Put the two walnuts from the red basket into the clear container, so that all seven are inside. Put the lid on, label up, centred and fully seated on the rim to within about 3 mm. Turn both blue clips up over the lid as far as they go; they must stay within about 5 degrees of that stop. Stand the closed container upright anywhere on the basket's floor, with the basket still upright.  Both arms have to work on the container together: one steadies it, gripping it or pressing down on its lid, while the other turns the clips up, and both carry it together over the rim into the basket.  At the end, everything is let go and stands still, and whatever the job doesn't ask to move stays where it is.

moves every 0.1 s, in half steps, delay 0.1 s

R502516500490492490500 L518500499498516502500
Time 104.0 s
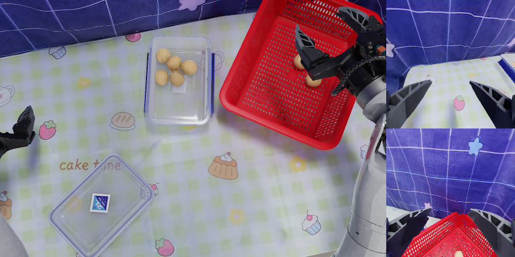C575 R555664344458524588590496544079e571694226 L406701314505558582600498495079e444696202

R504534501481484480500 L539500499495530505500
R508538503478482474500 L543502499495534507500
R508540503476482474500 L547504500495536505500
R507538505478482474500 L545504500495536505500
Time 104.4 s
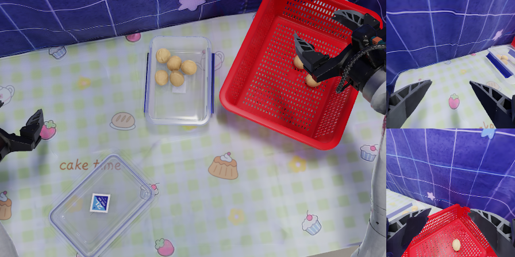C575 R556671344454540579584491554079e583689230 L413701314519560578597501475079e436694201

R507538505478482474500 L545502500495536507500
R506540503476482474500 L545502500495536507500
R508538503476482474500 L545500500495536507500
R508538503476480474500 L545500500495536505500
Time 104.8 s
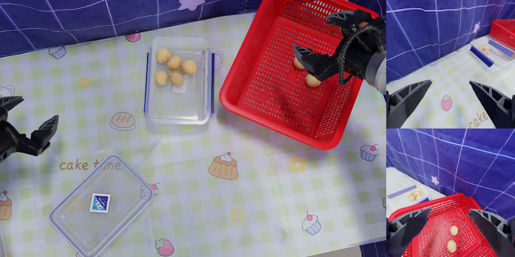C575 R557679345453561564574487566079e598679238 L423701314535564568587504451079e426690202

R510538504478482474500 L547500500495538505500e434464509
R511540504478482474500 L545502500495536507500e429458510
R510540504476482474500 L539508497494536509500
R509540506478482474500 L545506498495536507500
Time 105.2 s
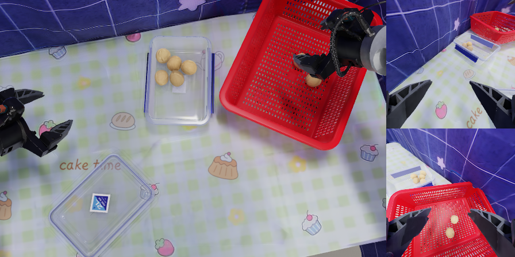C575 R558688344458578546561487578079e607667247 L432701314549568555571506430079e415684205

R509542506478480474500 L545504500495536507500e454460533
R510548504478482476494 L545502500495536505495e451456536
R509548506478482476494 L539508497495536507495
R507554505478482476491e484458558 L545508498493536507492
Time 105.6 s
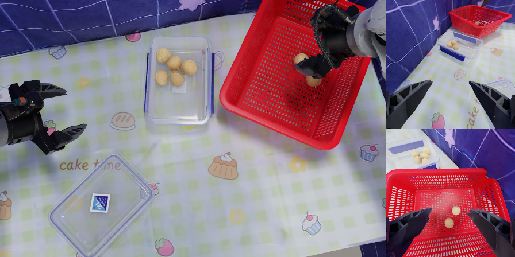C575 R560699344470592524546492588074e607656259 L442702313559572536547505412075e407677214

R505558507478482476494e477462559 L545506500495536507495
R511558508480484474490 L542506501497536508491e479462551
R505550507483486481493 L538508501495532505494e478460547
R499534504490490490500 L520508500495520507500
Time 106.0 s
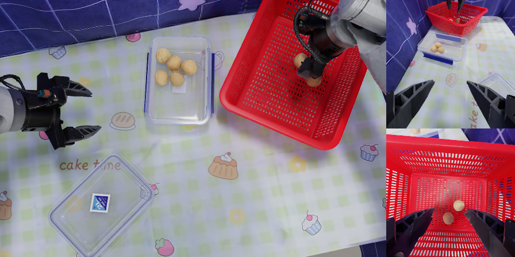C575 R562710345483598509536498593064e603651268 L450703313563575520526504404066e405672222

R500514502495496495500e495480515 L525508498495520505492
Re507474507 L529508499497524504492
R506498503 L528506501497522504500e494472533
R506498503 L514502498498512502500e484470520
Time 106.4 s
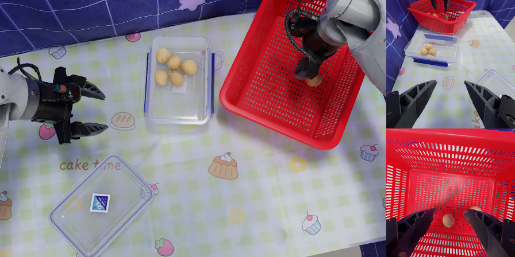C575 R561713345486599504532500595063e601649271 L455705312563578508511502401057e404668229

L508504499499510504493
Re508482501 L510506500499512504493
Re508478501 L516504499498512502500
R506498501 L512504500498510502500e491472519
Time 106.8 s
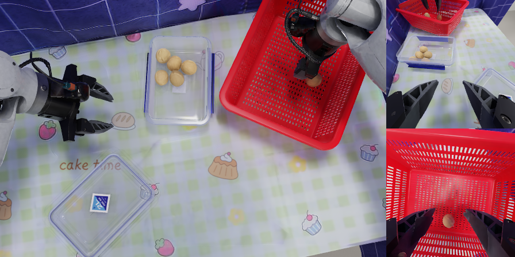C575 R562713346486599504532500595063e601647272 L458705312562579502501501400051e403664234

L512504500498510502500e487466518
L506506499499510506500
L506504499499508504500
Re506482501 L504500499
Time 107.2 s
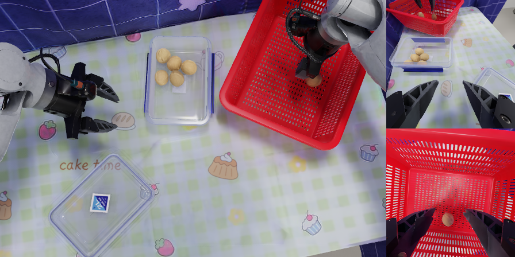C575 R561713345486599504533500595063e602646272 L460706312561580498495500400051e402660237

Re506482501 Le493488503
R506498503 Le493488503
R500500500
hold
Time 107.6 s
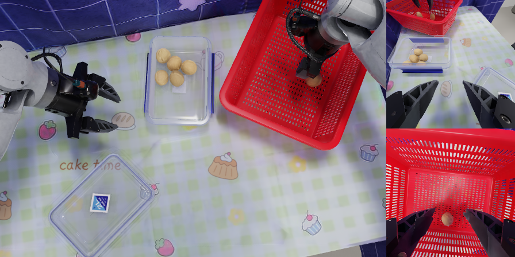C575 R562713346486599505533500595063e602644272 L461706312560580497494500400051e402659238

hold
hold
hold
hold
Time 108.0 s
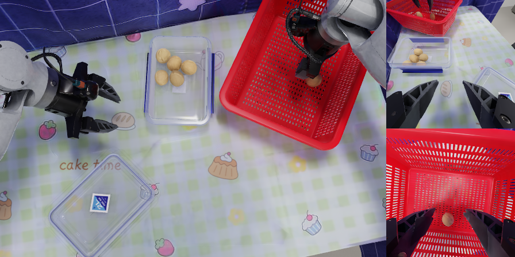C575 R562713345486599504533500595063e602644272 L461706312560580497494500400051e402659238

hold
hold
R516508491 L526504501
R532516479 L553508499
R546526471 L572510494500500498500
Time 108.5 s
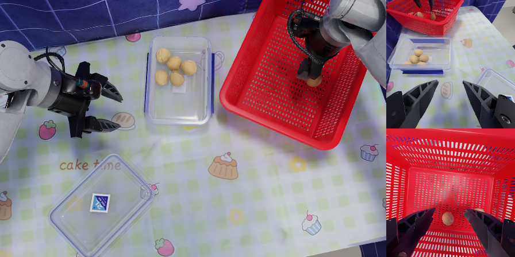C575 R563714344486599505533500595063e604644271 L464706312560580497495500400051e403659238

R544530469 L572512494e507496516
R530544479 L572512494498500500494e507492519
R514556488 L568512494499500504494
R503558492500500500491 L566524495500500500493
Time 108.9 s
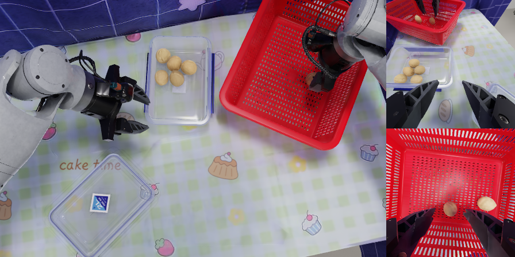C575 R571722340486599505533499595063e608645266 L480709312560580498497500400045e406660242

R499554494500500502491 L560538494
R499532496498500502465 L542554493498500502493
R498514498498500500469 L531558495498500502494e517514505
R498504500500500500482 L515536497500500500461e506504503
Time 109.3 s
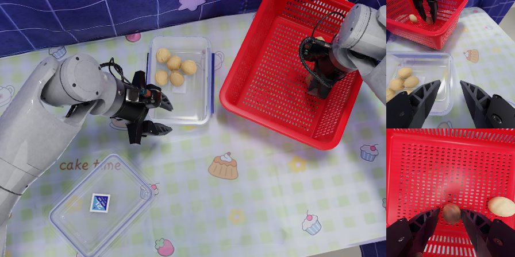C575 R571729340486599505533500594034e607648265 L489718312560580498496500400037e410664244

R498504500500500500491 L505512495500500500463
R498478500500492500491 L500498500500500500478
R498452500500484500491 L500498500500500500489
R497430506500480500490 L500498500500500500489
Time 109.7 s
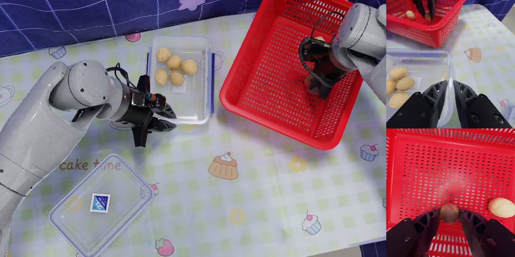C575 R571726339486599504529500596034e607647266 L490719311560580498496500400011e410664244

R495426507502480500490 L500498500500500500489
R493432507502480500490
R484436509502480500490e497466516 L484496499500496500490
R473434516500478500490e490466525 L465494500500492500490e476486486
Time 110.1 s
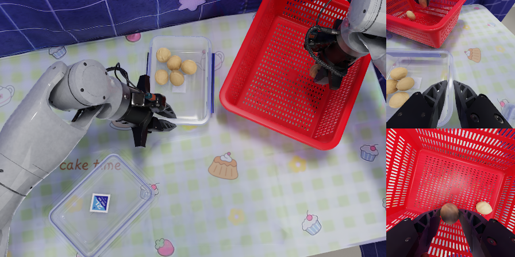C575 R569713340485599502515500599034e608642267 L489719311560580498497500400011e410664243

R477446514502482500490 L465496502500492500490e478486486
R470456521502484500490 L457500501
R462462518500480500490 L447498499500496500490
R449462524502480500490 L435500501
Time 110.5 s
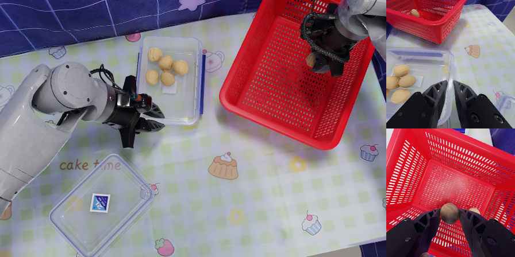C575 R564703342485599500502500600034e605637271 L482718311561579501500501400011e406661240

R449468524500482500490e467472537 L437502501
R447474525500482500490e463468538 L443506500500500500490
R450472530502484498490 L445508503
R448474528502486500490 L465504502498500502522
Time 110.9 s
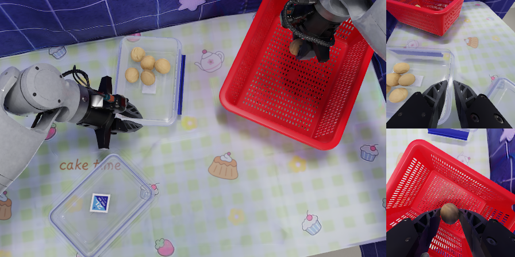C575 R554697347485599498489500599034e598633278 L470718311561579501501501400011e402659237

R449478524500486500490 L486500502498500502522
R471488513500492500490e474474520 L500496502500500500517
R489496506e492470509
R508498503 L490478500500500500505e488478500
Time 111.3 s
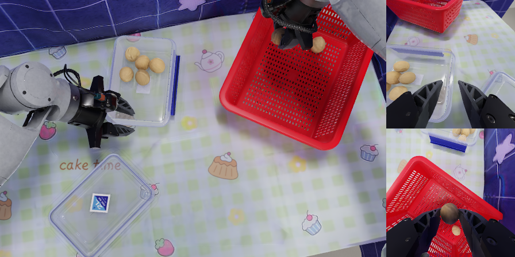C575 R545694350484599497481500598034e592630283 L467718311560580500501500400032e401658236

R506498503 L480454500500500500505e480466499
L458452509502500502508
Re498480502 L454460510502502500506
Re498474502 L443474514500502500506
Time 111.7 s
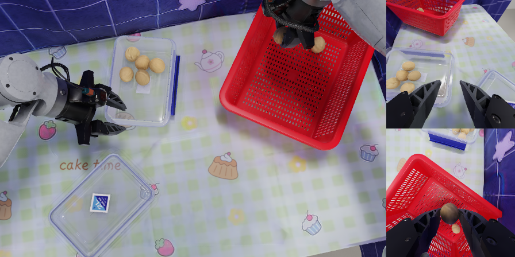C575 R546694351484599497481500598034e592628283 L462711311561580500500500400040e398653236

R506498501 L438484518500504500500
L461494513
L467494513e495476507
L466494510500502500500e494474509
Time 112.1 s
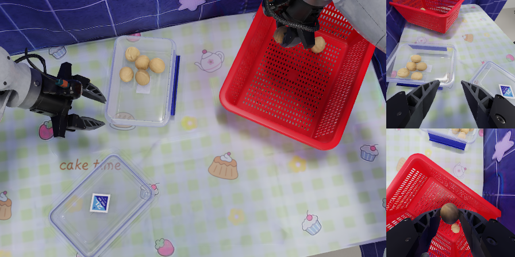C575 R546693351485599497481500598034e592625283 L453707313562579498497500400044e397650237

Re496474501 L455498512
Re496472501 L473500505
R506498503 L481498505500502500506
L481498505500502500506
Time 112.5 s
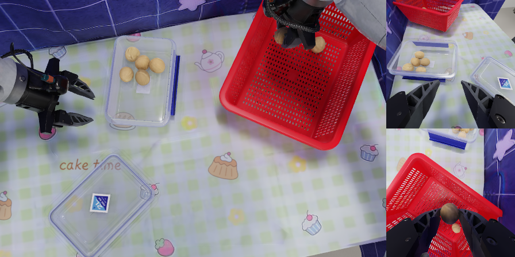C575 R547693351485599498481500598034e592623283 L446707315561579498496500400046e397647238

L483498505e497478508
L485500503e495474507
Re496476501 L481502505499502504500
Re496474501 L483500503
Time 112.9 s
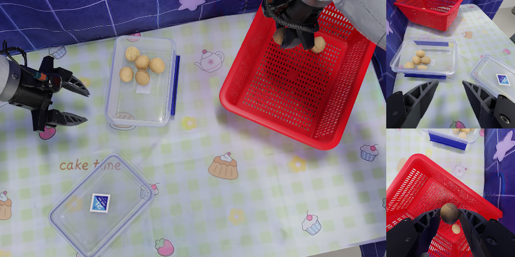C575 R546694350484599497481500598034e592622284 L444706316561579497496500400050e396644239

R506498503 L487498504
L487500504
L493502503e497486504
Le498486502
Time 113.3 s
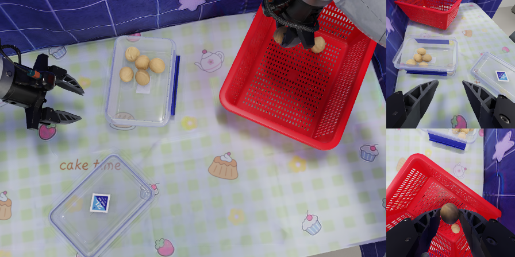C575 R546693351485599497481500598034e591620284 L442706316561580497495500400050e396643240

L496502499
hold
hold
hold
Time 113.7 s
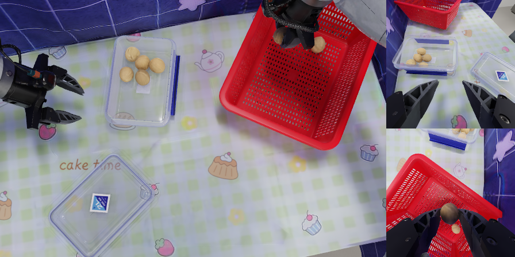C575 R546694351485599497481500598034e591619284 L441706316560580497495500400050e396642240

hold
R473500491 L487510480501502504500
R448502483 L479520460502504511500
R431502476500496500490 L473526445502506514500
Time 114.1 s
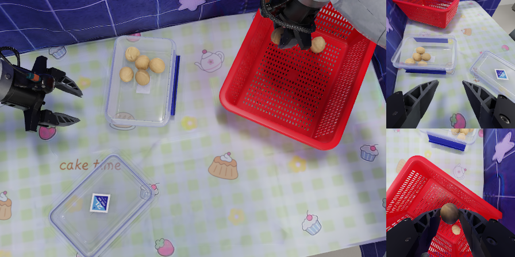C575 R542694349485599498482500598034e590619284 L438708313557582497494501400050e394641237

R431502478 L478526441500506514500
R433504478 L476526441500506512500
R433506476 L475526443500506512500
R433506476 L474526443502506514508e481480458
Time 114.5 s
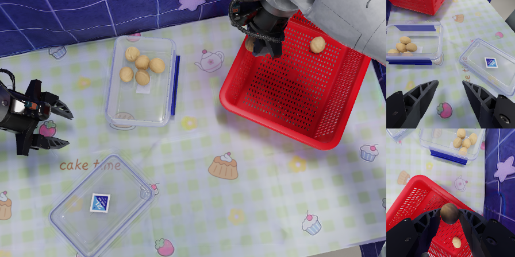C575 R530694346485599498481499598034e586619286 L434712303550587496491501400050e390640229

R431504476e467492515 L476526441502506514508e481478456
R431504476498496500490e465492514 L474526441500506514514
R437504477 L475526443500506514511
R435504478 L477524445500504512518
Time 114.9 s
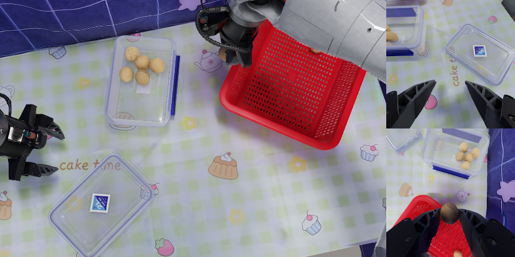C575 R517695342485599497480500598034e580618289 L428718292540592495487501401064e387636220

R433504476 L479522448500504512513
R431504476 L487514469501504508507
R433504476 L500504488
R433506476
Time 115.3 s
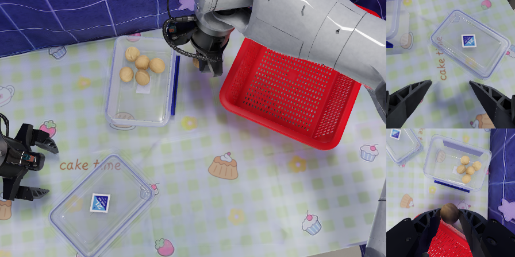C575 R503695337486599497479500598034e572619292 L424721284533594495484500401078e385635214

R433506476
R433506476500498500490
R435506476
R435512476
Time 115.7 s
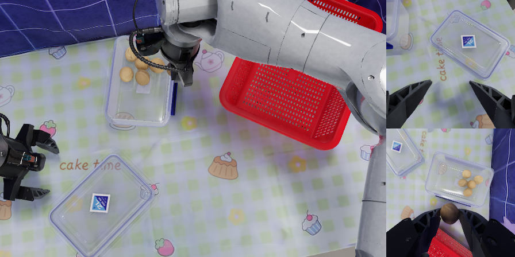C575 R490696333486599497479500598034e564620293 L424721284533594495484500401078e385635214

R435518478
R439528479
R443536480498498500490
R456550482
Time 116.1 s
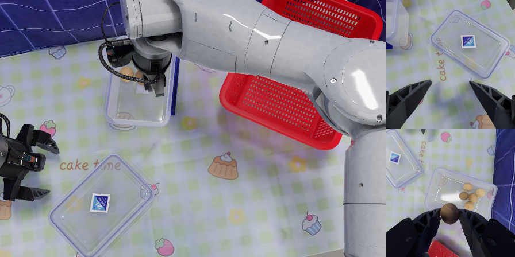C575 R477700329486599497478499598034e554623294 L424721284533594495484500401078e385635214

R468558486
R486568489
R495572493
R501574494
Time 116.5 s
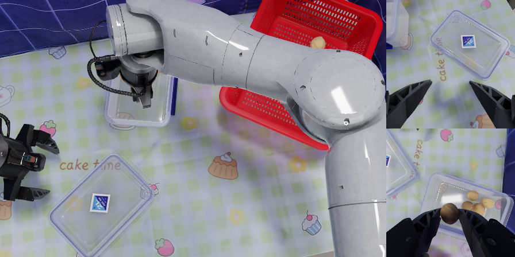C575 R472712328485599497478500597034e548630294 L424721284533594495484500401078e385635214

R501574494
R501568494
R503562496
R503534496500500500514
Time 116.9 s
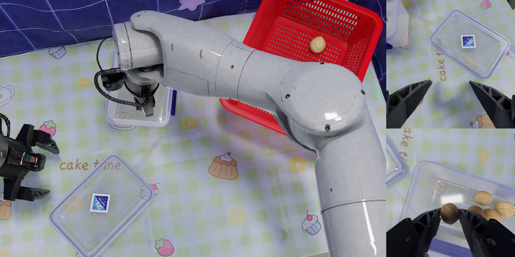C575 R472725328485599497478500597034e545637293 L424721284533594495484500401078e385635214

R503512496500500500512
R500500498500500500508
R502498500
R502468500501500496500 Le499490504
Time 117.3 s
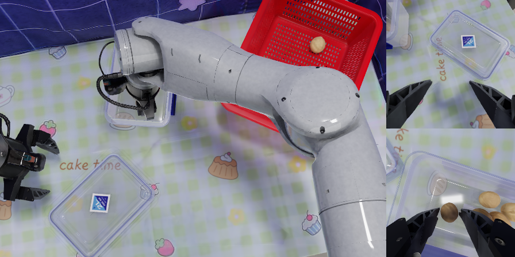C575 R472728327485599497477500597045e545638292 L424721284533594495484500401078e385635214

R502438500502500490500 Le499490504
R505422507504498489500
R507424505504498487500
R511426506506500487500
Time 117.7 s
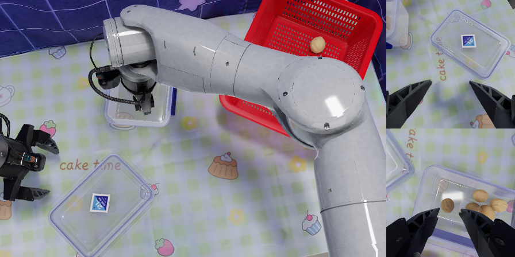C575 R473717327492600497477501597045e544632293 L424721284533594495484500401078e385634214

R503454505505498493500
R521460510504498489500e492456499
R541454511503498482500
R529458517506498487500
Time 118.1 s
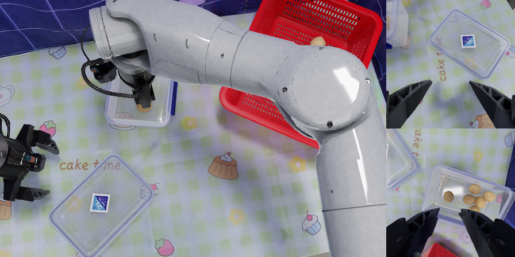C575 R476707328501600499476501597045e542623293 L424721284533594495484500401078e385634214

R535472518506500487500
R554480516503498482500
R565482524505498483500
R569490526505500483500
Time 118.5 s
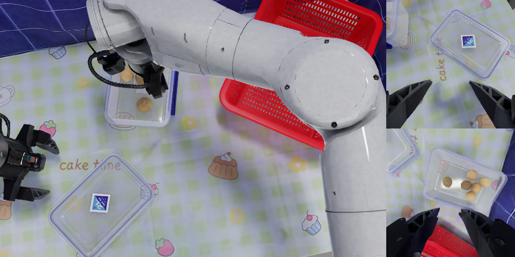C575 R485701331511599503475500597045e542616293 L424721284533594495484500401078e385634214

R571496523505500483500e511468496
R569496522505498485500e509468495
R572494527505498483500
R571496525505500483500
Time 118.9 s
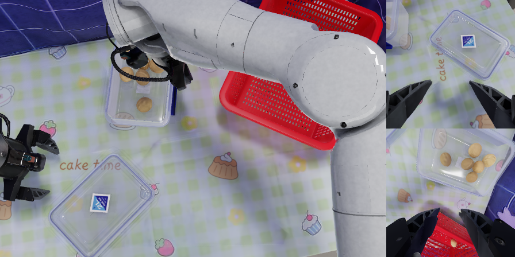C575 R498700336522597507474499596045e545610292 L424721284533594495484500401078e385634214

R569498522505500483500
R569496522503500484500
R570496520503500484500
R569498522505500483500e503480494
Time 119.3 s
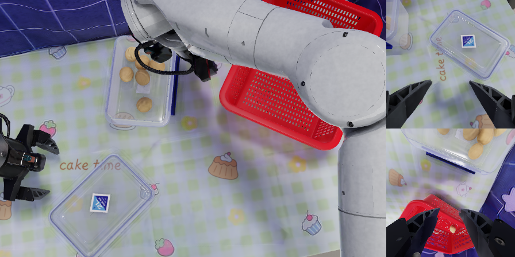C575 R514699342535593510473499596045e547607292 L424721284533594495484500401078e385634214

R570498520503498484500e505480495
R569496524502496486500
R569498522498494498500
R569502522497492508500
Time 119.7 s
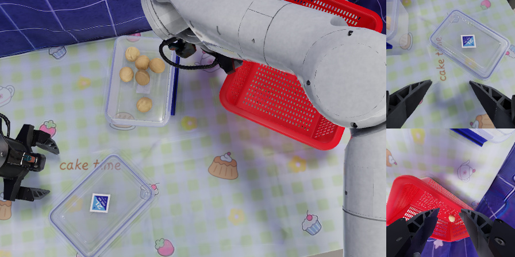C575 R525699346541590512471501596045e550605291 L424721284533594495484500401078e385634214

R569502522494492511505
R568502520494492511505
R568502520494492511505
R570502520494492511500 Le499490504
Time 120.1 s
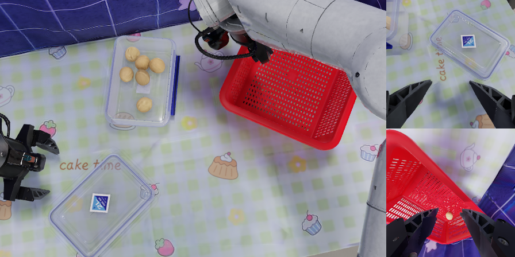C575 R540699351533594511463502593050e564604290 L424721284533594495484500401078e385633214

R570502520494492511500 Le499490504
R570502520494492511500
R569502522494492511505
R569502522494492511505
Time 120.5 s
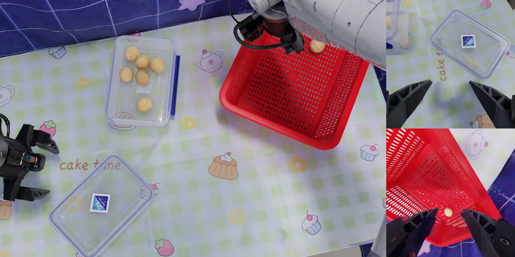C575 R553699355524597509455503589053e574605288 L424721284533594495484500401078e385633215

R569504522494492509505
R570506520494492509500
R570512520494492513500
R568518520493490515500
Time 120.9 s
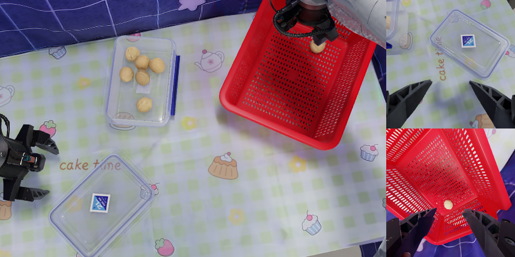C575 R566700360515599506447503585057e580608287 L424721284533594495484500401078e385632215

R543516512494496509500
R527524507494494509500
R519532505494488513500
R526534504492492511500
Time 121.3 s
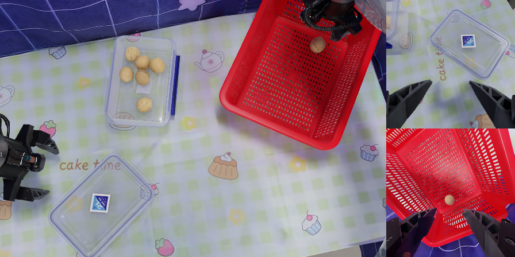C575 R572703362508600503442502581057e582612287 L424721284533594495484500401078e385632215

R518524501495496507500
R508522501497496506500
R500522500497494508500
R502522498495496505500
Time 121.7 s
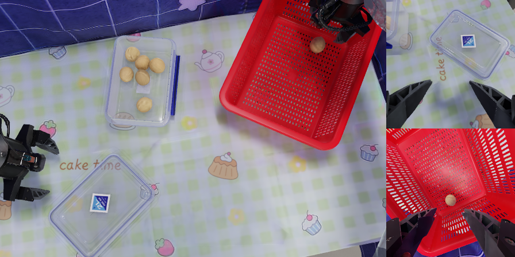C575 R575708363501600500438501578057e582617288 L424721284533594495484500401078e385632215

R500520498497496504500
R500518498497496504500
R500516498497496504500
R500516498497498504500
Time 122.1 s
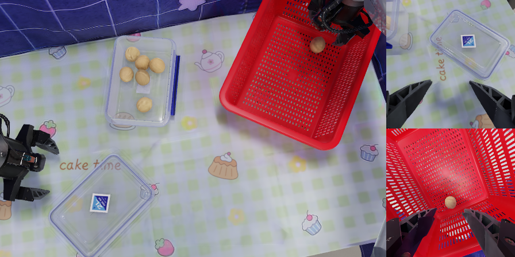C575 R575711363498600498435500576057e581620289 L424721284533594495484500401078e385632215

R500514498497498504500
R500508498
R500504498
hold
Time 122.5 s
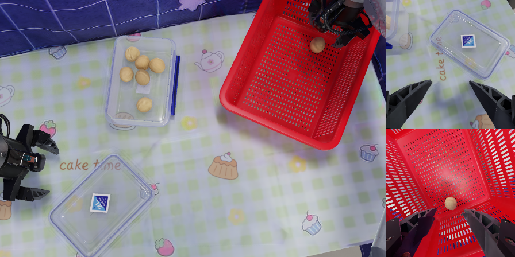C575 R575713363497600497434500576057e580623290 L424721284533594495484500401078e385632215

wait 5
R498520500
R498540502
R498556498
R500560498
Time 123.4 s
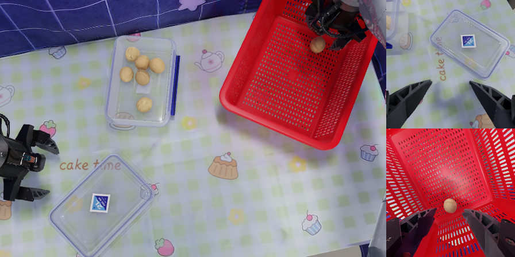C575 R575719363496600497435500576057e577627290 L424721284533594495484500401078e385632215

R502558498
R502552498
R500532498500500500466
R500514498500500500466
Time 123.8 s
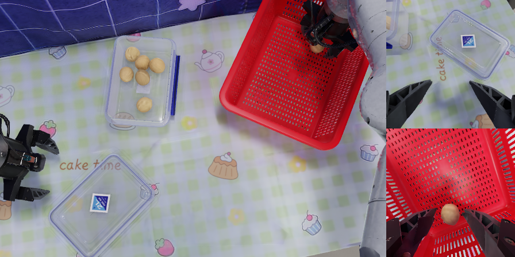C575 R575729362497600497434500575045e574634291 L424721284533594495484500401078e385632215

R500502502500500500479
R500502502500500500490
R500470500500504502490
R500438500497508504490
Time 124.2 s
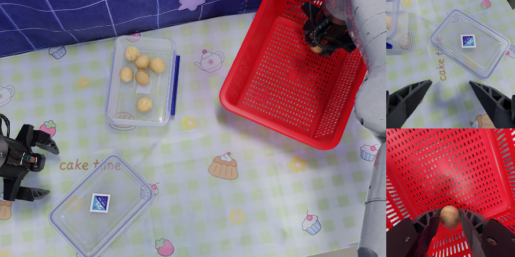C575 R575729362496600496435501576034e573634291 L424721284533594495484500401078e385632215

R495402503499512506490
R487386502499514506490
R472390495499514506490
R459404493499514506490e535450484
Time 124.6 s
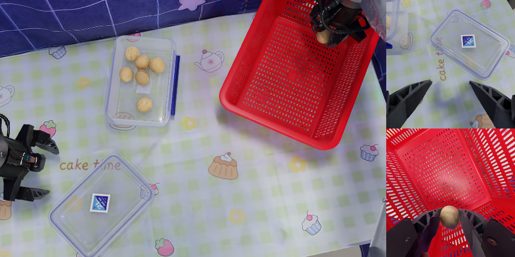C575 R573711361493600494442501581034e579623290 L424721284533594495484500401078e385632215

R450426485499512508490e529464485
R444442486501510508490
R451454481499508504490
R451460481497508504490
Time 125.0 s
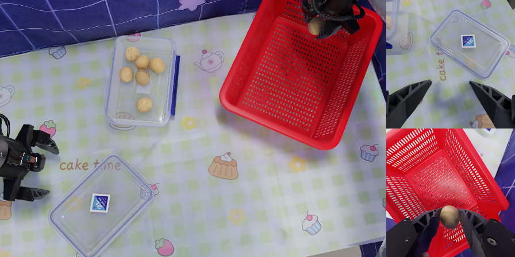C575 R562697357489599493450500586034e584615287 L424721284533594495484500401078e385632215

R471478489499504504490
R490492498
hold
hold
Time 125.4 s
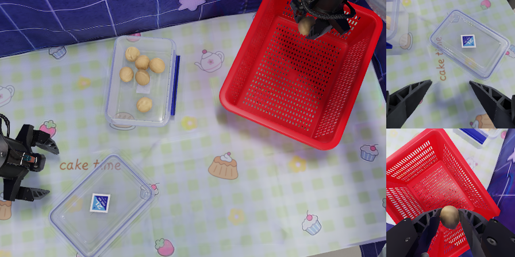C575 R558694356487599492451500587034e585612286 L424721284533594495484500401078e385632215

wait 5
R475500492500504500490
R446502484
R430502480500502500490
R428500479500504500490
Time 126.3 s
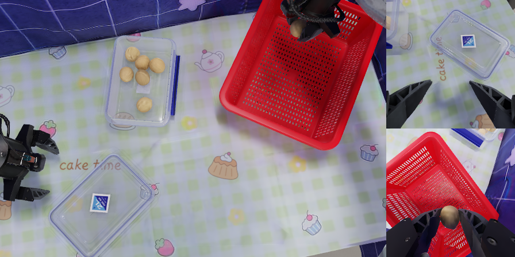C575 R552694354487599493454500589034e585611286 L424721284533594495484500401078e385632215

R430500480
R430500480500502500490
R428502479498504500490
R428502479498504502490
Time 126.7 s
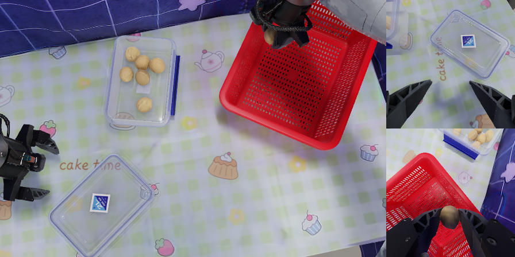C575 R539695350487599494458500591034e582610287 L424721284533594495484500401078e385632215

R428502479500504502490
R431504478
R429504477500502500490
R429504477500504500490
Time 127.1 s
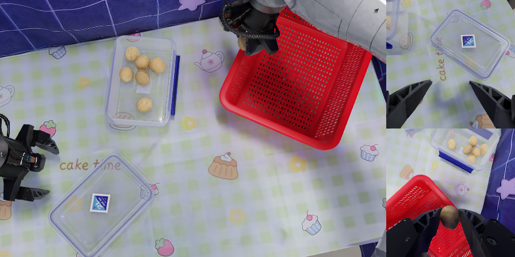C575 R523695346486599495462499592034e576609289 L424721284533594495484500401078e385632215

R431506476498504500490
R431506476
R429504477500504500490
R429504477
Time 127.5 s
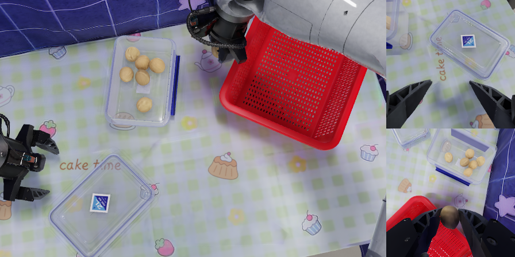C575 R512695343486599495465500594034e571609291 L424721284533594495484500401078e385632215

R431504476498502500490
R431506476498504500490e466520510
R430504480500504502490e464522510
R427506475498504502490
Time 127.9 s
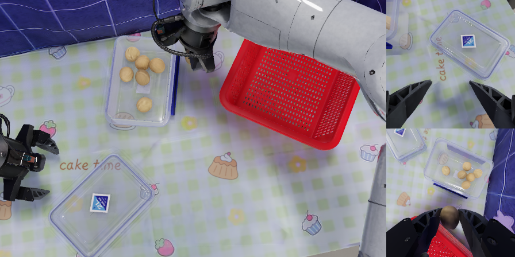C575 R498696339487599496468500595034e563610292 L424721284533594495484500401078e385632215

R429506477500504500490
R429504477500504500490
R431506478498504502490
R431506478500504502490
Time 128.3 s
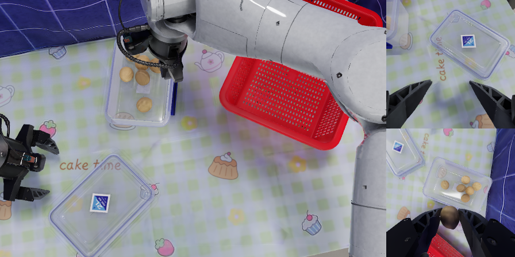C575 R484696335486599496472500596034e555613293 L424721284533594495484500401078e385632215

R431512478500504500490
R431516478498504500490
R435526478498504500490e448534497
R441534479500504502490e452538496
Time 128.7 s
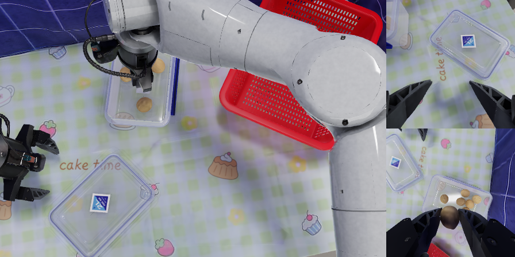C575 R471698331486599497475499597034e544616293 L424721284533594495484500401078e385632215

R451550479498504502490
R464560484
R479570490
R493574493
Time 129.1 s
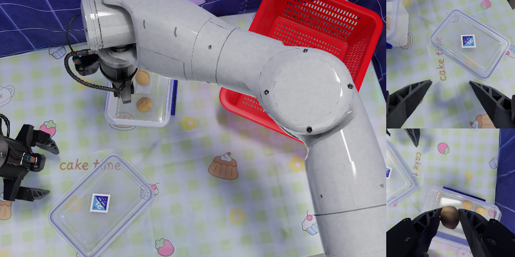C575 R462708329485599497477499597034e537623292 L424721284533594495484500401078e385632215

R501576496
R499574494
R499570494
R499564494
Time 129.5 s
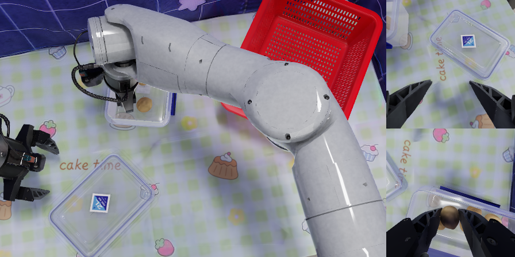C575 R462722329485599497477499597034e533631291 L424721284533594495484500401078e385632215

R501536496498500500514
R501512496498500500511
R498500498500500500507
R498498498
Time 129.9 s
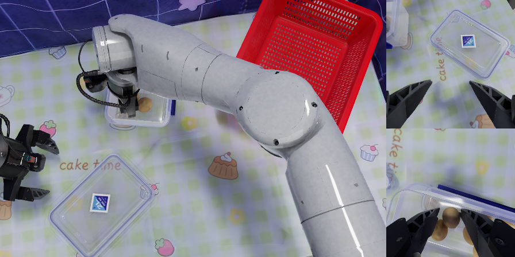C575 R462728328486599497478500597045e532635290 L424721284533594495484500401078e385632215

R498468498
R498436500
R499410494
R501402484500502502500
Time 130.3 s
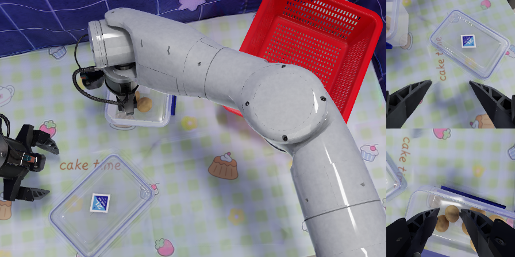C575 R462720328486599497478500598045e534631291 L424721284533594495484500401078e385632215

R503428462499506504500e554468514
R506458444501506506500e563490513
R508490428499506508500
R511506425497508506500
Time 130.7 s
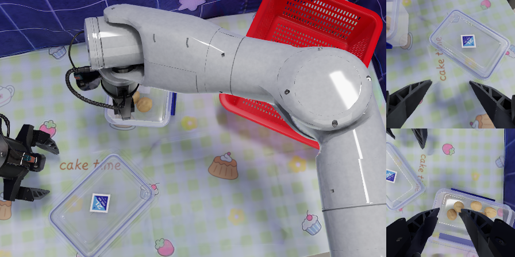C575 R463708320484599499483498598045e544625294 L424721284533594495484500401078e385632215

R510514422497508506500
R508516422497506508500
R518514432499506504500
R518516432499508504500e524484500
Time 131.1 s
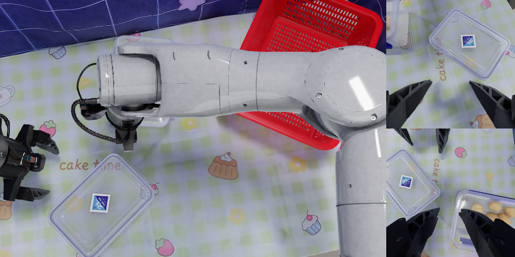C575 R465710303478597499491499600045e553626294 L424721284533594495484500401078e385632215

R516516430500508502500e520494500
R514516429500506502500
R513516427499506504500
R511516423497508506500
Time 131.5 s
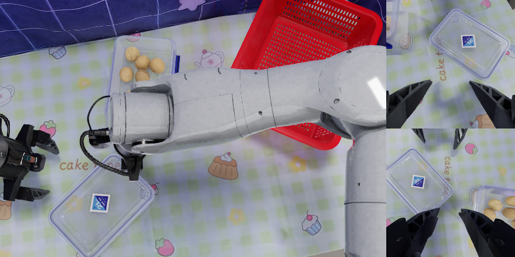C575 R468713292476597502496497600045e557626294 L424721284533594495484500401078e385632215

R511516423497508506500e510502500
R510516422497508506500e500486500
R516514432499506504509
R513514427499506504509
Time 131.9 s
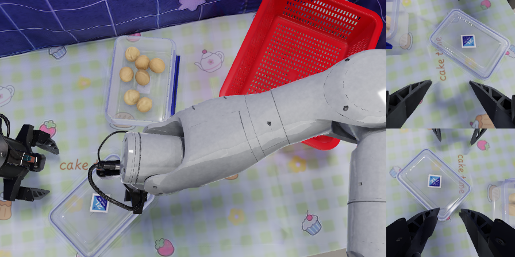C575 R470715278472596503503498600046e559628294 L424721284533594495484500401078e385632215

R513518425497508504514e490500500
R513518423497508504510e484500501
R512510455500504502505
R507508459498502502510
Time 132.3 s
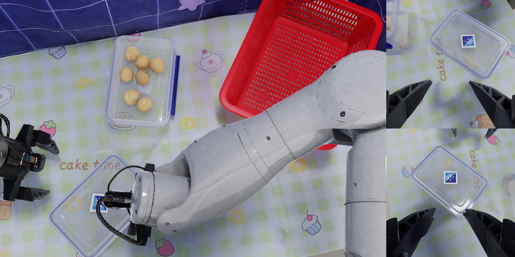C575 R472718265469595504510499600061e558629294 L424721284533594495484500401078e385632215

R505510458499504504509
R509512451498504502505
R506508465
R503506472498502502509
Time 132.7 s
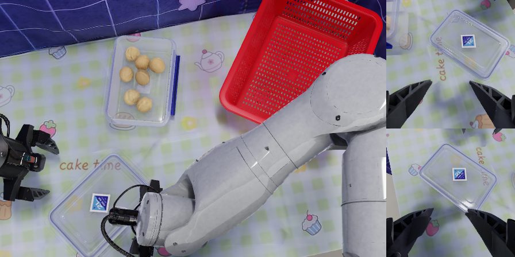C575 R474719258468595505513499599070e556632294 L424721284533594495484500401078e385632215

R504506474498502502509
R504508474498502502505
R504506478
R503506480
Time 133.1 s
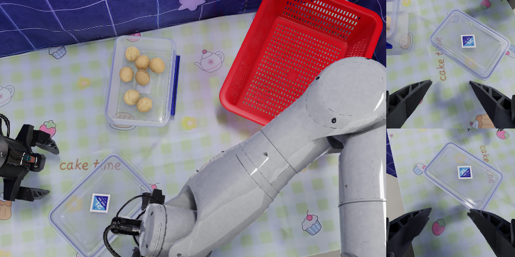C575 R474720254467594505515499599078e555633294 L424721284533594495484500401078e385632215

R501504482
R501504482500502500500
R503504480
R503504484
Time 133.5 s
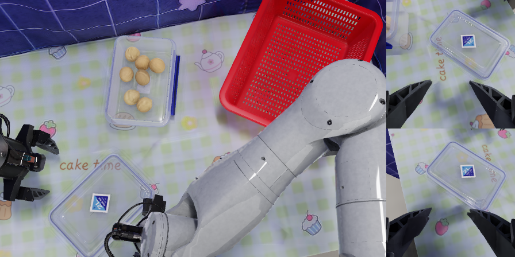C575 R474721252466594506516499599078e554635294 L424721284533594495484500401078e385632215

R501502492
R501502496
R501502496
R501502496
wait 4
R498524502 L505524497
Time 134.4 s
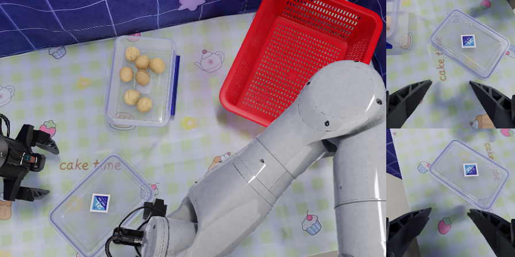C575 R475721250467594506515499599078e554636293 L424721284533594495484500401078e385633215

R497548504 L507548493
R495552507 L512554480
R488544512 L516546476
R490524523 L513524474
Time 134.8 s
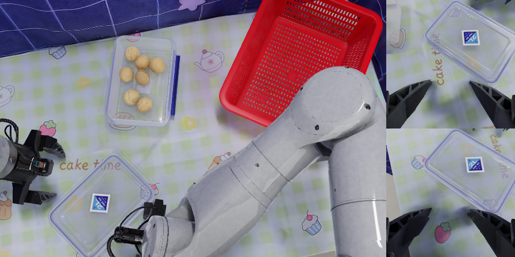C575 R473729251466594506515500599078e553639293 L426729282533594495484501401078e385634215

R497508528e516504499 L506508468
R498500532e520500500 L499502471
R497500530 L501502472
R497500530 L503502472
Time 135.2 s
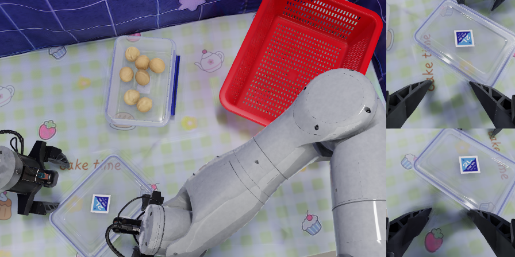C575 R473731255467594505515500599078e554640293 L428731277533594495484500401078e385634212

R494498532 L503502472
R492496533 L505502472
R492496533 L505502472
R490498533 L506502475
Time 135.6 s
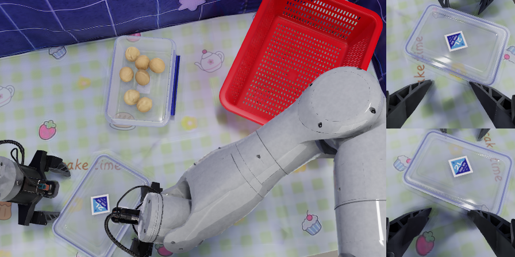C575 R472731260467594505515500599078e555639293 L429731272533594495484500401078e384633208

R488498532 L508502475
R487498530 L510502475
R487496528 L510502475
R491496519 L507502483
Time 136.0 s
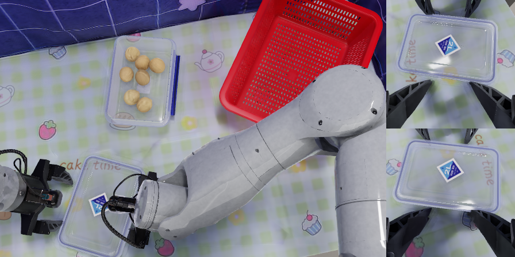C575 R470731265467594505515500599078e555638293 L430731268533594495484500401078e384632205

R499496504 L498500498500500500473
R505498495 L492500509500498500473
R506498491 L490500510500498500484
R505498493e511510498 L492500511500500500470
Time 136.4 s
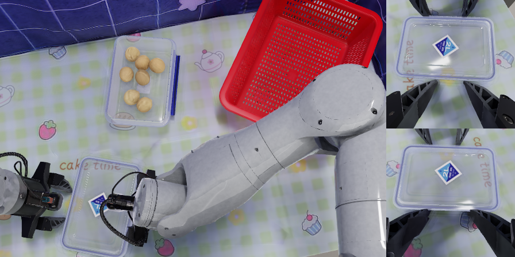C575 R470731266467594506515499599078e555638293 L430731267534594495484500401053e384632205

R506498491e511510498 L494498513500500500472
R504498489 L496498513500500500484
R501498492 L496498511
R501498496 L497498506
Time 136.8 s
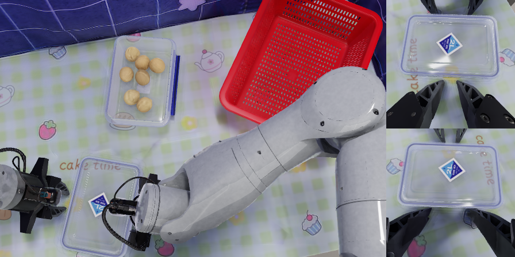C575 R471731264467594506515499599078e556639293 L429731269534594495484500401025e384632206

L497498504
hold
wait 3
R496500499500502502500 L506500501
R492502499500504502500 L513502498500504500500
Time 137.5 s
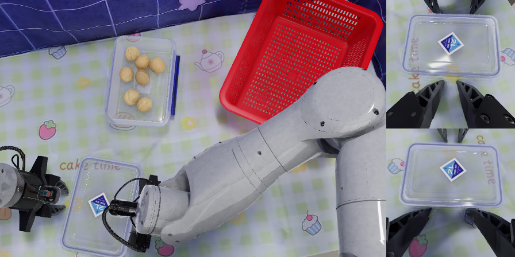C575 R471731263467594506516499599078e556640293 L429731270534594495484500401025e384633207

R486502500 L517502497
R482502501 L517502497
R481500503 L517502495
R483500503 L517502495
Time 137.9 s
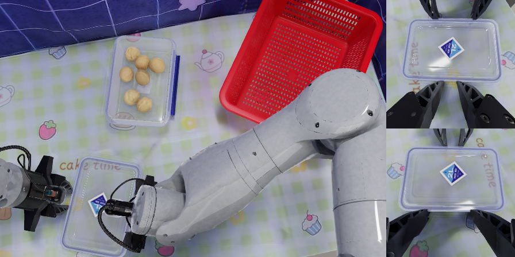C575 R468731263466594506517500599078e554640293 L432731270533594495483500401025e384633207

R485488503 L515492495
R487478504 L515482495
R487458504 L515464495
R489444506 L517452497
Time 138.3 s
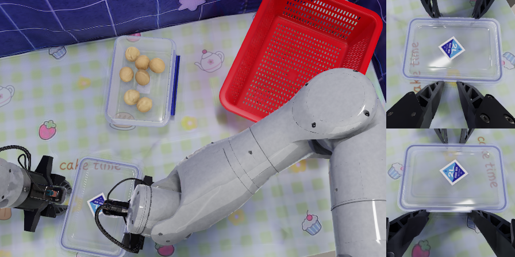C575 R468730262468595505517501599078e553640293 L432729270532595495484500401025e384632207

R486458508 L514466498
R486480508 L514486498
R489492504 L517496495
R489492506 L517498493
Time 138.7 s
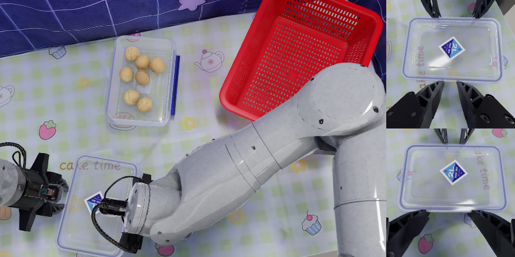C575 R468725263468595505517500599078e554636293 L432724270532595495484500401025e384631205

R489492506 L517498493
R489492504 L515498495
R489492504 L515498495
R489492504 L517498495
R493466519 L521472508
R496440534 L525446521
R498422548506500503500 L526430537503500496500
R499420553506498503500 L527428541
R501430561505498505500 L528438548503502496500
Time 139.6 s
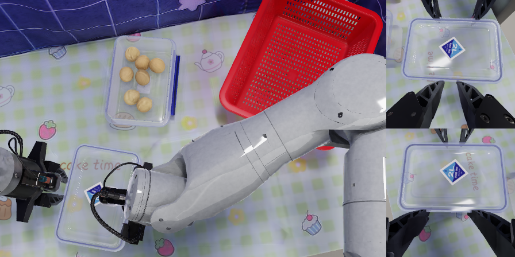C575 R470715268469595505516500599078e558630294 L434714275532595495485500401025e384630208

R503442565505500505500 L530450552505500497500
R504458570505498505500e529450495 L533466556
R505468574505498505500e525450494 L532478560503500496500
R511480577508498503500 L538488563503500494500
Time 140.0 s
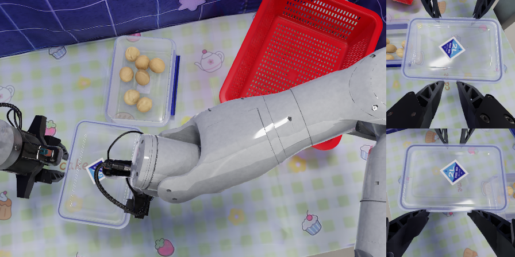C575 R473707280468595506514499599079e566622293 L436706286532595498487502401025e385630216

R511488577506498503500 L538494563503500494500
R511492575504500503500 L538496563503500496500
R509492575506500503500e509462493 L538496563505500497500
R509492575506500503500e501454494 L536498563
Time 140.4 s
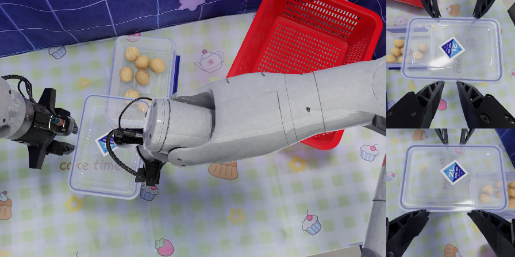C575 R477706294468595507512497599079e571618292 L441705299532595500489504401025e388631227

R511490577508498503500 L536498563503500496500
R509492577506498503500 L536498563503500496500
R509492575504498503500 L536498563503500494500
R509492577506498503500e492472497 L536498563503500494500
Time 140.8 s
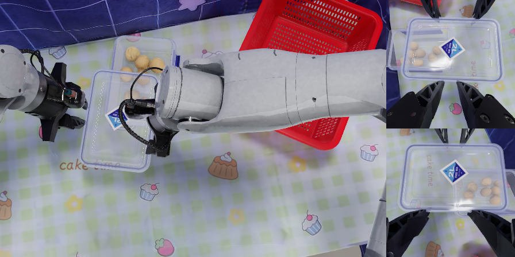C575 R481706308469595509510494599079e572613291 L445705313533594503490507401025e393632238

R509492575505498505500e490472496 L536498563503498496500
R502490549506498503500 L528498535
R499490542 L525498531
R498490544504496503500 L525500533501502496500
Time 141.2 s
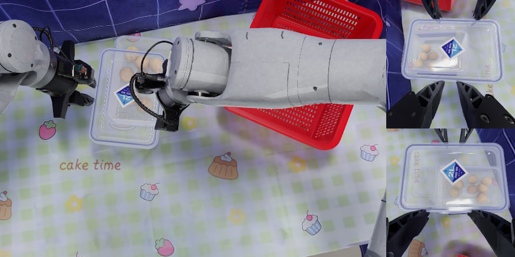C575 R485706319468594510510493599079e571610291 L448705324533594506492509401024e398633247

R502492547 L528500535
R497492530 L523498520
R496492526 L522498516500500498500
R494492525504498503500 L522498516
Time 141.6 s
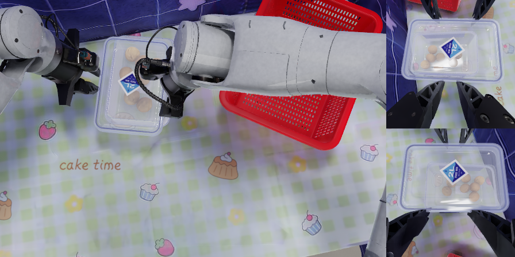C575 R487707326468594510509492599079e570609291 L450705330533594507493510401024e402633251

R496492526506498503500 L522498516
R492490521 L520500512
R493490517 L519500507
R493490517 L519498507
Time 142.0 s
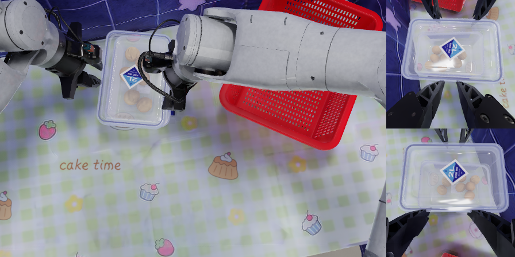C575 R488707330468594511508491599079e570609291 L451705334533594507494510401024e405633254

R491490517 L519498507
R491490517 L519498507501502496500e508490510
R491492515 L517500505e507488507
R490492508 L516500499
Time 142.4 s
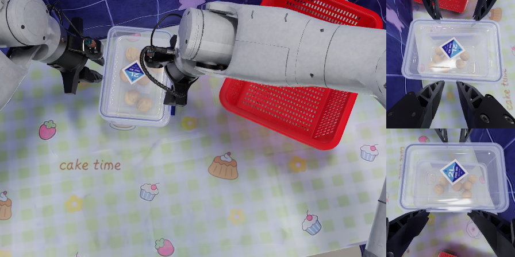C575 R488707332468594512508491599079e569609291 L452705336534594508494511401024e406633256

R489492504 L517502495
R489492504 L515500495
R489492504 L515500495
R489492504 L517500495
R489492502 L517502495
R489492502 L515502495
R489492502 L515500495
R491504503504496501500 L519516493501502496500
R493514503505496497500 L522530492501502492500
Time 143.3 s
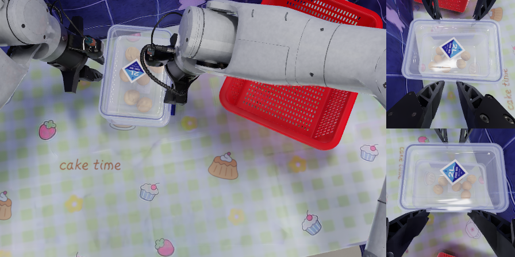C575 R488707333468594512508490599079e569609291 L452705337534594509494511401024e407632256

R492512499 L520526489499502494500
R491508505 L517516495
R490508512 L517514505
R490512510495498503500 L518520503494504497500
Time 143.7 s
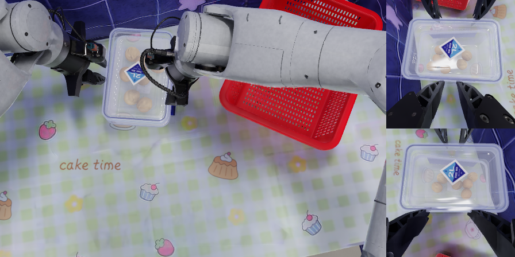C575 R489710333470595513507489599079e567611292 L452710337535593510495512401024e407634256

R490510508493498503500 L516520501490504496500
R490508508493500503500 L516516501490502496500
R489502504 L514510498492502499500
R489504502497498504500 L515510495492502499500
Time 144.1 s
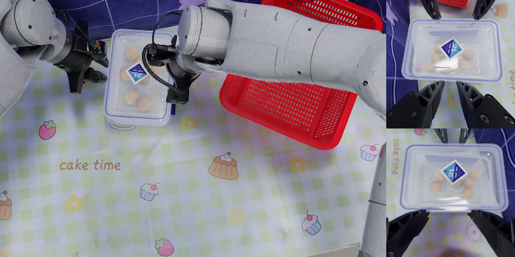C575 R489713334470595508507494600079e565613292 L452713338536593505494508400024e411635259

R487506502495498503500 L516512493492502499500
R489508502493500503500 L517514493492502497500
R490506500493498503500 L516514493492502497500
R489502502 L516510493494502497500
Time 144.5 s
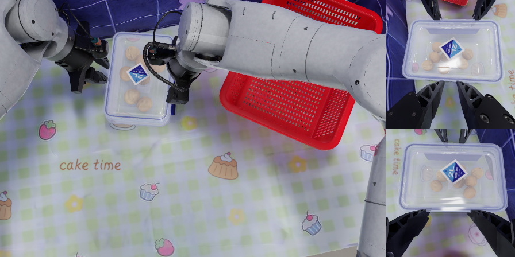C575 R489715334470595504507498600079e564614293 L452715338535594501495503400024e414636261

R489496502 L517504495
R490494500 L517502495
R490494500 L517502493
R489494502 L517502493
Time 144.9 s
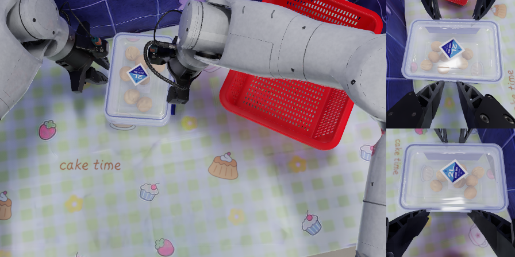C575 R489716335469595503507499600079e563615293 L452715338535594500495502400024e415637262

R489494502 L517502493
R490494500 L517502493
R490494500 L517502493
R492494501 L513502496
R494494501502500502500 L511502498
R498494500 L504502499
R504494501 L498502500
R508470491499500504500 L477502494502500500500
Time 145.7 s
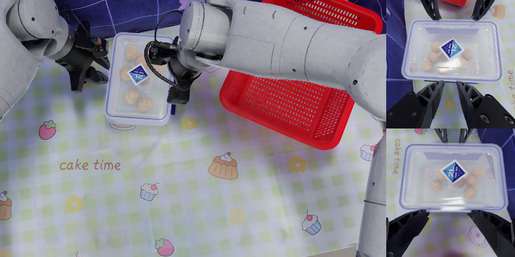C575 R489716334469595503507499600079e564614293 L452715338536593499494502400024e415637261

R513446484499502506500 L460500487508498503500
R483454493 L462500485520490501511
R451474502 L480500484531486497511
R431492502 L494502477534488494515
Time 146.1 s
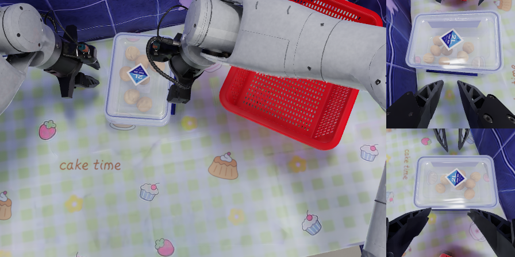C575 R488708332466594503508500600079e567611292 L446715337536593511499513401031e406636254

R430498506e447526511 L500504476534488494509
R430500506e446528509 L500504478534488494513
R429502502 L498504477534488494509
R457502501 L499506482519492497505
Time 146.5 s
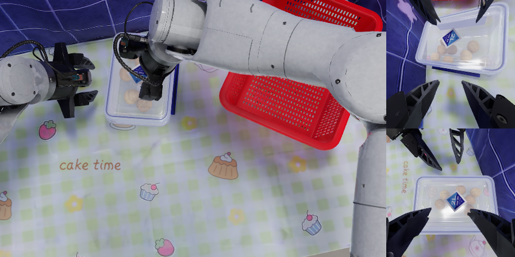C575 R474707334466594503508499600079e557615294 L445715334537584539510538408048e394638238

R476514500 L499506482519492497509
R479526502 L496500489531488495509
R486530498 L490510476532484493513
R500522498 L498510475532486493509
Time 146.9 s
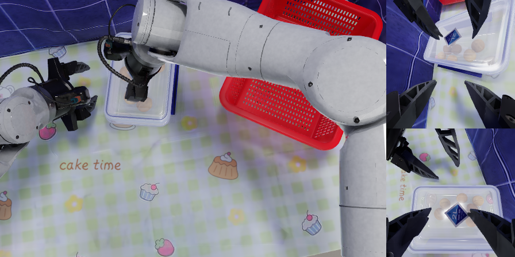C575 R468710334466594503508500600079e551617294 L444715333535574558519555419060e389640227

R506512501 L500514478532486493513
R506510499 L500520478534486494509
R506510499 L502530478519492495508
R506510499 L505534483505496497500
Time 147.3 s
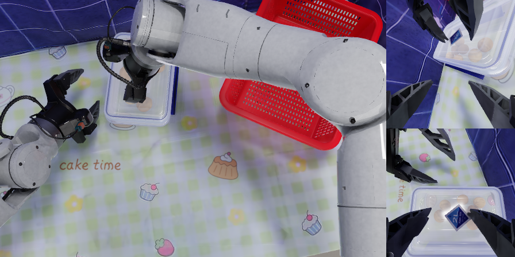C575 R467711334465594503508500600079e550618294 L443716330532555577530571436075e388643218

R506510499 L501520496
R506510499 L503518496502500500500
R506510499 L500516498504498501500
R506510499 L501518496
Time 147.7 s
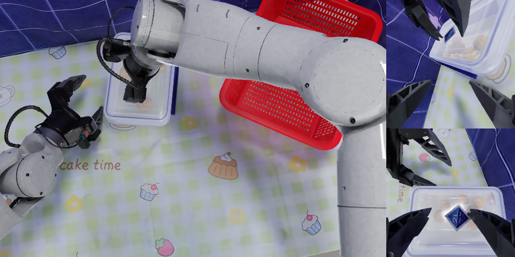C575 R467711334465594503508500600079e550618294 L444719329531553579532573439078e388645218

R506510499 L503518496502500500500
R506510499 L500512498
R506510499 L500508498
R506510499 L498504498
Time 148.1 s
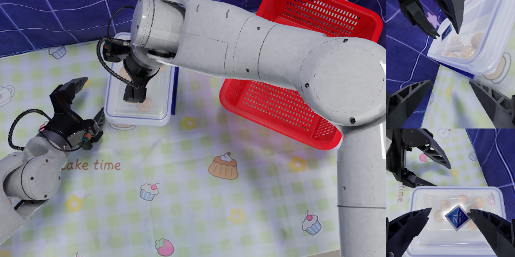C575 R467711334465594503508500600079e550618294 L444722329531552580532573440078e389646218

R506510499 L500504498
R506510499 L498504498
R506510499 L498504498
R506510499
R506510499
R506510499
R508512499 L514500500
R509514497 L526500501
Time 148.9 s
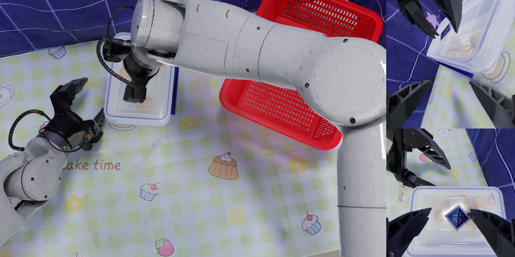C575 R467711334465594503508500600079e550618294 L444722329530552580532574440078e389647219

R509516497 L539498499
R511516498 L537498498
R511518498 L528498503
R511518498 L519498507
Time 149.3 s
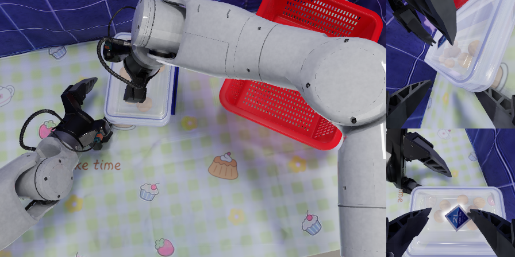C575 R467711334464593503508499600079e550619294 L450722329530552580532574440078e390648221

R511518498 L509494508
R511518498 L507488509
R511518498 L503484507
R511518498 L499482506
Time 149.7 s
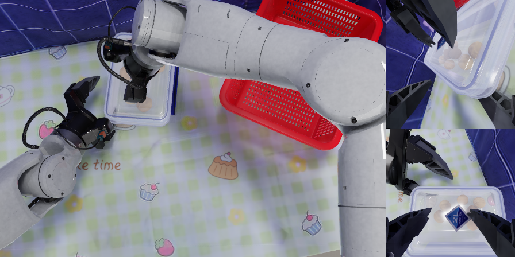C575 R467711334464593503508499600079e550619294 L450722330530553580531573440078e390648221

R511518498 L493484505
R511518498 L487484506
R511518496 L482484509
R511518496 L480482509
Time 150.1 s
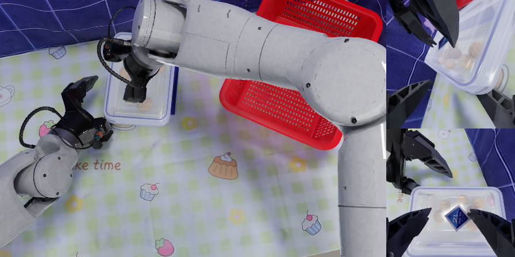C575 R467711334464593503508499600079e550619294 L449721329531553579531573439079e389647221

R511518496 L480476511
R511518496 L478472510
R511518496 L484466511
R513518496 L488460510
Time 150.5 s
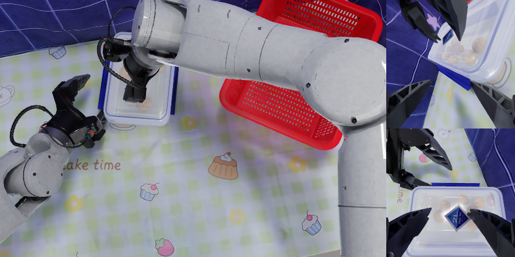C575 R467711334464593504508499600079e550619294 L445719330530553579531573439079e388646219

R513518496 L496456510
R511518496 L501456508
R511518496 L509456506
R513518496 L513454504
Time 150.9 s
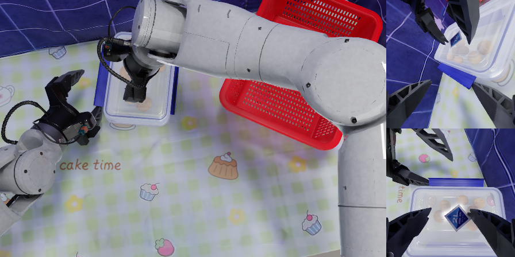C575 R467711334464593504508499600079e550619294 L444712330530553579531573439079e387643217

R513518496 L518462503
R511518496 L522470504e501506496
R511518494 L518484501e502510498
R513518496 L516492501
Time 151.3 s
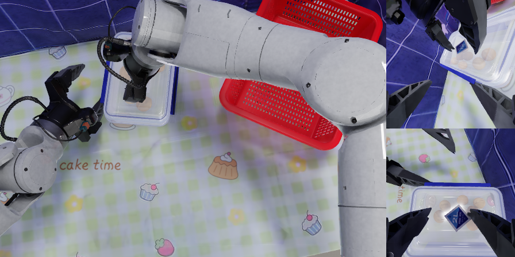C575 R467711334464593504508499600079e550619294 L446707331530552580532574440079e387642216

R513518496e494498499 L500496500496502499500
R511518494e494498499 L486494502492504501500
R513494496 L489494506481510503500
R513470498 L496494511471512505500
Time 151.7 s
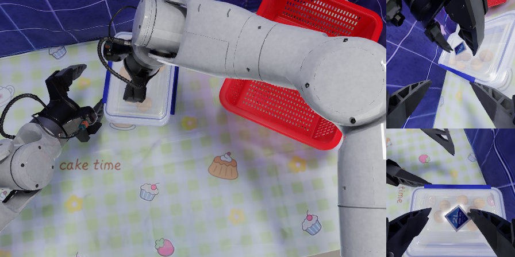C575 R467711334464593503508499600079e551617294 L446708330532557576529570435079e387642217

R535472500 L505488517468514507500
R556482504 L505486519468514507500
R571496498 L503488519468514507500
R571498498 L503490519469514505500
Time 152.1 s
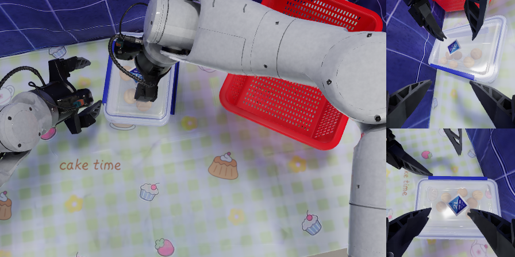C575 R475708333466594503508500600079e557614293 L447708331536575555518552417079e389640226

R569498498 L505492517469514505500
R570500496 L503494515466514506500
R556504494514506500500e573506486 L505494515466514506500
R544508491528512501500e578516483 L505494515466514506500
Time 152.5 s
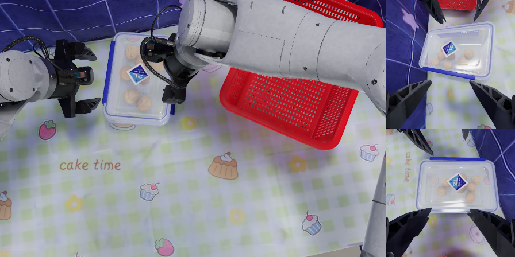C575 R489708333466594506509497600079e569612291 L448708333538588530506530405079e395638240

R525510476528512501500 L508496514466514506500e560494577
R517512474528512501500 L510496514466512506500e569494579
R510512477530512501500 L528496513475510506500
R510514477528512501500 L543494510483506505500
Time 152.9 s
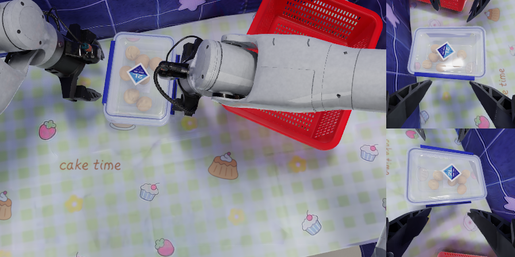C575 R494709332467589532519473595079e580616289 L451708334535594504495506400079e407636255

R506514477528512501500 L559498500490504500500
R506516479530512501500 L567498498
R504518476528512501500 L572498494
R506518477526512501500 L574498493
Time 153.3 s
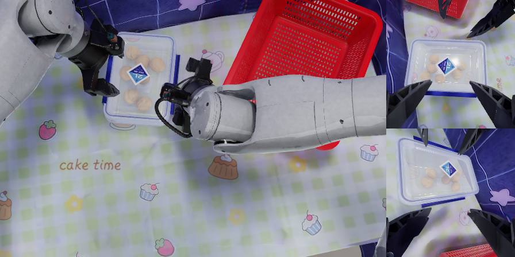C575 R496711330471578555529452583079e583623288 L462708335534594498493500400079e415635262

R500514480514506500500 L548498494
R500516480516506501500 L533510496e509492508
R504514489528512501500 L531520497e511496508
R502522478514506498500 L519516495
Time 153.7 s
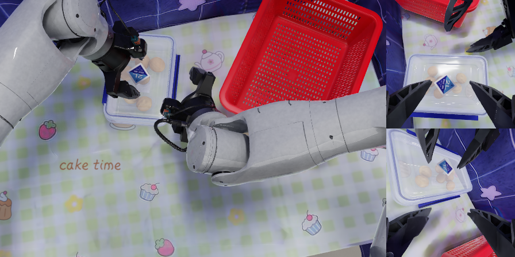C575 R497712328476566571536438570079e581630289 L472709334535594498493500400079e417636264

R500528480514506498500 L505512497
R501522492526510501500 L496514497
R501528484514506498500 L496512497
R500526490 L498506500
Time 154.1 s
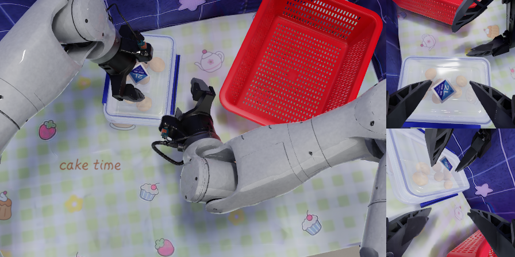C575 R497715326480555581540429558079e575639289 L474712333535594497492500400079e419636264

R498518502504502499500 L498506500
R496518501e495526495 L498506500
R496518497e499526494 L496506499
R498516500502502500500 L496506499e498488502
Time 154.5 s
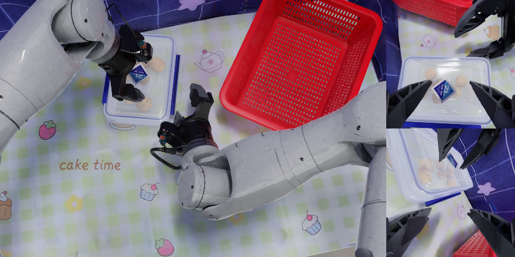C575 R496719325481553583540427556079e573644289 L474712333535594497492500400079e419636264

R500514502 L498506498e500488502
R498514500502500500500 L496506497
R498510502 L496506497
R500508500 L496506497
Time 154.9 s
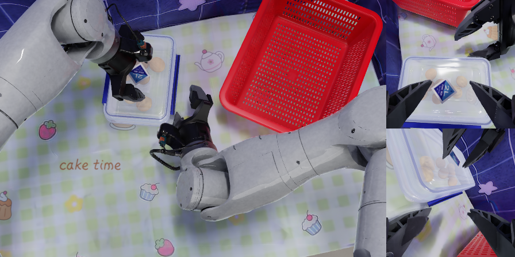C575 R496722325482552584541427554079e573647288 L474712334535594497492500400079e418634264

Re503510496 L496506497
Re503510496 L496506497
L496506497
L496506497
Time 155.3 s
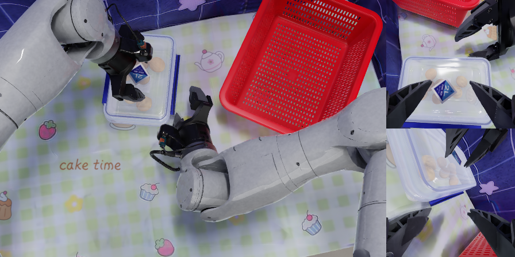C575 R496722325482552584541427554079e573648288 L474712334535594497492500400079e418634264

L496506497
L496506497
L496506497
R485500505 L496508497
R472500511 L494510497
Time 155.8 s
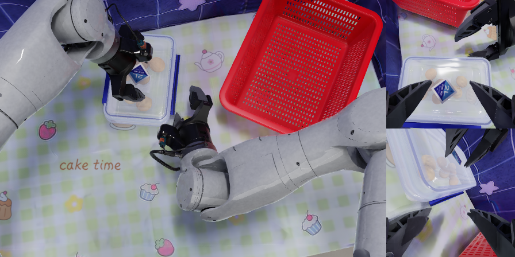C575 R496722326482552584540426554079e572648288 L474712334535594497492500400079e418634264

R462498510 L494512497
R464498506 L492514497
R473498505e487520496 L492516497
R483498507e495518493 L490518496
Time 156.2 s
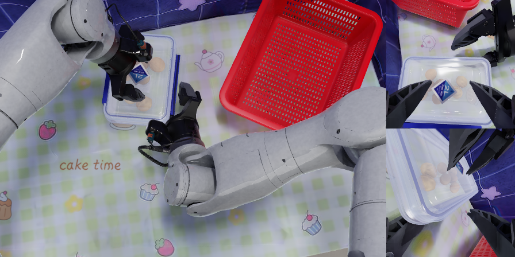C575 R490722328482552584540426554079e568649288 L474712334535593497492500400079e418634264

R491494507 L492518497
R493486507 L492518497
R499482506 L493518495
R501482504 L493518495
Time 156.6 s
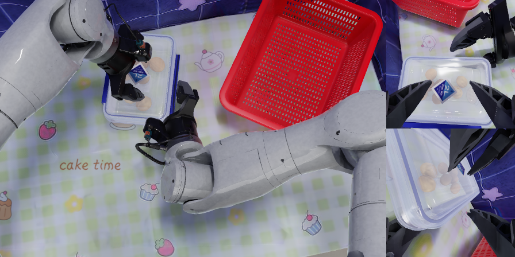C575 R490722329483553583540426555078e568651288 L473712334536593498492501400079e418634264

R506486501 L493518495
R514488502e519506493 L493516495
R518486503e524506492 L493516495e500494500
R518486503 L493518495e500494500
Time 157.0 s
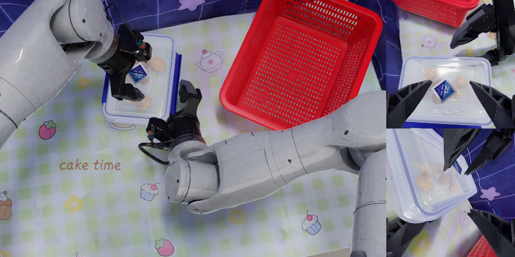C575 R491720328482553583540427555079e571650287 L473712334536593498492501400079e418634264

R515482505 L493518495
R515478505 L493518495
R515472505 L493518495
R513468504 L493516495
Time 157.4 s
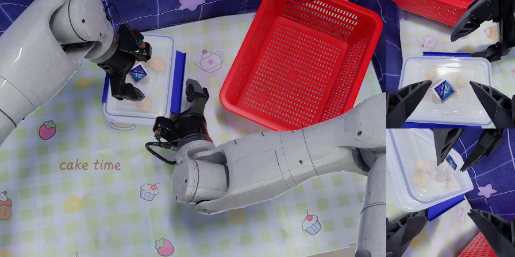C575 R495718328482553583540427555079e575649287 L474712334536593498492501400079e418633265

R505462505 L493516495
R499458506 L493518495
R491458507 L493518495
R487458506 L493518495
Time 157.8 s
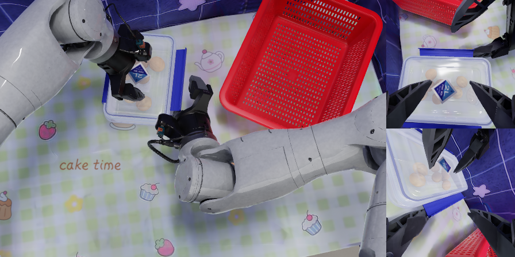C575 R496712328482553583540427556079e577647287 L474712334536593498492501400079e418633265

R483464505 L493518495
R479472504 L493516495
R479484502 L493516495
R484490501 L493518495
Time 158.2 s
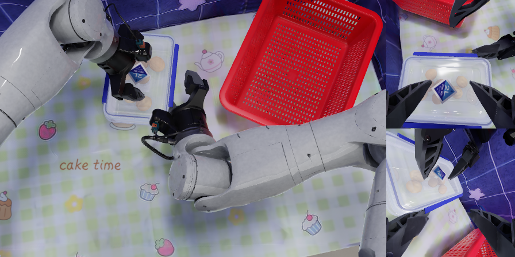C575 R494708328482553583540427555079e577645287 L474712334536593498492501400079e418633265

R504494501498498500500 L493518495
R518494499494496501500 L493516495
R517496507482492501500 L492492497501498504500
R508504512470488499500e528434505 L492466499506498503500
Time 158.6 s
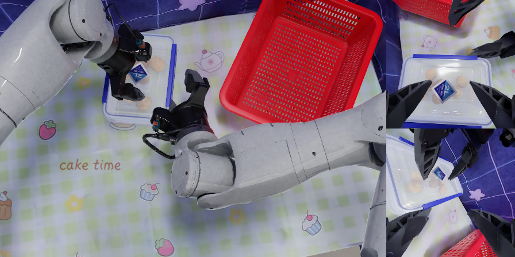C575 R494708328480557580539430560079e579642287 L473711334536593498493501400079e417633264

R503496519470486499500e519426505 L470468507518496499481
R502494523472486499500 L454480516529494497481
R504496525470488497500 L445496511529492497473
R504498523470488497500 L450498507531492495482
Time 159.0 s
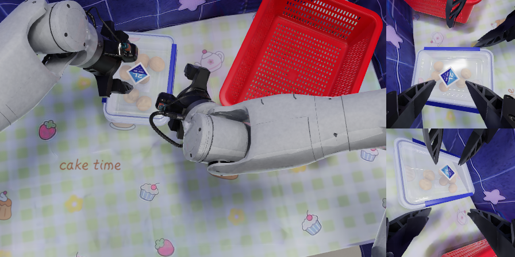C575 R494710329472575560530448580079e583631288 L466708336535593513497515401058e409631257

R502498525470488499500 L450498507531492495474
R504502523468488498500e487446506 L450498507531494495483
R504500525470488499500e476448508 L452502508531494495475
R502498525474486497500 L450508506527492497483
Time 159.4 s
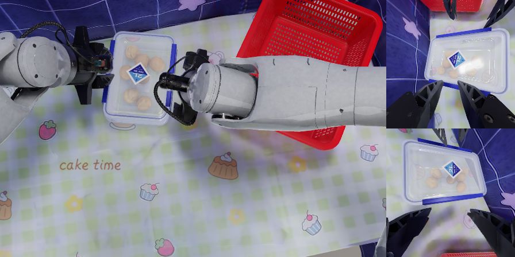C575 R494711331468588535521470593079e583622288 L455707339536586537503539408025e398633246

R503498519484492497500 L471508501515496497490
R502500514488494498500 L490518498507498497500
R499502506484494499500 L500524502
R500502512486494500500 L498528498
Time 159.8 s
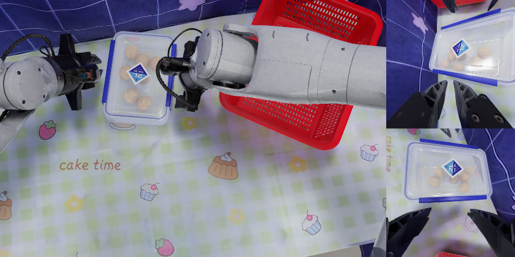C575 R495712333467592520514484598079e578617290 L449710340536580547507548413012e394636239

R498500510490494498500 L498524500
R499502508492496499500 L500520500
R497500506 L500512500e501514496
R497504506496498499500 Le501512496
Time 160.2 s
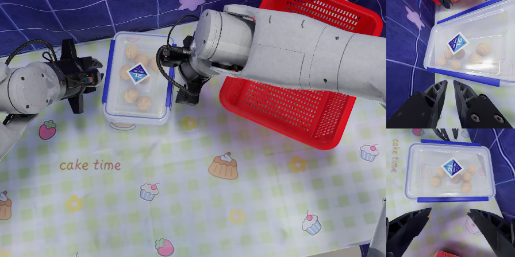C575 R494712335467594512511492599079e574616291 L449715340536581547507548413012e395638240

R494508501492496499500
R493512505490496498500
R495514505490496500500
R495512505492496501500
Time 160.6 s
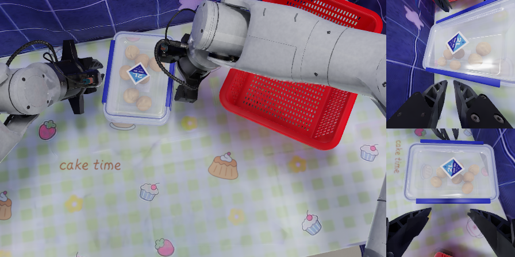C575 R493713335467594505509498600079e572616292 L449715340536580547507548413012e395639239

R498508502
R498504500
hold
hold
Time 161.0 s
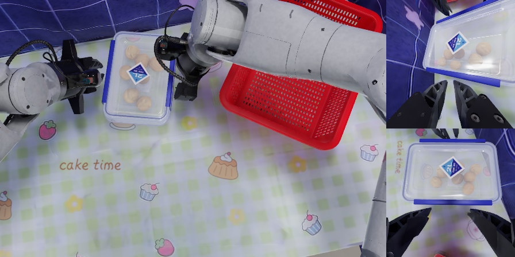C575 R493714336467594502508500600079e569617292 L449715340536580547507548413012e395639239

R489502502 L510500502
R479502506 L519500505502502500500
R477502504 L524498504
R479500502 L520498501
R482498501 L520500500
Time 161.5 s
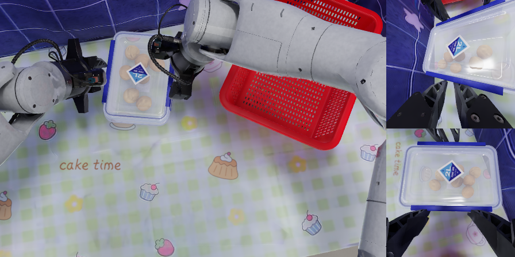C575 R490715337468595502508500600079e566618293 L451715341536580547506549413012e396639240

R478498500 L525498498
R488474498500500502500 L533476498
R499450496 L543454497498506498500
R516434501501502504500 L559436500501508496500
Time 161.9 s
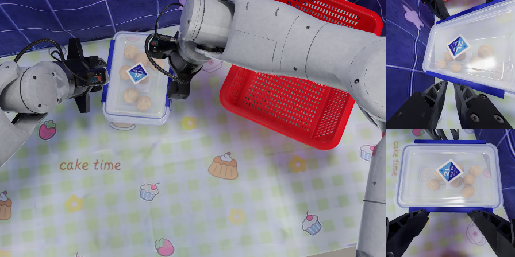C575 R490713337469595502509501600079e566617293 L452714341533581548507548413012e396639241

R524432502 L568434504503508494500
R529434499501502504500 L573438501501510496500
R531436499502502502500 L573438499501510496500
R533436500502502502500 L575436499503510494500e515496521
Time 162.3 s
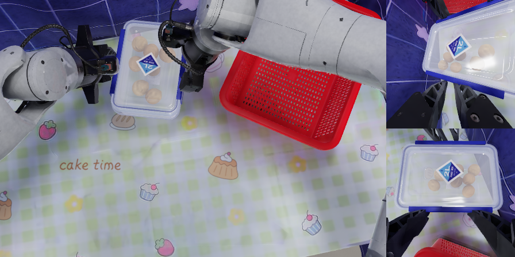C575 R498703337469595503511501599079e574611290 L459703342534581547506548412012e397636244

R531436499503502505500e545476477 L573438499501510496500e516498523
R535438500e545478475 L577440499501510496500
R535438500501502504500 L577442499503512496500
R536442500 L579446500503512496500
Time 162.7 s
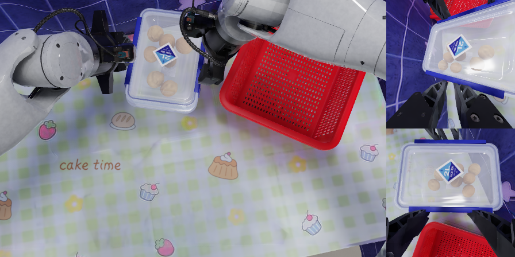C575 R507692337470595504514500599079e583606286 L469692343536581546504548412012e400634249

R541450499501502504500 L584452498501510496500
R547458498501504504500 L588458497501512496500
R549462498 L590462495501512496500
R551468499501502504500 L592472496499512496500
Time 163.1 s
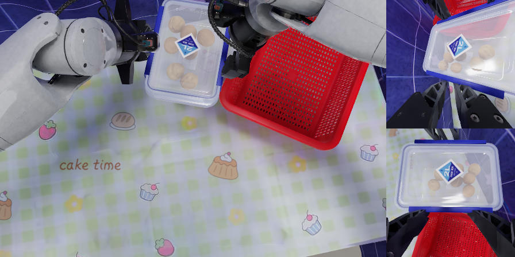C575 R521684337470595505518501598079e592602279 L483684345537581545500549413012e406632255

R551474499501504504500 L594478498499512496500e544508538
R551480499 L594486496499512496500e546512537
R553486499503502505500 L594490494501512496500
R553488497503504505500 L594494494500512498500
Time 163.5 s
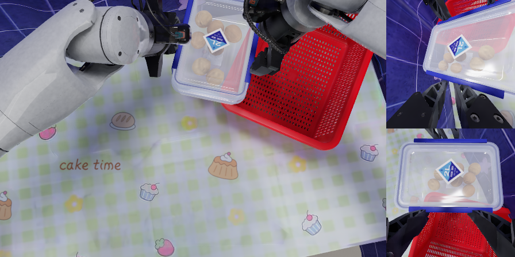C575 R534682337470595506522500598079e599602273 L497682347540581544497549413012e415632262

R553490497 L594494494500512498500
R551488501501502504500 L592496494500512498500
R551488499501504504500 L592496494501512496500
R553488499 L594496494501510496500
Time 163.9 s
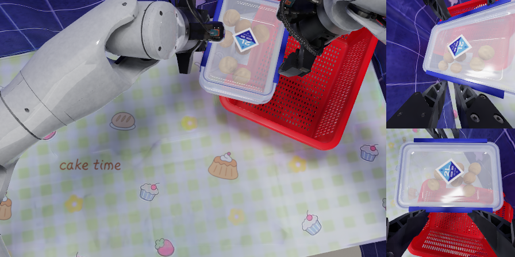C575 R546683337471595508525500597079e606604268 L509682348541581542494549413012e423632267

R553490499501502504500 L594496494498512498500
R553490499501504504500 L592496494498512498500
R551490501 L590494493500512498500e566512520
R524490500e517518485 L565494491501510496500e541514509
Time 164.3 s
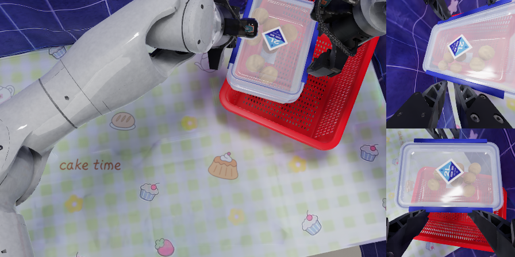C575 R560683337471595509529500596079e611606262 L523682349542581541490549413012e434633272

R520490500501502504500e515518486 L561494490499508494500
R522490500 L563494491499508496500
R527492499 L567492489500510498500
R510490500 L549494488500508498500
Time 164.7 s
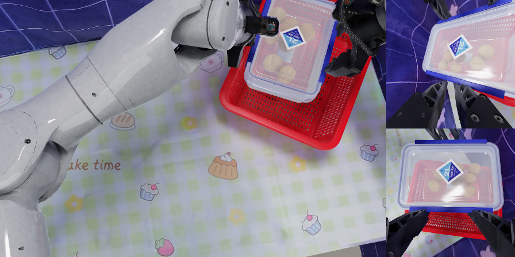C575 R569683337471595510531500595079e614609259 L533683350544581539489548413012e443634274

R504490499501500504500 L543494487500508498500
R506490499 L543494487501508496500
R506492499 L545494488501508496500
R504492501 L541494487500508498500
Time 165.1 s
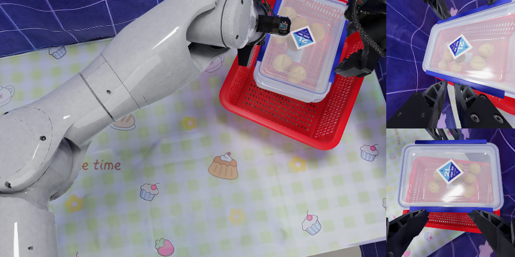C575 R572683337471595510532500595079e615610257 L536683350544581539488549413012e446633274

R500492500499498504500 L539494487500508498500
R498490500 L537492486500508498500
R498490500502498502500 L537492486501506496500
R498492500 L537494486501506496500
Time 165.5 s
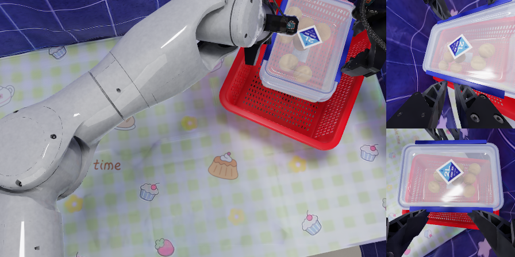C575 R575683337471595510533500594079e616610257 L539683351544581539487549414012e449633275

R496492499 L533494485498508498500
R492492501 L529494485498508498500
R488490500 L525492486500506498500
R486492500 L523494486501506496500
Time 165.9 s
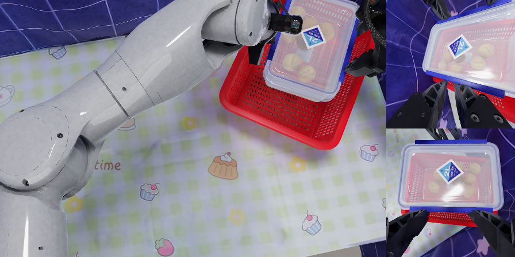C575 R577683337471595510533500594079e616611256 L541683351544581538487548413012e451633275

R486492500 L523494486501506496500
R486492500 L523492484501506496500
R486492500 L523492484500506498500
R486492500 L523492486500506498500
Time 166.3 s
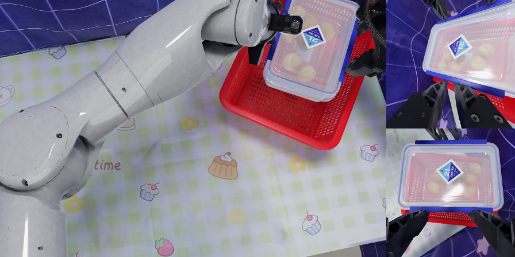C575 R577683337471595510533500594079e616611256 L541683351544581539487549414012e451633275

R486492500 L523494486498506498500
R486492500 L523494484498506498500
R486492500 L523494484501506496500
R486492500 L523492484501506496500
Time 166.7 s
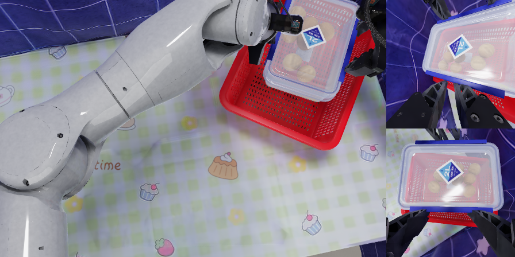C575 R577683337471595510533500594079e616611256 L541683351544581539487548413012e451633275

R486492500 L523494484501506496500
R486492500 L523494486498506498500
R486492500 L523492486498506498500
R486492500 L523492486500506498500
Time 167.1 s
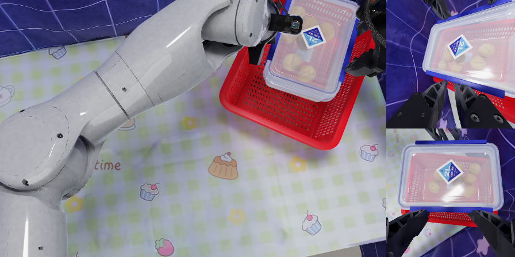C575 R577683337471595510533500594079e616611256 L541683351544581539487548413012e451633275

R486492500 L523492484501506496500
R486492500 L523492484501506496500
R486492500 L523494484501506496500
R486492500 L523494484498506498500
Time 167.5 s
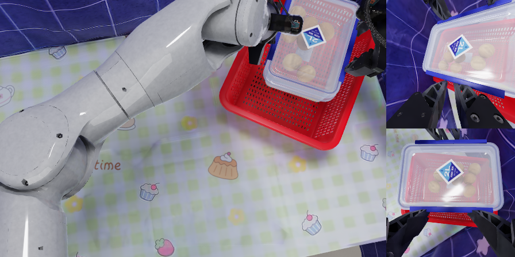C575 R577683337471595510533500594079e616611256 L541683351544581539487549414012e451633275

R486492500 L523494484498506498500
R486492500 L523492486501506496500
R486492500 L523492486501506496500
R486492500 L523494484500506498500
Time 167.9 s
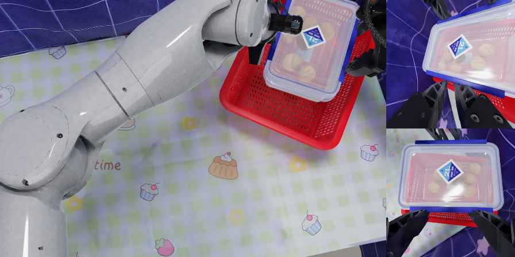C575 R577683337471595510533500594079e616611256 L541683351544581539487549414012e451633275

R486492500 L523492484498506498500
R486492500 L523494484498506498500
R486492500 L523494486501506496500
R486492500 L523494486501506496500
R486492500 L523494484501508496500
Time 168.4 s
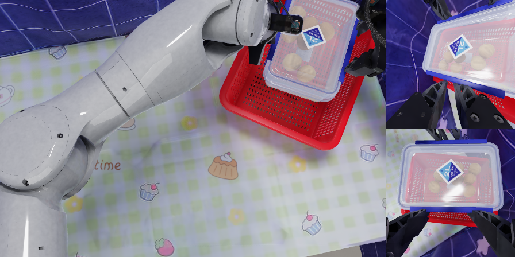C575 R577683337471595510533500594079e616611256 L541683351544581539487549414012e451633275

R486492500 L523492484500508498500
R486492500 L523492484498506498500
R486492500 L523494486498506498500
R486492500 L523494486501506496500
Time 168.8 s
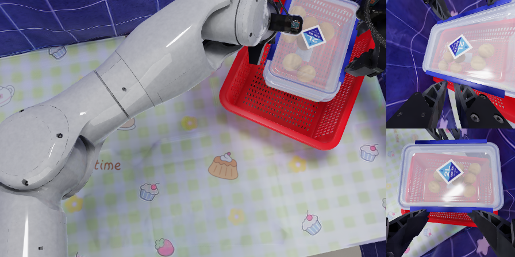C575 R577683337471595510533500594079e616611256 L541683351544581539487548414012e451633275

R486492500 L523494484501506496500
R486492500 L523492484501506496500
R486492500 L523492484498506498500
R486492500 L523494484498506498500
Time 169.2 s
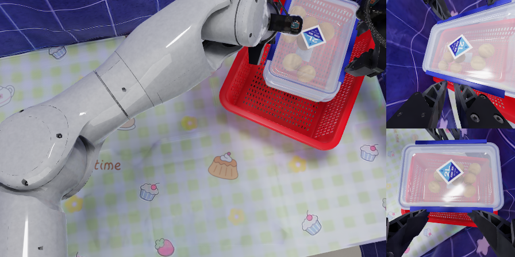C575 R577683337471595510533500594079e616611256 L541683351544581539487549414012e451633275

R490510496497496504500 L528514480496504497500
R495530495495496505500 L532532477494504499500
R493548495495496505500 L530550477494504499500
R490554498 L525554482498506498500
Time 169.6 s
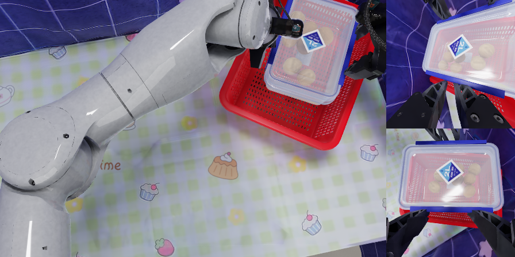C575 R578687337470595508532502595079e615612257 L542687350543582537487547412012e453635275

R486556498 L523558482498506498500
R486556498 L523558482498506498500
R486554498 L523556484499506496500
R486546498 L523548484499506496500
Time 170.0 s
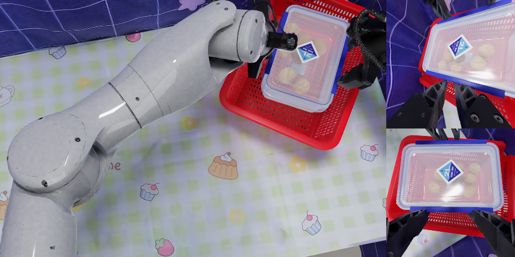C575 R578700337470595508532503595079e615614259 L542700350543582537487546412012e454641274

R486534498e499518508 L523536484498506498500
R486526500e499516506 L523526486
R486520502 L522520488
R486516502 L522516488e509520493
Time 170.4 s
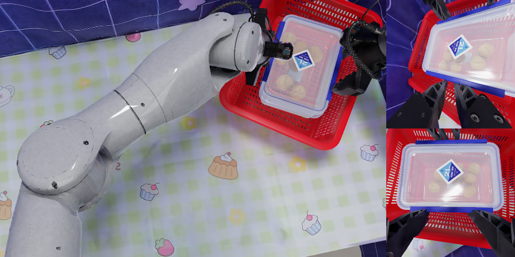C575 R578708336470595507532503595079e614617261 L542708350543583536487546412012e455645273

R483510503 L522512490e509518493
R483506503 L522508488499504496500
R483504503 L522504488
R485504503 L522504490501504496500
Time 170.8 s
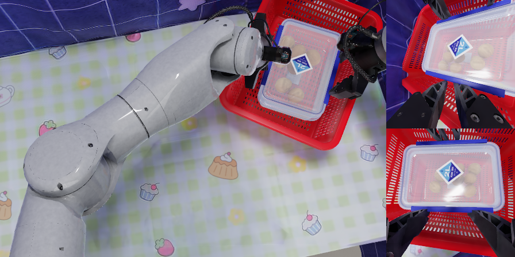C575 R578711336470595507532503595079e614617262 L542711349543583536486545412012e456647272

R485504503 L522506490501504496500
R483504503 L522508488501504496500
R483500503 L522502488501506496500
R485496503 L522496488501506496500
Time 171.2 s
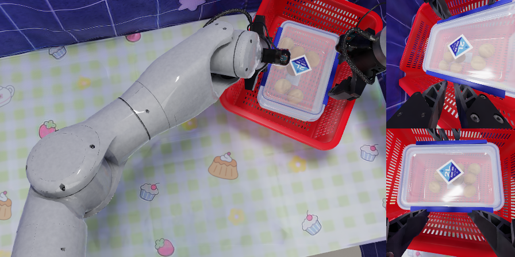C575 R578713336470595507532503595079e613618263 L542713350543582537487546412012e457649271

R483494503 L520496487
R483494503 L521496485
R483494503 L521496485
R484494501 L521496485
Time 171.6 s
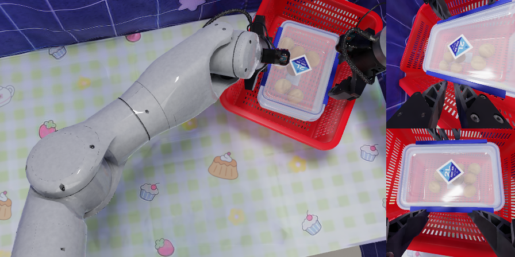C575 R578713336470595507532503595079e613618263 L542714350544582537487546412012e457649271

R484494501 L521496485
R483494503 L521496485
R496496499 L512496492
R507498497 L502498498
R509476497 L496488501
R508450499 L489478504
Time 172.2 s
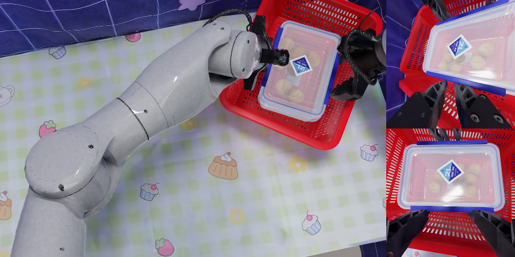C575 R579713336469595507531503595079e614618262 L542713349545582536486546413012e456648272

R513426496 L489452506
R518414491 L491432503
R523416486 L489432502500500500517
R527424482 L484446501500500500517
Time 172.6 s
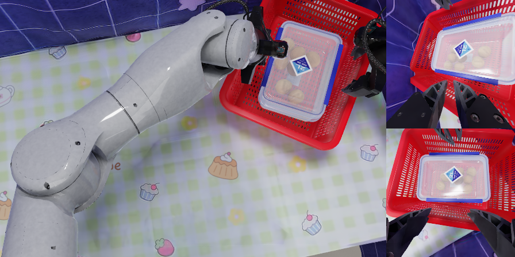C575 R583699333469595506530504595079e617617256 L540704350545582535486546412015e452645273

R516456491 L482460501500500500525
R502482502 L484468501502500498516
R496496501 L488476500502502498509
L494486499
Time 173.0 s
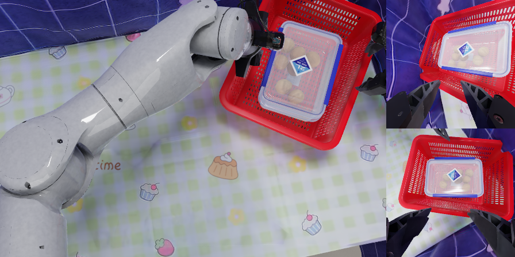C575 R586692331468595507530503595079e620618251 L536697350545582536486546412042e448641273

L496488499500500500515
L494488499498500500515
L494486499500500500509
L494486501
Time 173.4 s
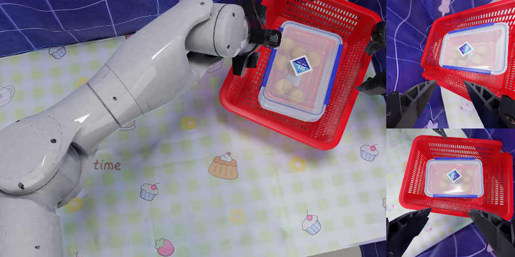C575 R585692331468595507530503595079e620618251 L535695350545582535486546412057e447640273

L494486499
L492486501
L496490499
L500494500
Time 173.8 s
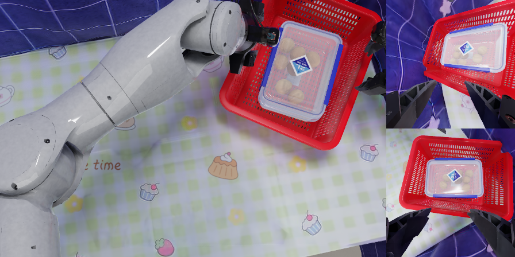C575 R585692331468595507530503595079e620618251 L534693350545582536485546413058e445640273

Le502508498
Le502508498
L502500498
L502500498
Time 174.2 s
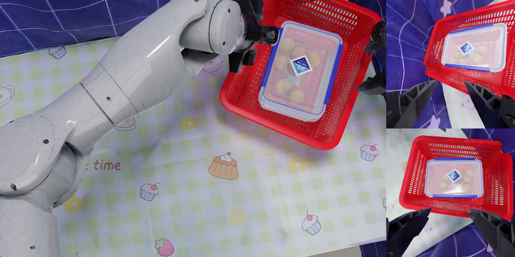C575 R585692331468595507531503595079e620618251 L533692350545582536486546412058e445640273

hold
hold
hold
hold
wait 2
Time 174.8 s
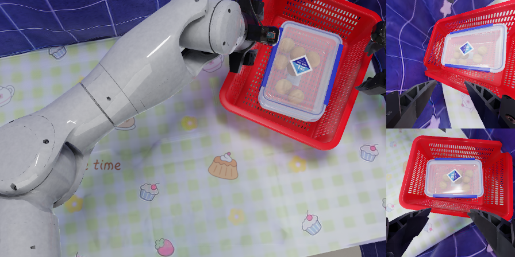C575 R585692331468595507531503595079e620618251 L534692350545582536486546413058e445640273

hold
hold
hold
hold
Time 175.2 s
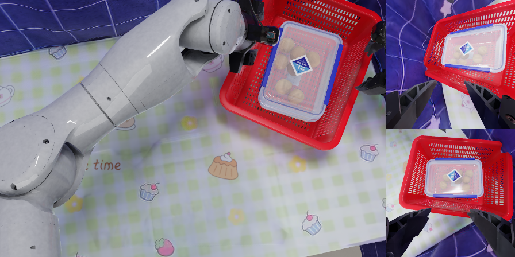C575 R585692331468595507531503595079e620618251 L534692350545582536486546413058e445640273

hold
hold
hold
hold
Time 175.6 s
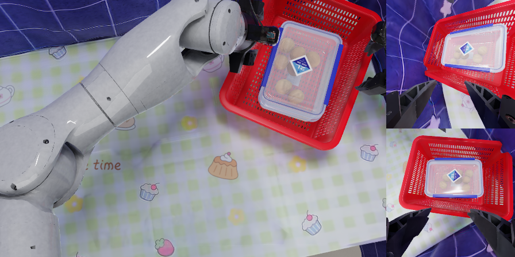C575 R585692331468595507531503595079e620618251 L534692350545582536486546413058e445640273

done
